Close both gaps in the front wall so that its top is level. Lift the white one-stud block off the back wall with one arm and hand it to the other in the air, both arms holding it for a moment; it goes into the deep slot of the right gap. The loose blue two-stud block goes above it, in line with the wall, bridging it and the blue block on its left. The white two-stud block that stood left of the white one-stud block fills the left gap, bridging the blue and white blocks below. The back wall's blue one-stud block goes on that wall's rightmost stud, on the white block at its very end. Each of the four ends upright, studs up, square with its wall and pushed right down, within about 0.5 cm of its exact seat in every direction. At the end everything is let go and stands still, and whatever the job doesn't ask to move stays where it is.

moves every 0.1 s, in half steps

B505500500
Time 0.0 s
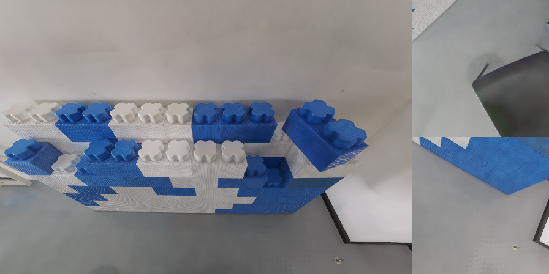C548 R606626242499582557586472542068 L363627241500595530576520438068 E500536

B510500499
B515499499
B518499499
B518499499
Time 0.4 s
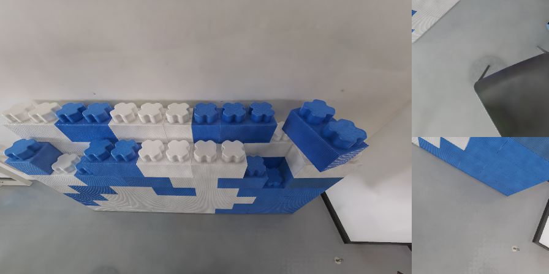C548 R606626246499582557586472542068 L363627245500595530576520438068 E500536

B518498499
B518498498
B518498498
B518498498
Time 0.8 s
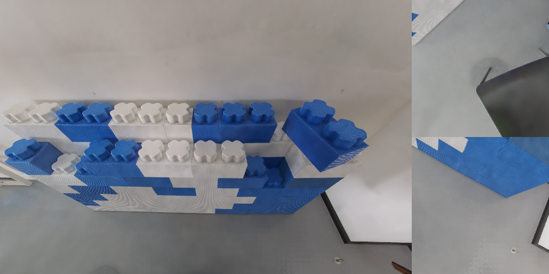C548 R607626250500582557587472541068 L363627250500595530576520438068 E500536

B518498498
B518498499
B518498498
B518498498
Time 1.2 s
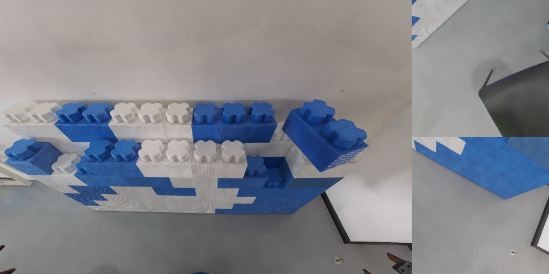C548 R607626254500582557587472541068 L364627254500595530576520438068 E500536

B518498498
B518498498
B518498499
B518498499
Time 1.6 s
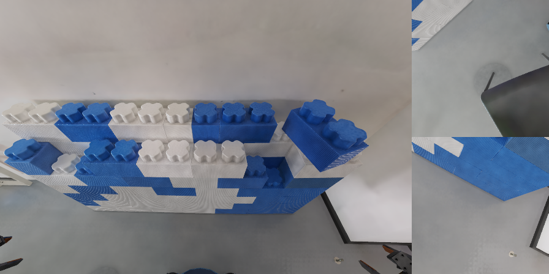C548 R608626259500582557587472541068 L364627260500595530576520438068 E500536

B518498498
B518498498
B519498498
B519498498
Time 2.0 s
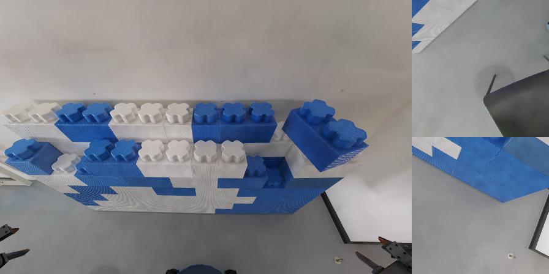C548 R608626263500582557587472541068 L365627265500595530575520437068 E500536

B519497498
B518497499
B518497499
B518498498
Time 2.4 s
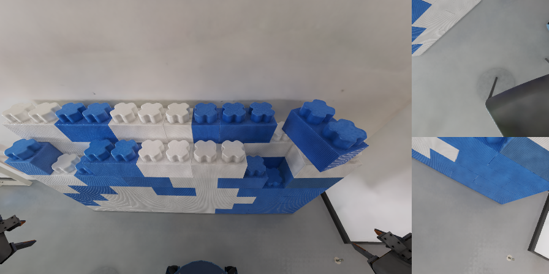C548 R609626268500582557587472540068 L366627270500595530575520437068 E500536

B518498498
B518498498
B518498498
B518498498
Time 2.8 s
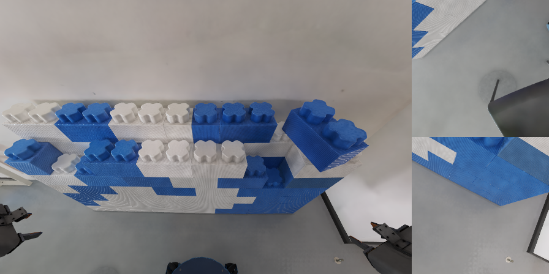C548 R610626272500582557587472540068 L366627276500595530575520437068 E500536

B518498499
B518498499
B518498498
B518498498
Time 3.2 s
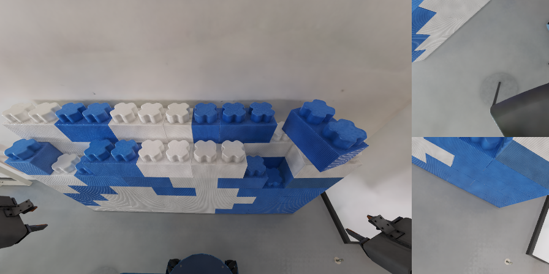C548 R610626277500582557587472540068 L367627281500595530575520437068 E500536

B518498498
B518498498
B518498499
B518498499
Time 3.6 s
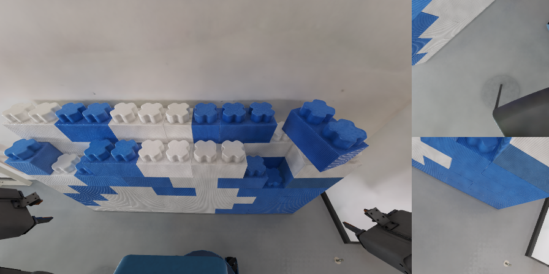C548 R611626281501582557587472540068 L367627286501595530575520436068 E500536

B518498499
B518498498
B518498498
B519498498
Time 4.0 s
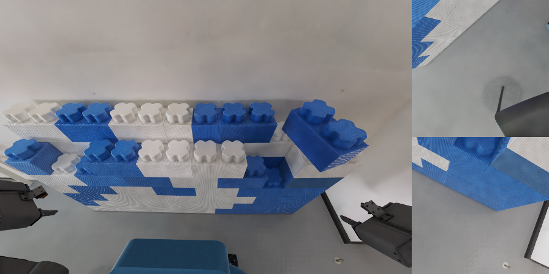C548 R611626286501582557587472539068 L368627291501595530575520436068 E500536

B519498498
B519498498
B518498498
B518498498
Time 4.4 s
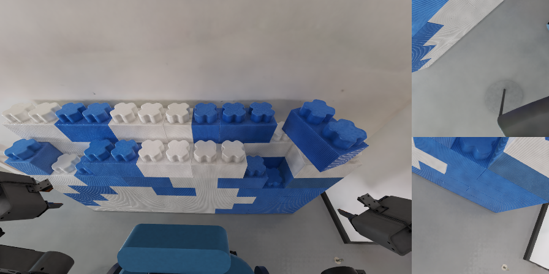C548 R612626290501582557588472539068 L369627296501595530574520436068 E500536

B518498499
B518498499
B518498499
B518498498
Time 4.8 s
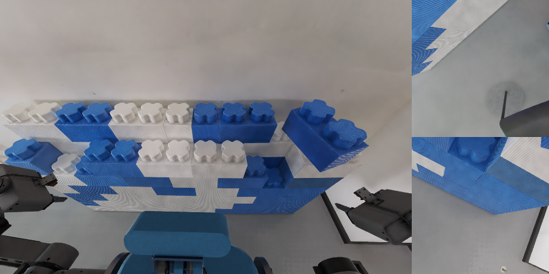C548 R612626294501582557588472539068 L369627301501595530574520436068 E500536

B518497498
B518497498
B518498498
B518498499
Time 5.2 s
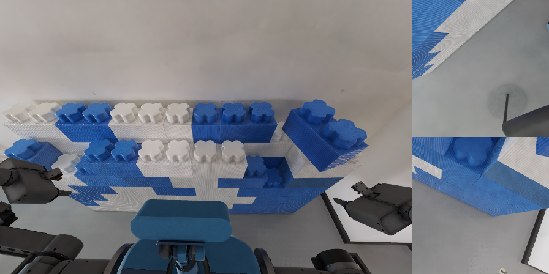C548 R613626299501582557588472539068 L370627306501595530574520436068 E500536

B518498499
B518498498
B518498498
B518498498
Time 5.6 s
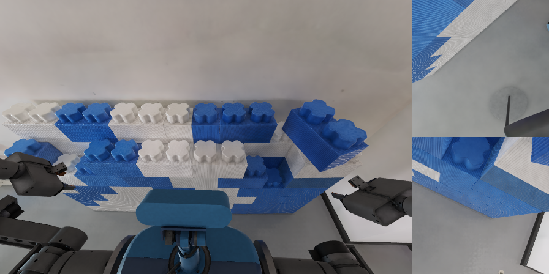C548 R614626303501582557588472538068 L371627311501595530574520435068 E500536

B518498498
B519498498
B519498499
B519498499
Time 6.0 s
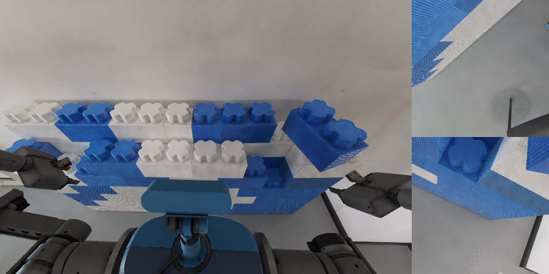C548 R615626308502582557588472538068 L371627317501595530574520435068 E500536

B518498499
B518498498
B518498498
B518498498
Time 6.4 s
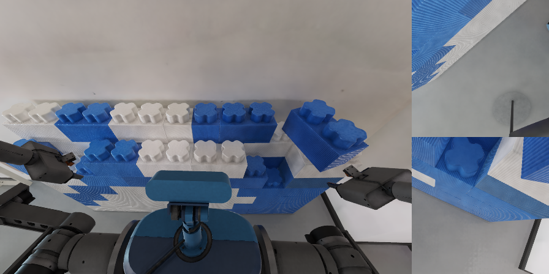C548 R615626312502582557588472538068 L372627321501595530573520435068 E500536

B518498498
B518498498
B518498498
B518498498
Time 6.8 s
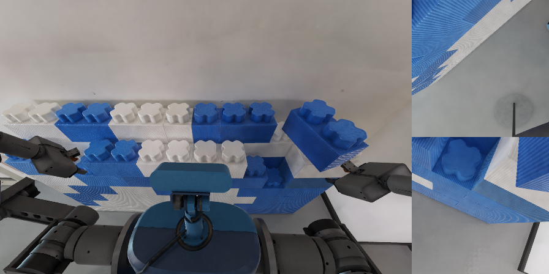C548 R616626316502582557588472538068 L373627326501595530573520435068 E500536

B518498499
B518497499
B518497499
B518497498
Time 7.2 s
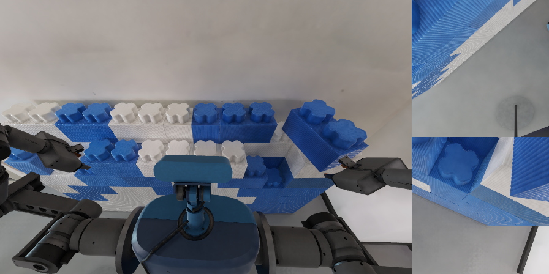C548 R617626321502582557588472537068 L374627332501595530573520435068 E500536

B518498498
B514499499
B509499499
hold
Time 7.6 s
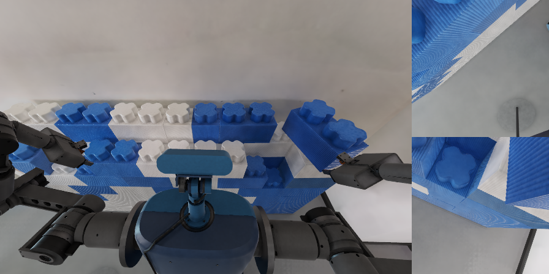C548 R617626324502582557588472537068 L374627336501595530573520434068 E500536

hold
hold
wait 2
R500488510500506502500 L517498515502502496500
R503476520500510504500 L531494529504502492500
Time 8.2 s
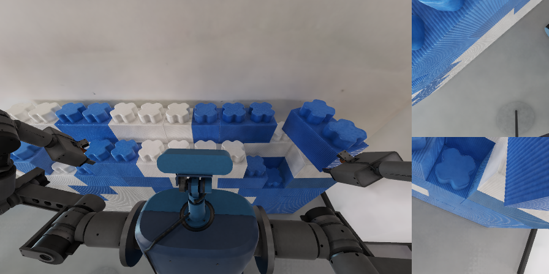C548 R617624326503582557590473535068 L377627338504595531573518434068 E500536

R505456536500518506500 L556490550506504488500
R506440548502526508500 L577488569509504484500
R504432558502528508500 L587486579509506482500
R504428562500530508500 L591484582509506480500
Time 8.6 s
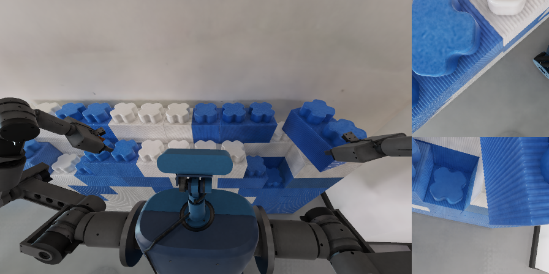C548 R619612336508582557596479516068 L393624353517591537573513433068 E500536

R507440568500532510500 L593484582511506480500
R507452572502536510500 L593484582511506480500
R507470574502538510500 L593484582509506480500
R507486576500538512500 L595486582509508480500
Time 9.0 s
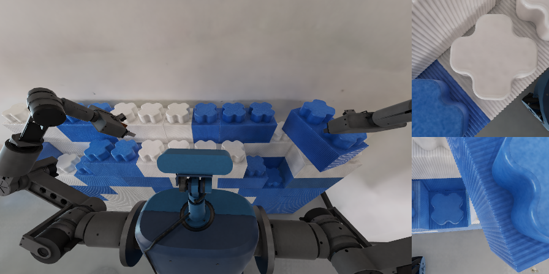C548 R621603352517582555599488489068 L413620371533584543571507430068 E500536

R507496576500538512500 L595486584511508480500
R507500576502538512500 L593486584511506480500
R507502572502536512500 L589486579509506482500
R507502566500532510500 L585488573509506482500
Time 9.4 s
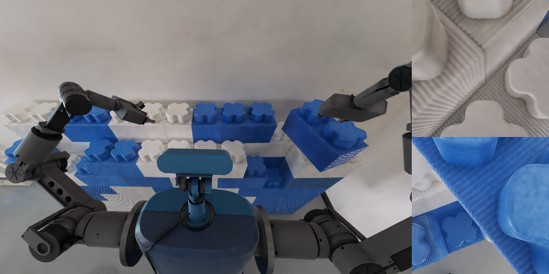C548 R623602367524583550592497461068 L432616389548574547569502427068 E500536

R504500548500522506500 L562492552507504486500
R501500532500516504500 L541494534504502492500
R501500514500508502500 L521496519
L506500504
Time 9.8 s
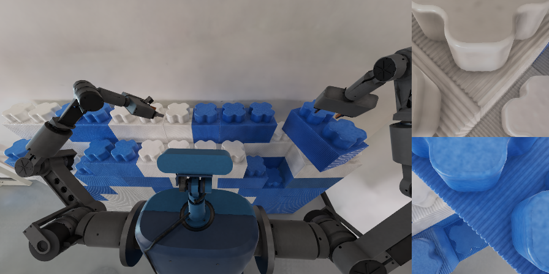C548 R623602373526584548588500453068 L439615395552570548568500427068 E500536

hold
hold
R505516514
R507532530
R510550540498498502500
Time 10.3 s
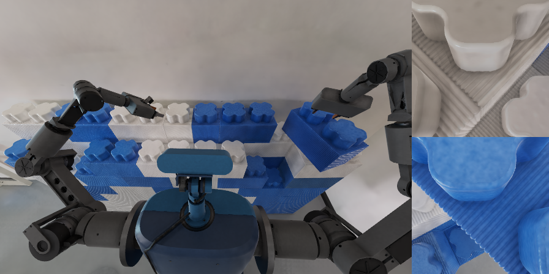C548 R624605376526584548588500453068 L439615395552570548568500427068 E500536

R514560545
R516556537
R515550527
R513540522
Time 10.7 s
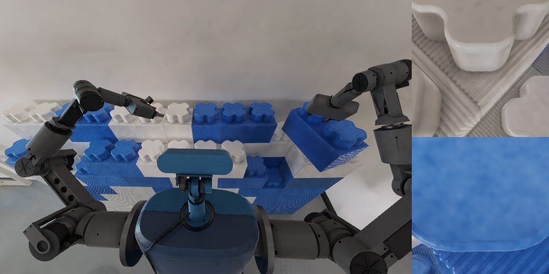C548 R626617384525584548589500454068 L439615395552570548568500427068 E500536

R511532518
R504518508
R502506502
hold
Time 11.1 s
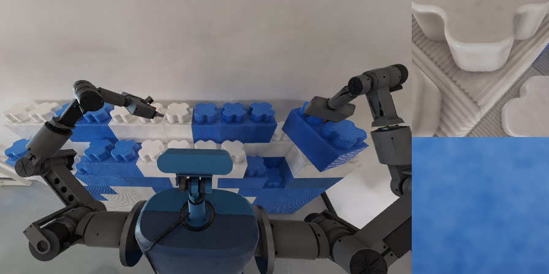C548 R627621386525584548589500454068 L439615395552570548568500427068 E500536

hold
R500500498500500500460
R500500498500500500460
R500500500500500500460
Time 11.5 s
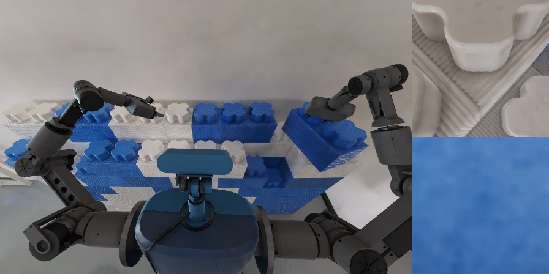C548 R627621386525584548589500454053 L439615395552570548568500427068 E500536

R500500500500500500460
R500500500500500500460
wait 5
R502478500
R504456500
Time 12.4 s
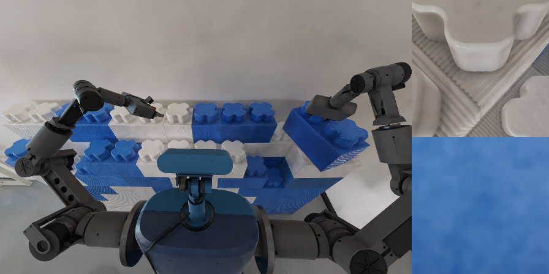C548 R628619386525585547588500453053 L439615395552570548568500427068 E500536

R530464501 L510516510
R556480504498498500490 L519534519
R588492505 L529548527500498500500
R606498506496500502490 L535556533500496498500
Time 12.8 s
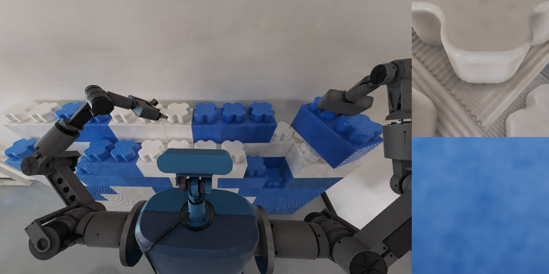C548 R639614387524585547589499455053 L442621399552570549569500427068 E500536

R582512503 L533550529
R548522502 L529540525
R524530501 L525532521
R508534500 L521526517
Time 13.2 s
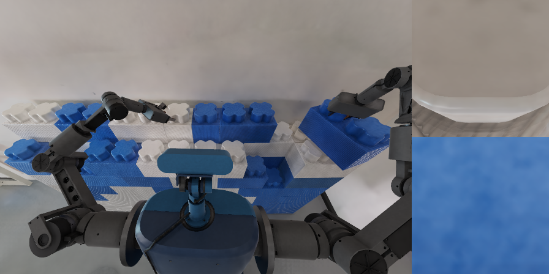C548 R652619387524586545589499454052 L450630405552570549569500428068 E500536

R502520500498500500516 L510514508500500500460
R502506498498500500516 L502504502500500500460
R500500500500500500509 L500502500500500500460
L500500500500500500460
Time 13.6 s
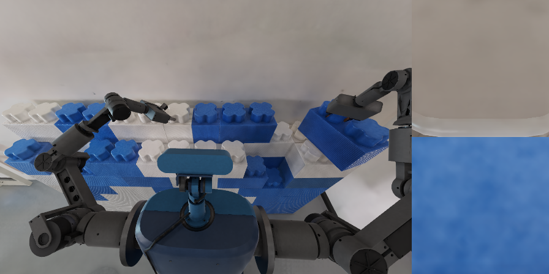C548 R652620387524586545589500454069 L450632406552570549569500428052 E500536

L500500500500500502460
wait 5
R494480488 L500478500
R489462478 L502458500
R483438469 L502442500
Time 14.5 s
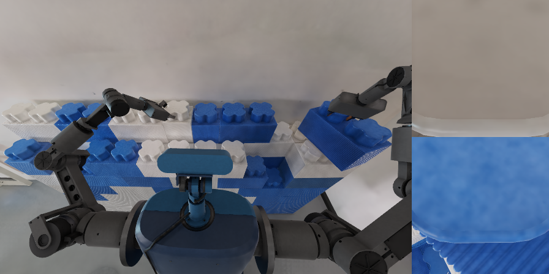C548 R650615384524586545589500454069 L450626406551570549569501428052 E500536

R476420459 L502434500
R464430461500492500500 L502438494
R455450468498484500500 L502444488
R437474473498474498500 L500466462
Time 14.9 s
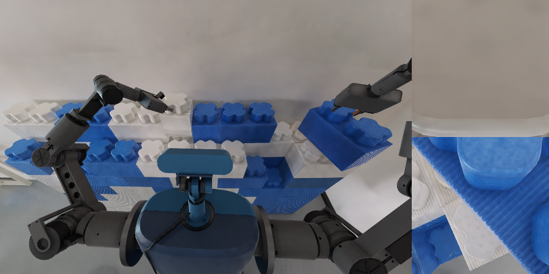C548 R644603377521587545591499459069 L450615404551570549569501428052 E500536

R421488475496464498500 L501486434
R417496475494460498500 L496494416
R413496476496460498500 L496496408
R413496476496458498500 L496498404
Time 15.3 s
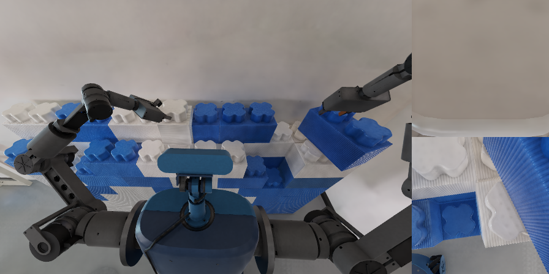C548 R626601372509588547599497487069 L451613387551571549569501428052 E500536

R413494476494458498500 L496498404
R411494476494458496500 L496498404
R411496476496458496500 L496496404
R411496476496460498500 L506496414502506498490
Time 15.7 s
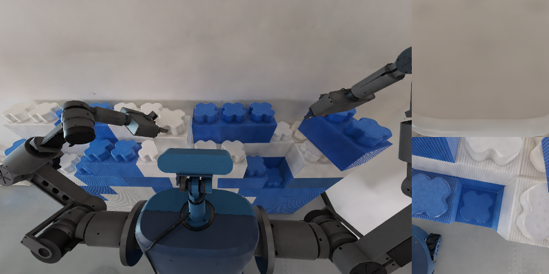C548 R605600367495590544597495522069 L451613364552570549568501427052 E500536

R411496476494460498500 L517498423502510498490
R411496474494458498500 L540498452500520500490
R411496474496458498500 L559498475500530500490
R413496476496458496500 L574500489500536498490
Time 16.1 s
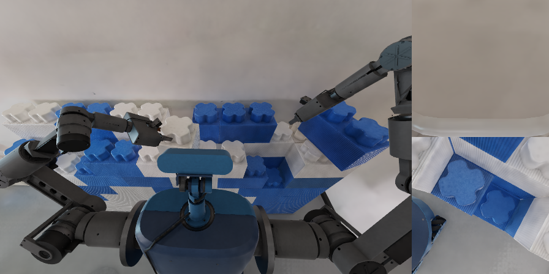C548 R586600362483591537585495552069 L460613355560570540554501416052 E500536

R411496476494458496500 L582498495500540498490
R411496474494458498500 L584500495498540500490
R411496474494460498500 L586502495498540500490
R411496476494460498500 L588500497498540500490
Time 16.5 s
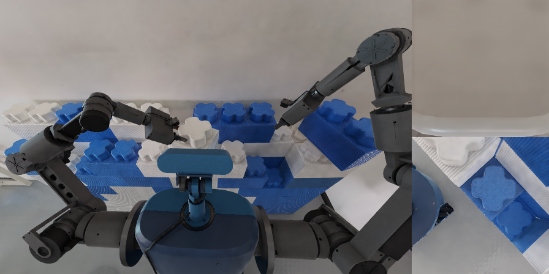C548 R567598356475593527565496576069 L478613354569570520526501403052 E500536

R411498476496458496500 L588500497498538500490
R411498474496458496500 L590502496498538498490
R411496474494458498500 L592502496500540498490
R417498475494462498500 L588502495500538500490
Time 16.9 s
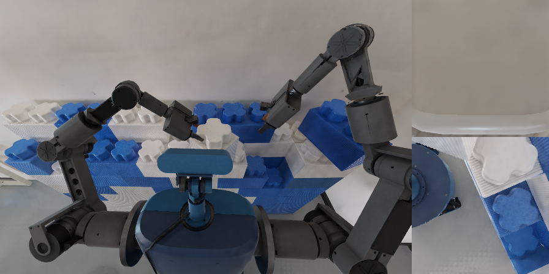C548 R548597351470594515538498592069 L496612355572569499497502400052 E500536

R423498477496464496500 L584504493498534502490
R443498482496474498500 L562504496498526500490
R459500488496484498500 L542502494498518500490
R482500495498492498500 L520500497500508500490
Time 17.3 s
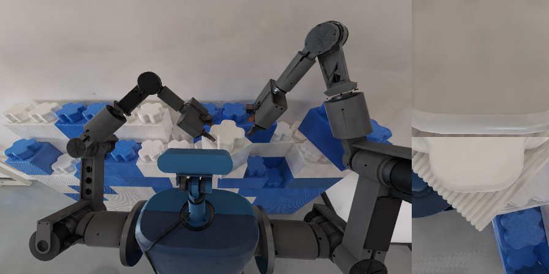C548 R537597348470595507522500598069 L508612354571569486480501402052 E500536

R494502496 L508502498
hold
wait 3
R490522504502500502500
R482544507
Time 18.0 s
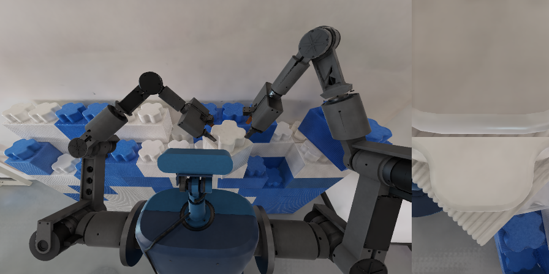C548 R535601348470595507521499598069 L508612354571569486480501402052 E500536

R482554507
R482558505
R486548505
R490540504
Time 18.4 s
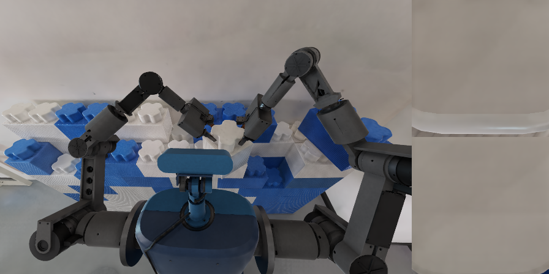C548 R532611349469595507521499598069 L508612354571569486480501402052 E500536

R494522502502500500460
R500504500502500500460
R500498500500502500460
R500500500500500500460
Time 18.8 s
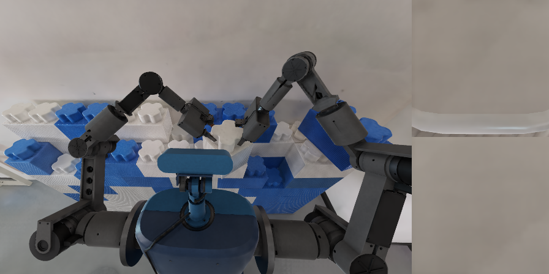C548 R531613349470595508521499598052 L508612354571569486479502402052 E500536

R500500500500500500460
R500500500500500500460
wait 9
L500500500500500500516
L500500500500500500516
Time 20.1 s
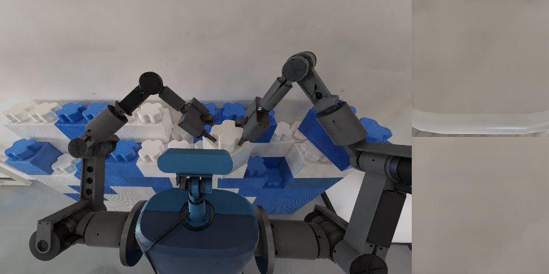C548 R531613349470595508521499598053 L508612354571569486479501402064 E500536

L500498500500500500509
hold
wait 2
L484484503
L468468505
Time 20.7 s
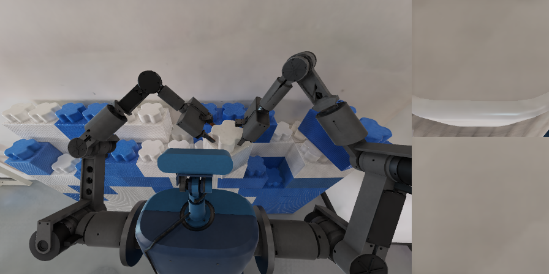C548 R531613349470595508521499598053 L506611354570569485479501402068 E500536

L448450510
L433438515500496500500
R510500498500508500490 L429452515500484500500
R522500495500516500490 L431472515500476502500
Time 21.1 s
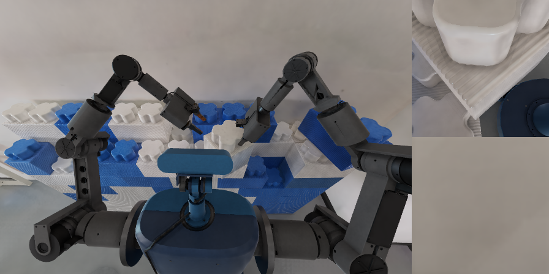C548 R532614349470595508523499597053 L495602356571569488484500401068 E500536

R538500494500528500490 L425486517500466502500
R550500494500540500490 L421496517500456502500
R558500494502544500490 L419496517500454500500
R560500494502546502490 L419496517500456500500
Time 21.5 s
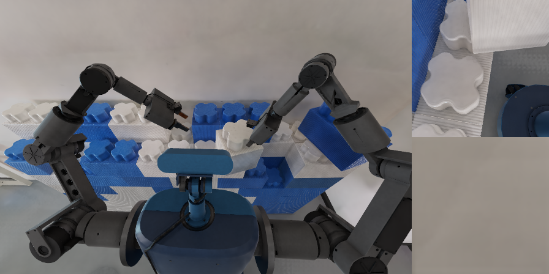C548 R544614347474595517553499585053 L477600359570571512518498402068 E500536

R560500496502546502490 L417496517500456502500
R558500496500546500490 L417498515500454502500
R556500496500546500490 L419498515502454502500
R554500498502546500490 L419498515502456504500
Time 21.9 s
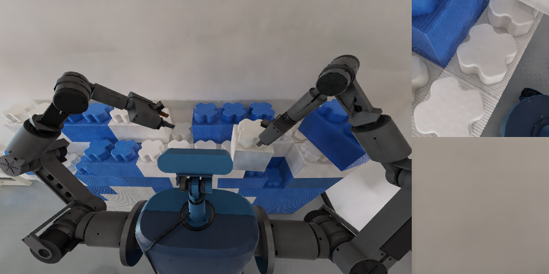C548 R556614346481595526579499561052 L460600363560572534551498414068 E500536

R552500500502546500490 L419498515500456504500
R552500500500546500490 L419498515500454502500
R552500502500548500490 L423500519500454502500
R550500504500548500490 L425504521500454502500
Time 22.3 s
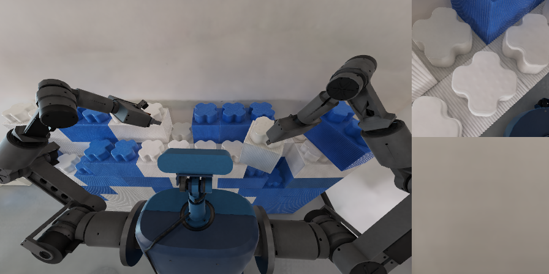C548 R567614347492595531596499528052 L443601366544573552577499437068 E500536

R550500506500546500490 L431506523502454502500
R550502506502546500490 L435508527502452502500
R546504510502546500490 L439512531502452502500
R547506514500546500490 L443514532502452502500
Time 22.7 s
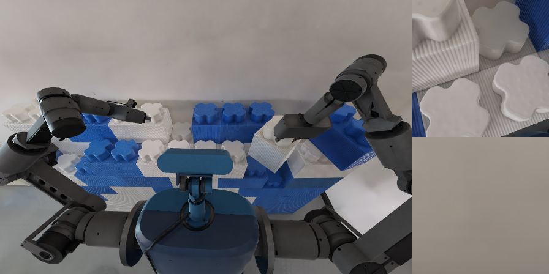C548 R576615348501595533600499497052 L430602371525573564593499464068 E500536

R543510518500548500490 L447516536502450502500
R541512522500548500490 L454518538502450502500
R541514526500548500490 L456518538502452502500
R541514528500548500490 L456520538502452502500
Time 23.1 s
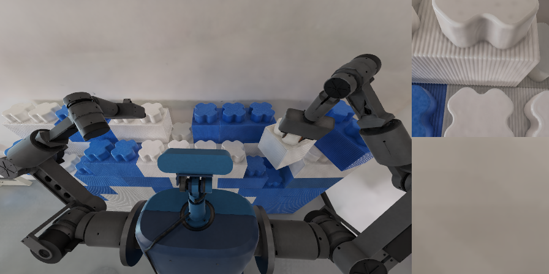C548 R586618353514595529590500457052 L418607380496572569600500506068 E500536

R539516528500546500490 L456520538502450502500
R539518530498546500490 L458520538502450502500
R535540527498536500490 L458520538502452502500
R527560523500528498490 L458520538500452500500
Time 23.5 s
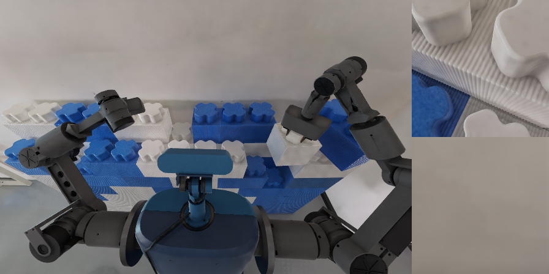C548 R594624359522595523573500432052 L409611389470571564590499543068 E500536

R521584517500516500490 L461520536500454500500
R514604511 L463518532502456502500
R512608508 L473514523500468502500
R508606508 L485510515500480500500
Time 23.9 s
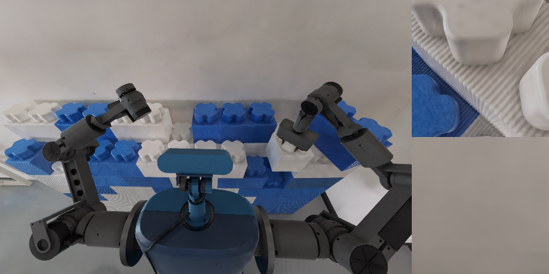C548 R596645362523595523570500429053 L402614395454571553575499566068 E500536

R506582506 L492504508500490500500
R506556504
R504528502
R502508500
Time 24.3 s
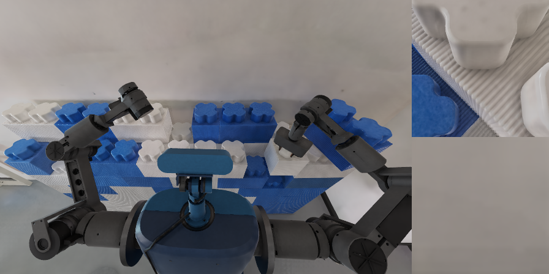C548 R597655362523595522570500429053 L401614395452571552573499568068 E499536

hold
hold
E238500
E238500
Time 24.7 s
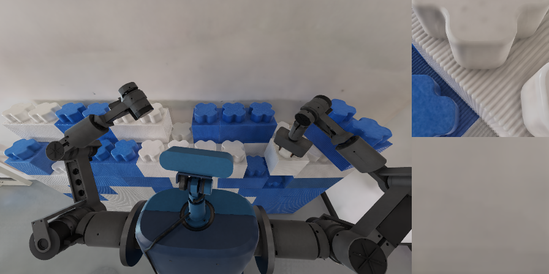C548 R597655362523595522570500429053 L401614395452571552573499568068 E491536

E281500
E352500
E423500
E479500
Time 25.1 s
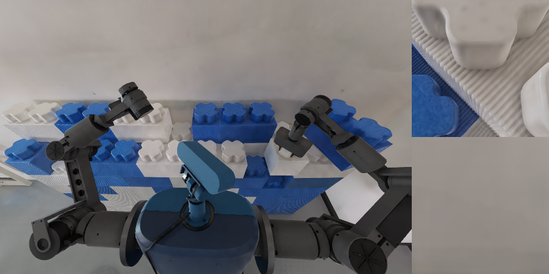C548 R597655362523595522570500429053 L401614395452571552573499568068 E448536

hold
hold
R505516504
R512532507
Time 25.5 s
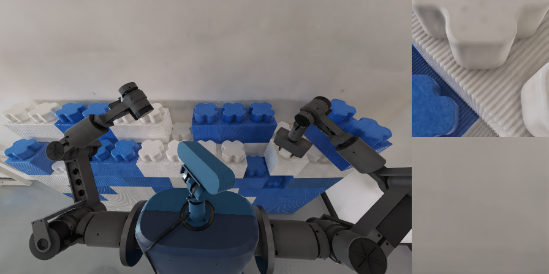C548 R598658363523595522570500429053 L401614395452571552573499568068 E448536

R516540509
R517544510
R512542507
R506538502
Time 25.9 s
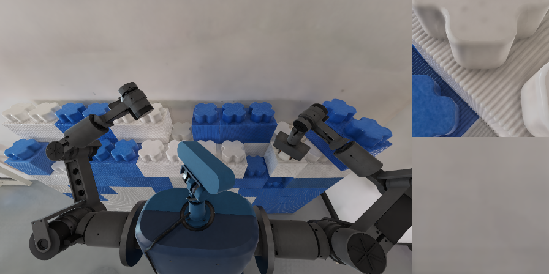C548 R601666365523595522570500429053 L401614395452571552573499568068 E448536

R502534501
R502534501
R500536500
R500538500
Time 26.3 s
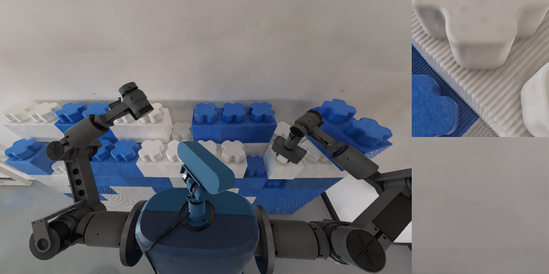C548 R601673365523595522570500429053 L401614395452571552573499568068 E448536

R499542502
R497546500
R498526499
R500506500
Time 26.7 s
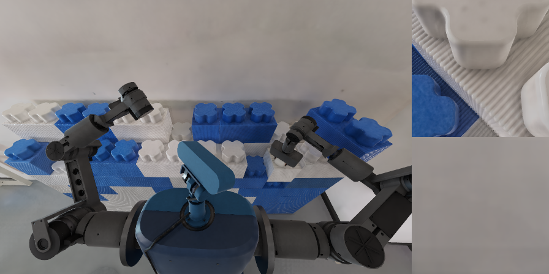C548 R601681365523595522570500429053 L401614395452571552573499568068 E448536

hold
hold
R500522500501498498490
R500544500
R500554497500498500490
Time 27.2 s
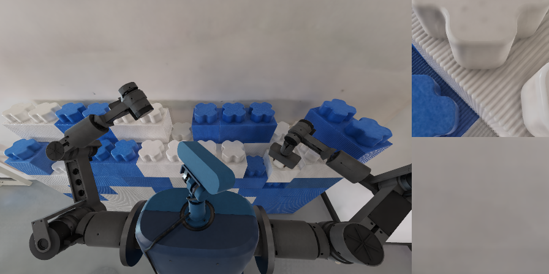C548 R600686365523594523571500429053 L401614395452571552573499568068 E448536

R500556497502496501490
R501550498
R501544498
R500542500
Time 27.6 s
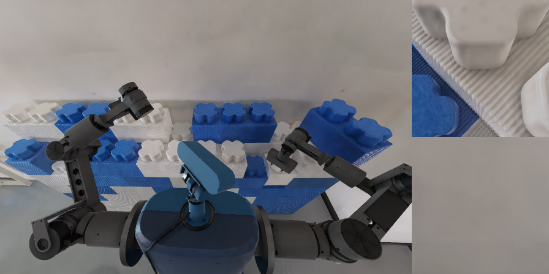C548 R601697365523594524572501430053 L401614395452571552573499568068 E448536

R500544500
R501544498
R501542498
R500534500
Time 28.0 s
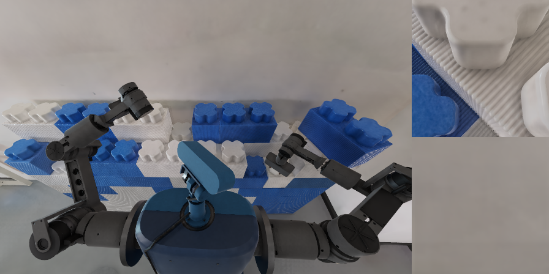C548 R601706365523594524572501430053 L401614395452571552573499568068 E448536

R498528499
R500516500
hold
hold
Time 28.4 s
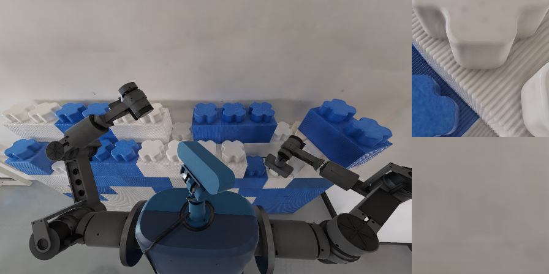C548 R601708365523594524572501430053 L401614395452571552573499568068 E448536

hold
hold
R498500499500500500516
R500500500500500500516
R500500500498500499509
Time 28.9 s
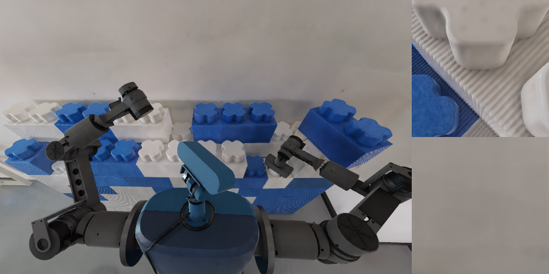C548 R601708365523594524572501430070 L401614395452571552573499568068 E448536

hold
hold
hold
R498478496
R495454494
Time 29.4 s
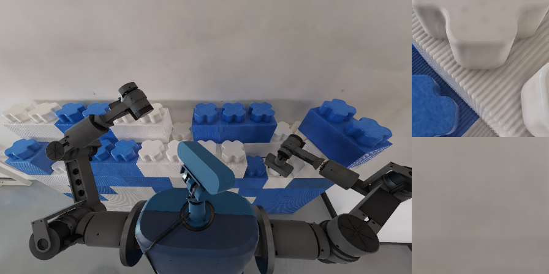C548 R600705365523594524571500430069 L401614395452571552573499568068 E448536

R495428494
R493412492
R500400497503498500500
R508392503504496498500
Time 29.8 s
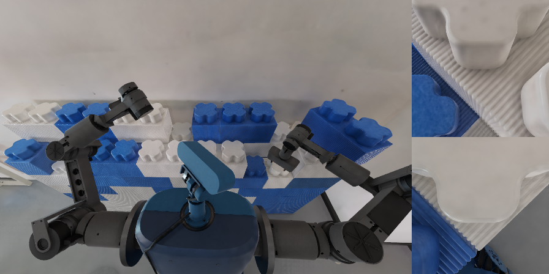C548 R600686364523594525572500431069 L401614395452571552573499568068 E448536

R518378509505494496500
R525368514508492496500
R525364514508490496500
R526364512508490496500
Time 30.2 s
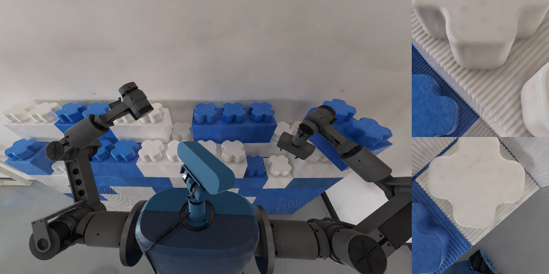C548 R605662366524592530576501435069 L401614395452571552573499568068 E448536

R523366512509492494500
R523366512509492494500
R523364512506492495500
R524364511506492495500
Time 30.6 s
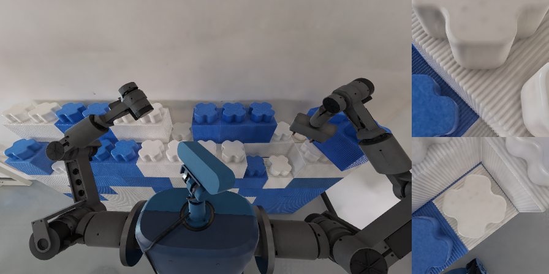C548 R611630368526589537581501441069 L401614395452571552573499568068 E448536

R538374513508490496500
R554380515508490496500
R583406519509492494500
R606432522509490494500
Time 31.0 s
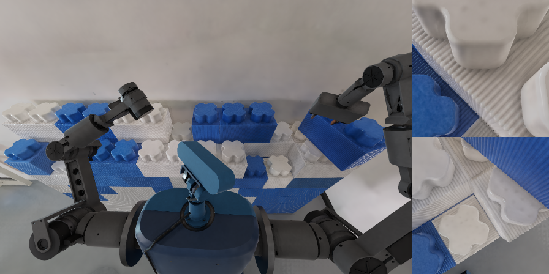C548 R625608372526586544586500449069 L401614395452571552573499568068 E448536

R616458522508492496500
R614474520507494498500
R585484513504496498500
R556490509504498498500
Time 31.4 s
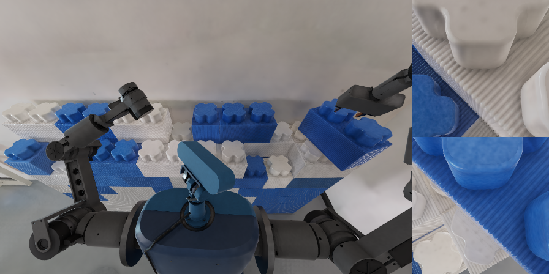C548 R645603375526584549588501452069 L401614395452571552573499568068 E448536

R526494505
R507498500
hold
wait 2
R502516511
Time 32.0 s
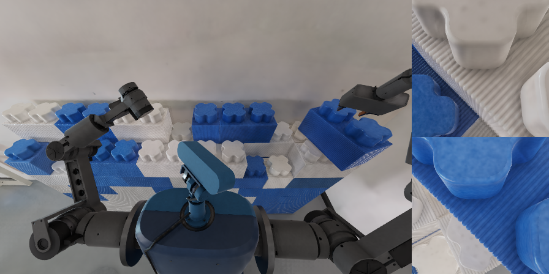C548 R648603377526583550589501454069 L401614395452571552573499568068 E448536

R505532524
R509550534
R513560540
R513554532
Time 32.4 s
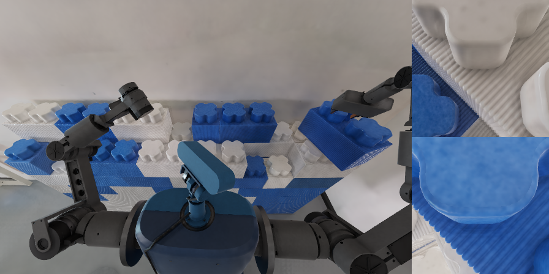C548 R651612384526583550589500454069 L401614395452571552573499568068 E448536

R513546527
R511538523
R510532517
R504516508
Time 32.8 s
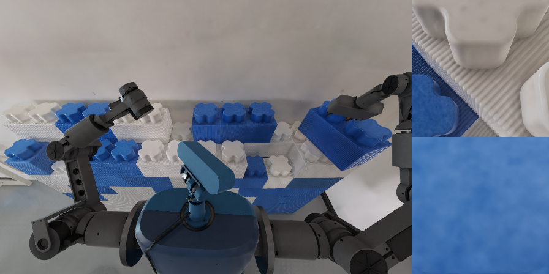C548 R653620388526583550589500454069 L401614395452571552573499568068 E448536

R502504501
hold
hold
R499500502499500502460
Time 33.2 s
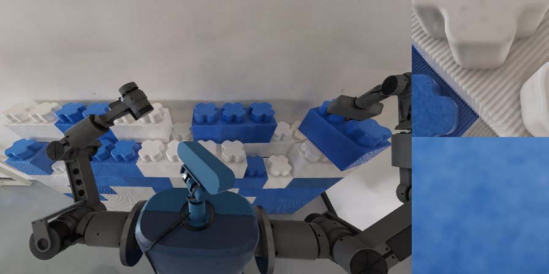C548 R653620388526583550589500454061 L401614395452571552573499568068 E448536

R500500500499500502460
R500502500500500500460
R500500500500500500460
R500500500500500500460
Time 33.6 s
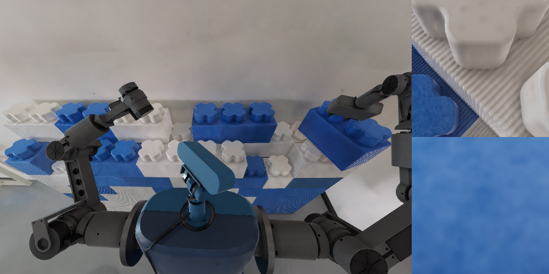C548 R653620388526583550589500454052 L401614395452571552573499568068 E448536

R500500500500500500460
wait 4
R498478499
R498456499
R494460488500488500490
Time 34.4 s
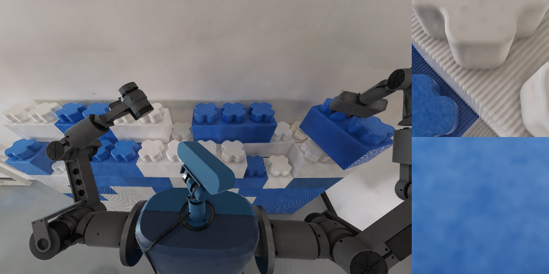C548 R652615387524583550589501455052 L401614395452571552573499568068 E448536

R493472475500478500490
R493486455500464500490
R490496440501452498490
R494500431502448501490
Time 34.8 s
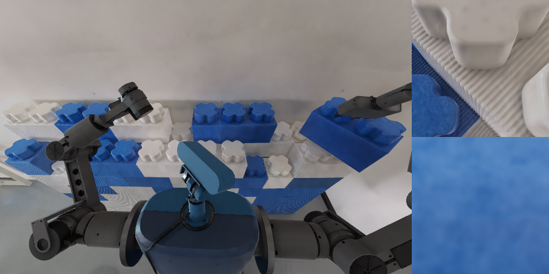C548 R650612379512583554598499479052 L401614395452571552573499569068 E448536

R494502428502448501490
R497502428502448501490
R498500426502446501490
R478500439500450503490
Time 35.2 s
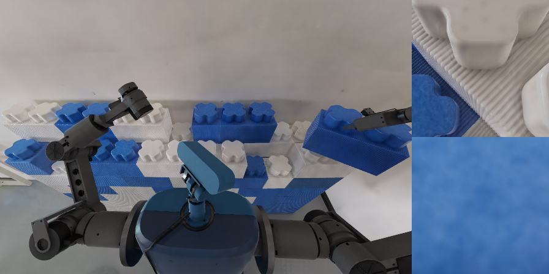C548 R649613364489583555598499520052 L401614395452571552573499569068 E448536

R457500451502456501490
R421500472500464500490
R393500490500472500490
R378502500500476500490
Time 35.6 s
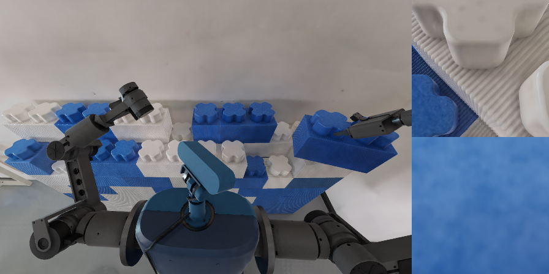C548 R631613357473583550588500547052 L401614396452571552573499568068 E448536

R376502503500478500490
R375502504500478500490
R374502506501478498490
R375502504501478498490
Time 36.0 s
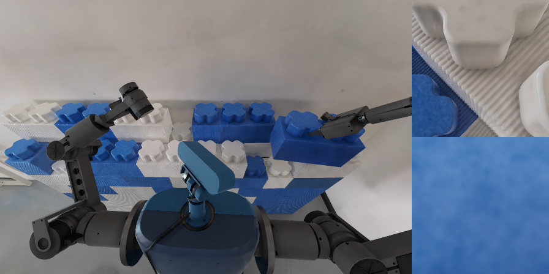C548 R604613358466582545580500560052 L401614396452571552573499568068 E448536

R376500506500478500490
R401512509500484500490
R424526511500488500490
R451542516500494503490
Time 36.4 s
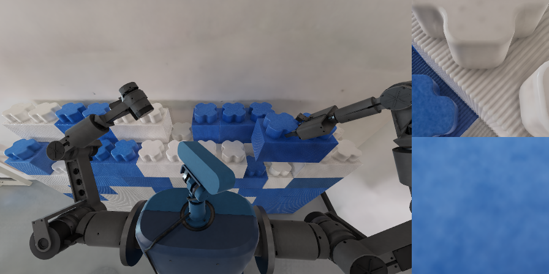C548 R584617360461582541573500569052 L401614395452571552573499568068 E448536

R469554519499498504490
R483550517
R486544515500500503490
R493524510
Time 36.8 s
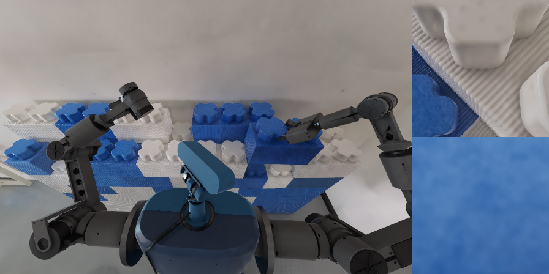C548 R580626364459581541572502569052 L401614395452571552573499568068 E448536

R500506503
hold
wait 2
R500512503
R501522506
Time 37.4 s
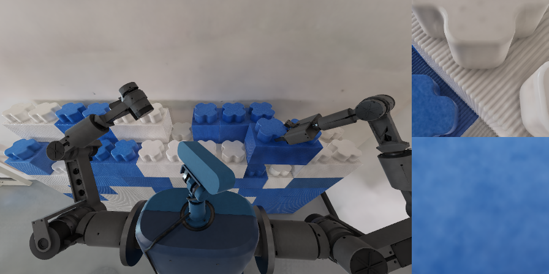C548 R580628364459581541572502569052 L401614395452571552573499568068 E448536

R502524507
R504522505499498502490
R506514505
R510508503
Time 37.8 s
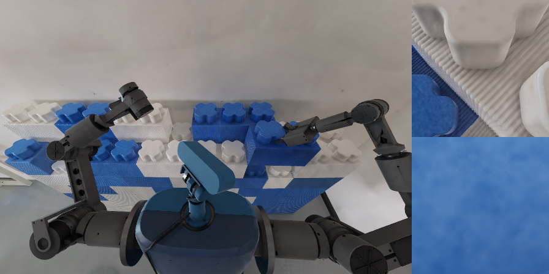C548 R581632365458581540572503570052 L401614395452571552573499568068 E448536

R503512502500500497490
R494518501501502496490
R492522501501500496490
R493522502
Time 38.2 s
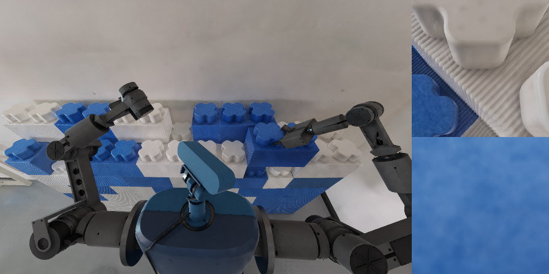C548 R580636366460582540572501570052 L401614395452571552573499568068 E448536

R494528501
R496536502
R499522502
R500506500
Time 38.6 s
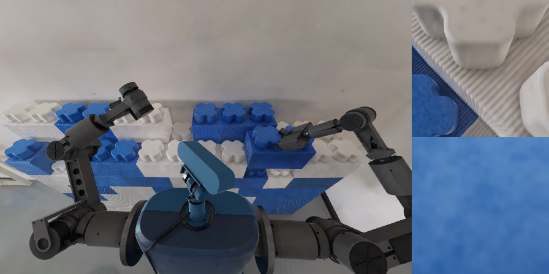C548 R580641366460582540572501570052 L401614395452571552573499568068 E448536

hold
hold
R498522499500500497490
R498546499
R498558499
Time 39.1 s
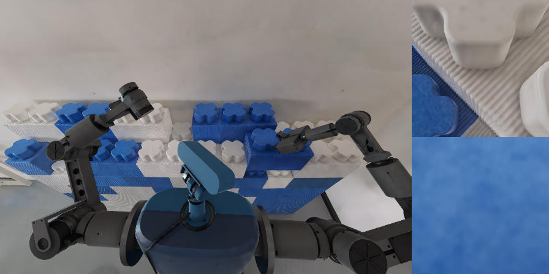C548 R579646366461583540572500570052 L401614395452571552573499568068 E448536

R498562499501502498490
R500554500
R501544498
R501544498
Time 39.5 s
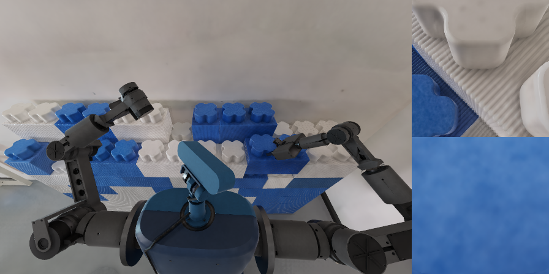C548 R579657366462583541572499569052 L401614395452571552573499568068 E448536

R500546500
R500544500
R500544500
R500538500
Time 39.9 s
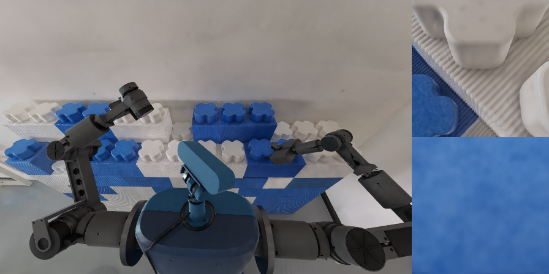C548 R579667366462583541572499569052 L401614395452571552573499568068 E448536

R501530498
R501516498
hold
hold
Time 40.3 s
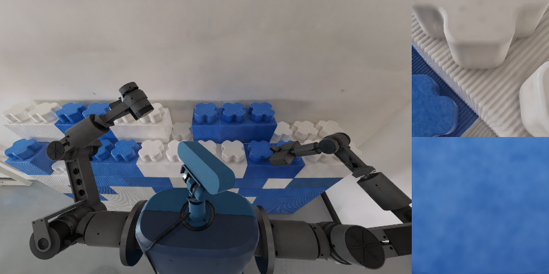C548 R579670366462583541572499569052 L401614395452571552573499568068 E448536

hold
R500500500500500500516
R500500500500500500516
R500500500500500500509
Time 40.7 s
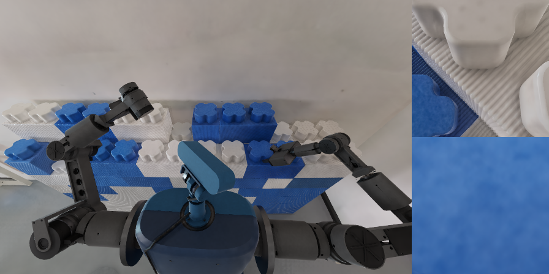C548 R579670366462583541572499569069 L401614395452571552573499568068 E448536

hold
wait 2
R509482492
R517464483
R523442475
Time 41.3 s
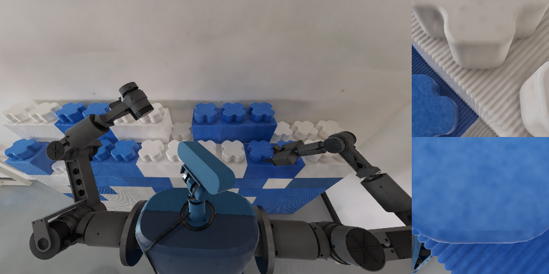C548 R581667364462583541572499569069 L401614395452571552573499568068 E448536

R528428469
R504428481
R482432494503500502500
R444432511505498506500
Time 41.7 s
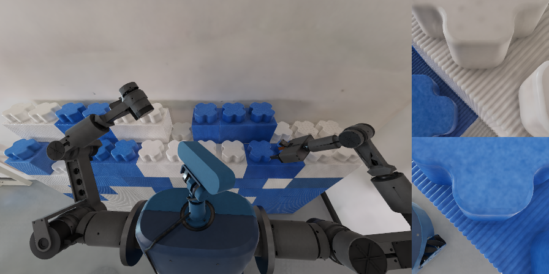C548 R581651360461582542572499569069 L402614396452571552573499568068 E448536

R418428524508500509500
R403426528510498507500
R401422529510498507500
R397424531508498509500
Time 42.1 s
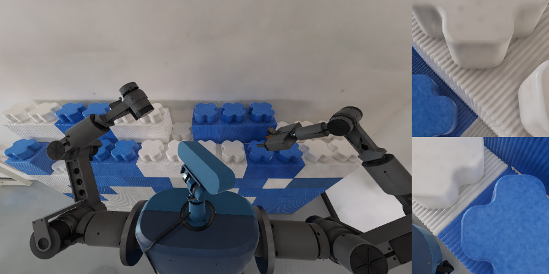C548 R564637365456577547572499569069 L402614396452571552573499568068 E448536

R397424531507498508500
R394432539506498505500
R393440548506498505500
R392454559505498504500
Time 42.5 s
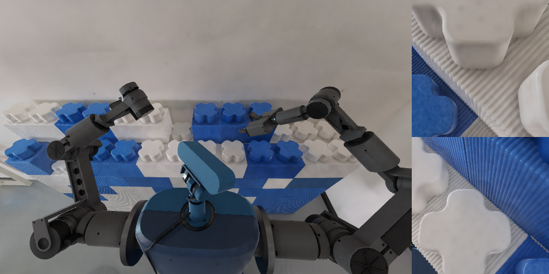C548 R539620376452572550572500569069 L402614396452571552573499568068 E448536

R393464568
R402478569
R409488567
R432494549
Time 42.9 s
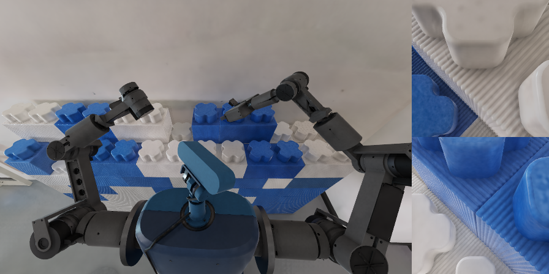C548 R520615390451571550572500570069 L402614396452571552573499568068 E448536

R453496533
R478498516
R493502502
hold
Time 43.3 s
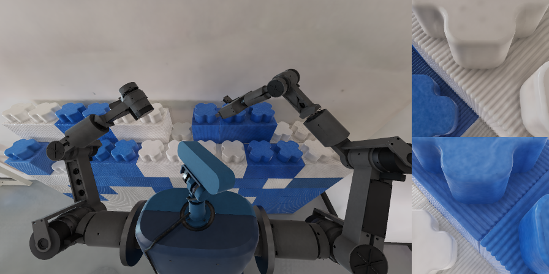C548 R516615394451571550572500570069 L401614395452571552573499568068 E448536

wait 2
R487514510500502503500 L491516508
R476530519 L481532519
R467544528 L470546530
R461552533502500501500 L464554535
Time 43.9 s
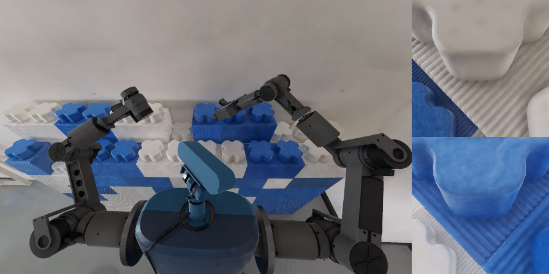C548 R511622398451570551572500569069 L397622400452571552573499568068 E448536

R464550528 L466550532
R471542526 L471542529
R478532523 L476532522
R480526517 L480526517
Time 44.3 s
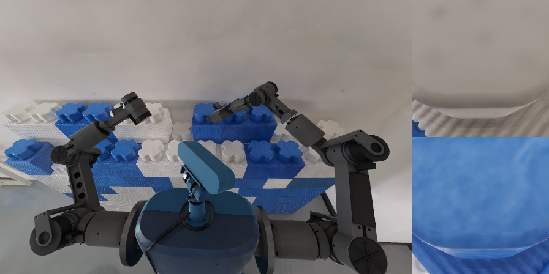C548 R505630404450570551572501569069 L392630406452571552573499568068 E448536

R488514509500500500460 L488514509502498501460
R496504502500500500460 L496504502502498501460
R500500500500500500460 L500500500500500500460
R500500500500500500460 L500500500500500500460
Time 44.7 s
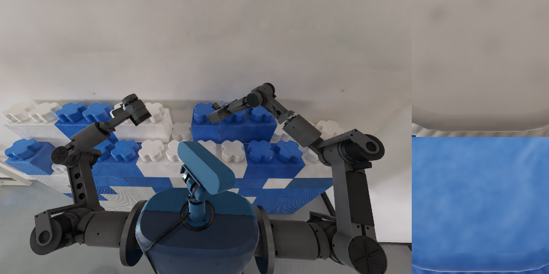C548 R504631404450570551572500569052 L391631407451570552573499569053 E448536

R500500500500500500460 L500500500500500500460
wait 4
R500478500 L500478500
R500456500 L500456500
R498440499 L500438500
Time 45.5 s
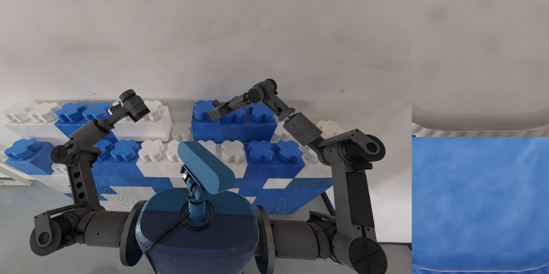C548 R505625405451570551572500569052 L390625407452571552573500568052 E448536

R498432499 L500430500
R496436492 L503436492
R495444484 L505446484
R492468454 L507470453
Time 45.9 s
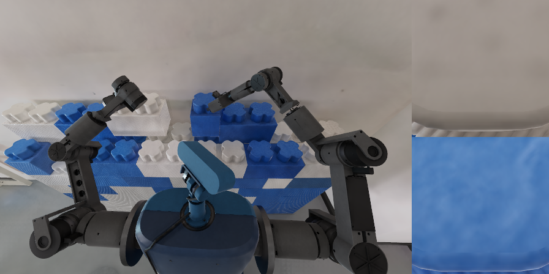C548 R504614401451570551572500569052 L391613403452570552573500568052 E448536

R490490426 L509488424
R496496398 L501496394
R498496374 L499498373
R501494367 L497498369
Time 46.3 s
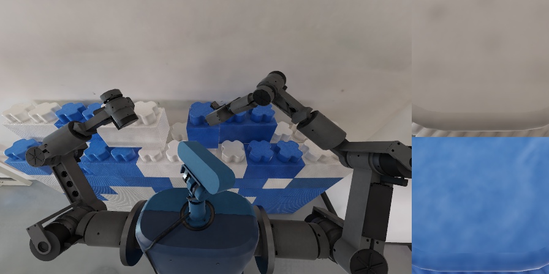C548 R502613378451570551572501569052 L393613380452571552573499568052 E448536

R503494368 L497496373
R520496393503504500490 L477496406
R536496417501508498490 L459498437
R567494450500518500490 L423500470
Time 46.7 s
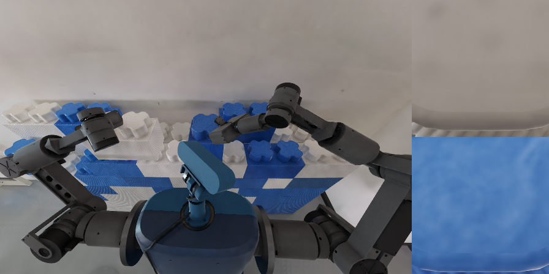C548 R508613357454571553576500565052 L386613363452570552574500568052 E448536

R592496473502524501490 L390498494
R606496489503526500490 L370498501
R610496492503528500490 L360500501
R612496493502530501490 L357500501
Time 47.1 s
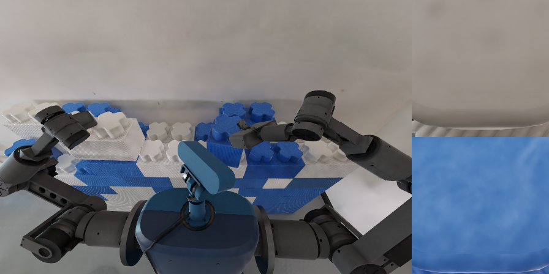C548 R527613354463570561586500551052 L363612363451570552574501568052 E448536

R612496493502530501490 L359500503
R611496495500528500490 L359500503
R611496495500528500490 L357500501
R611496495502530501490 L360502501
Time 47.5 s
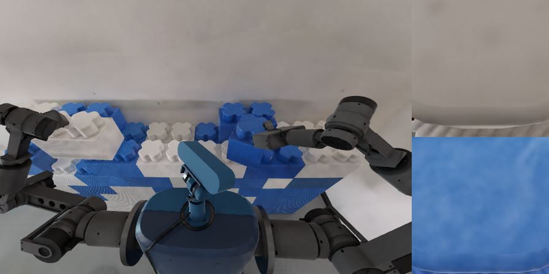C548 R554613352480570568596500529052 L329612364451570552574501567052 E448536

R611498495502530501490 L360502501
R610498496502528501490 L360500501
R610496496502528501490 L360500501
R610498502500530500490 L362500502
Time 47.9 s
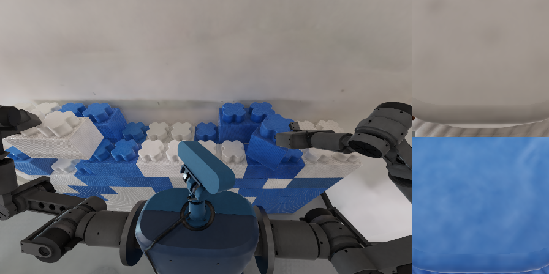C548 R577613351495570572600500508052 L299612364451570552574500568052 E448536

R611498505500530500490 L362500502
R610500512502528501490 L388506504
R609500521502528501490 L415510507500498500490
R607500530500528500490 L455530514499500504490
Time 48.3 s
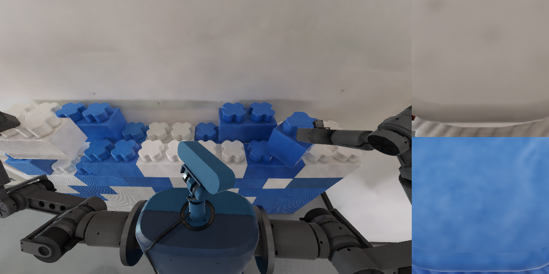C548 R598613354508569572599500489052 L278614365451571552573500568052 E448536

R608500535500526500490 L486550519
R607502544500526500490 L500554517500498503490
R605502553500526500490 L504548515500498503490
R602502563500524500490 L501526508
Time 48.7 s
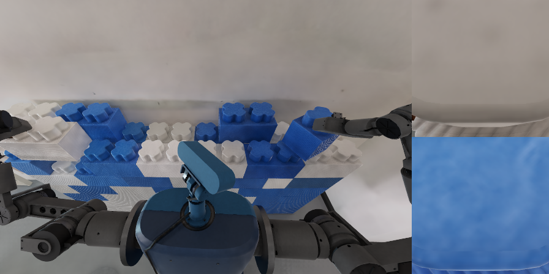C548 R624613365524569568595500467052 L277624369449569551572503569052 E448536

R602502568500524500490 L499506502
R599502571500522500490
R597502574500522500490
R596502576500522500490
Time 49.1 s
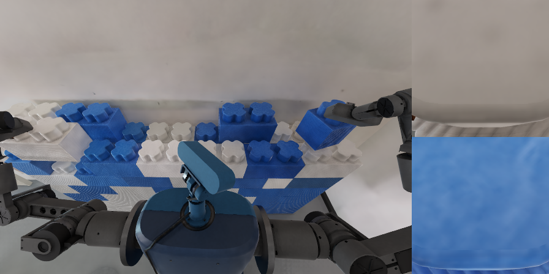C548 R645613380535569563587500452052 L277625370449569551572503569052 E448536

R596502576500522500490
R596502576500522500490
R596502576500522500490
R591502572500520500490
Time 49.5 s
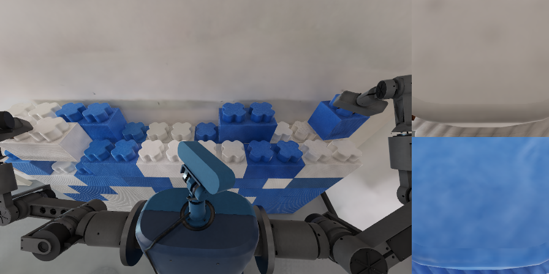C548 R667614396545569557578501438052 L277625370449569551572503569052 E448536

R583502569500520500490
R559500551500514500490
R538498536500508500490
R517498517
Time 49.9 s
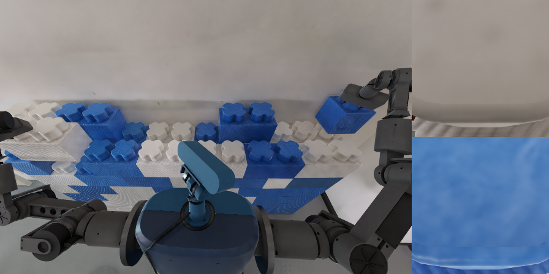C548 R679614406550570552572500431052 L277625369449569551572503569052 E448536

R500498507
hold
hold
hold
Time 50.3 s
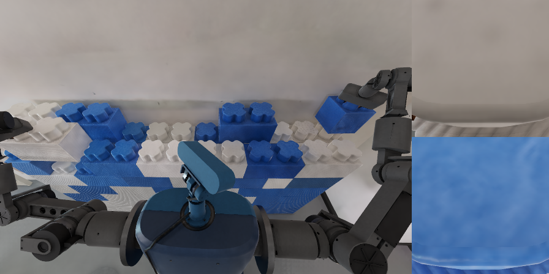C548 R679614406550570552572500430052 L277625369449569551572503569052 E450535

hold
E999470
E999470
E999488
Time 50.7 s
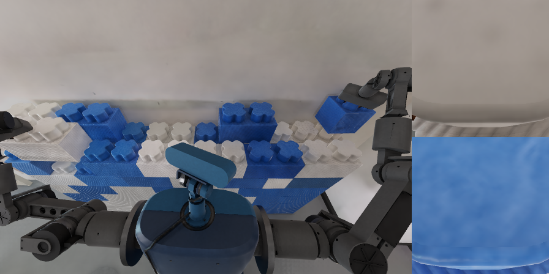C548 R679614406550570552572500431052 L277625369449569551572503569052 E477530

E969499
E897499
E825499
E754500
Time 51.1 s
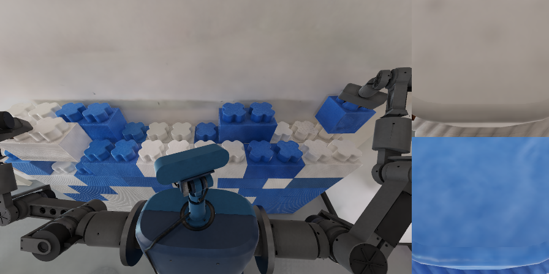C548 R679614406550570552572500431052 L277625369449569551572503569052 E532530

E682500
E611500
E539500
E505500
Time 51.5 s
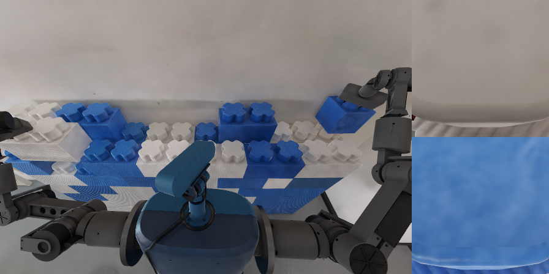C548 R679614406550570552572500431052 L277625369449569551572503569052 E564530

hold
hold
R496510498 L500512500
R492520498 L500526500
R496530498 L502530499501502502490
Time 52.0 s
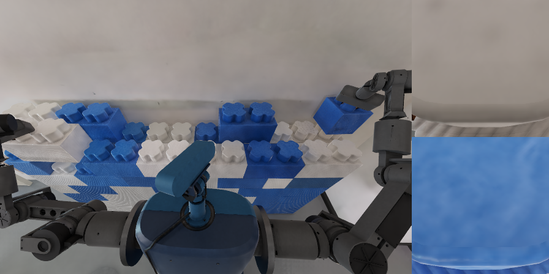C548 R677617407549570552572500431052 L277628369448568551572503569052 E564530

R499536498 L502528499
R501540497 L503518498
R502542499 L509510500
R502540499 L504512500501500497490
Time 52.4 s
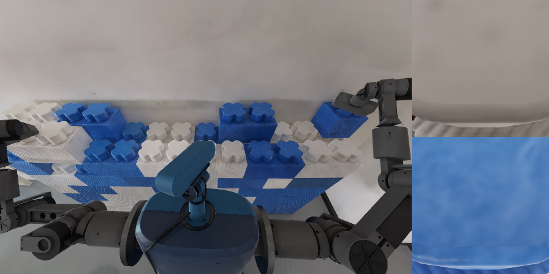C548 R677625406550569552572500431052 L278632370448568552573503569052 E564530

R502538499 L498516501500500496490
R502532499 L494520501
R502526499 L491522500500500496490
R499514498 L493530499
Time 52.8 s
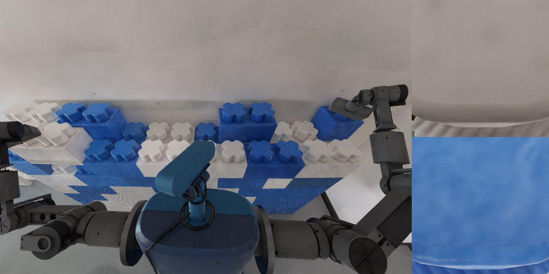C548 R677631406550569552572500431052 L277636370450570552573501568052 E564530

L496536500
L497522499
L499506498
hold
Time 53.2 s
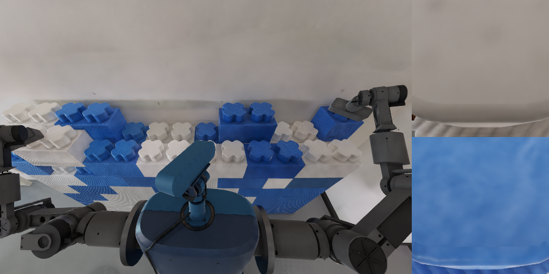C548 R677631406550569552572500431052 L277640370451570552573501568052 E564530

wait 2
L499522498
L498546501
L497558499
L498560497
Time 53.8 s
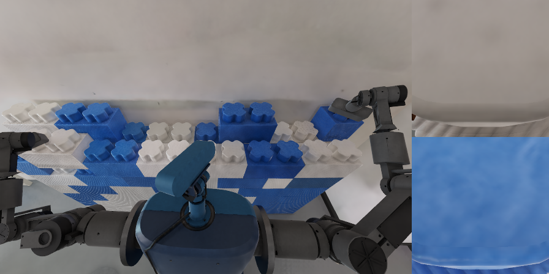C548 R677632406550569552572500431052 L276649371451570552573501569052 E564530

L498554497
L499546498
L499544498
L498544497
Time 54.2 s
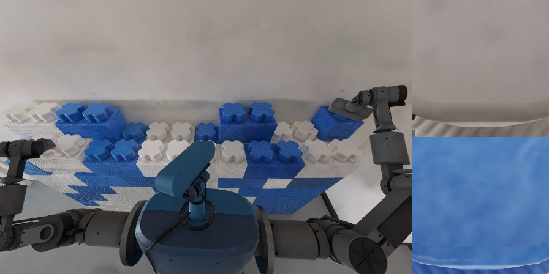C548 R677632406550569552572500431052 L277660371451570552573500568052 E564530

L498544497
L499544498
L499536498
L499528498
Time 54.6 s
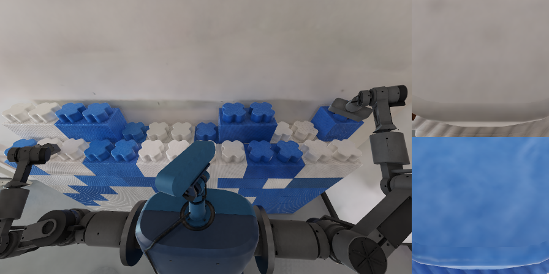C548 R677632406550569552572500431052 L277668371451570552573500568052 E564530

L499516498
L499504498
hold
hold
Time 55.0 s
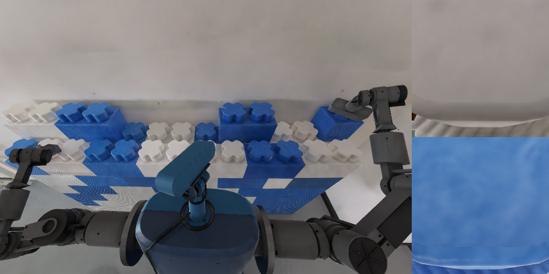C548 R677632406550569552572500431052 L276669371451570552573500569052 E564530

R500498500499500498516 L501500497500498500516
R500498500499500498516 L501500497500498500516
R500498500500500500509 L500498500500500500509
hold
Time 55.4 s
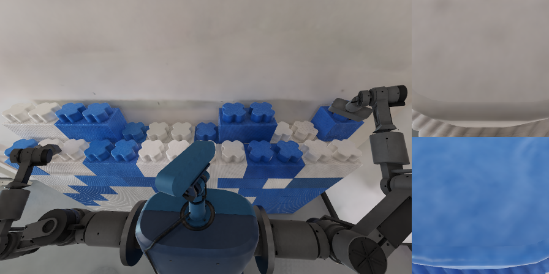C548 R678632406550569552572500431069 L276669371450570552572500569068 E564530

hold
hold
R491486492 L509486488
R480472481 L518472478
R470452467 L530454467
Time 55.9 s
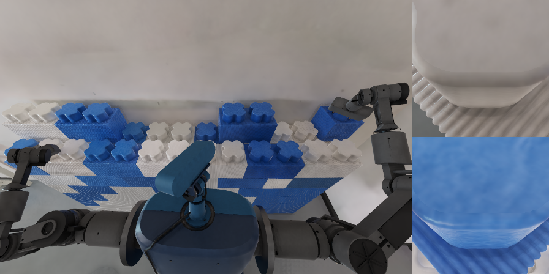C548 R674628403550570552572499431069 L280665368451570552572500569068 E564530

R462442457 L538442458
R458438455 L539438455
R458438455 L539438455
R470450467 L530452464
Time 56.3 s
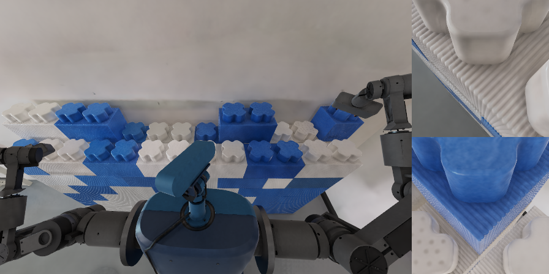C548 R666616394550570552572499431069 L288653359451570552572500569068 E564530

R477464476 L522466474
R489482488 L511482487
R496494498 L502494496
L500500500
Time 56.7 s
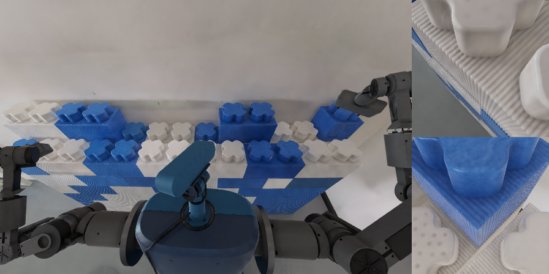C548 R665613392550569552572500431069 L290650357451570552572500569068 E564530

hold
hold
hold
hold
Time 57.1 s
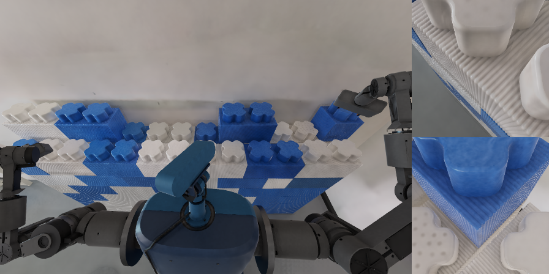C548 R665613392550569552572500431069 L290650357451570552572500569068 E564530

hold
hold
hold
hold
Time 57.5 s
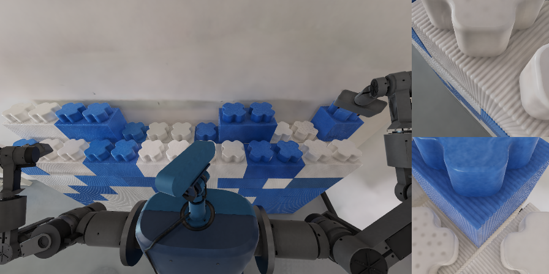C548 R665613392550569552572500431069 L290650357451570552572500569068 E564530

hold
hold
hold
hold
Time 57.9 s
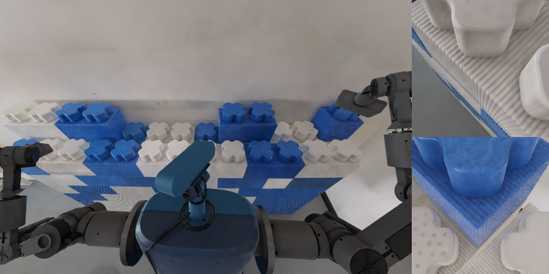C548 R665613392550569552572500431069 L290650357451570552572500569068 E564530

done
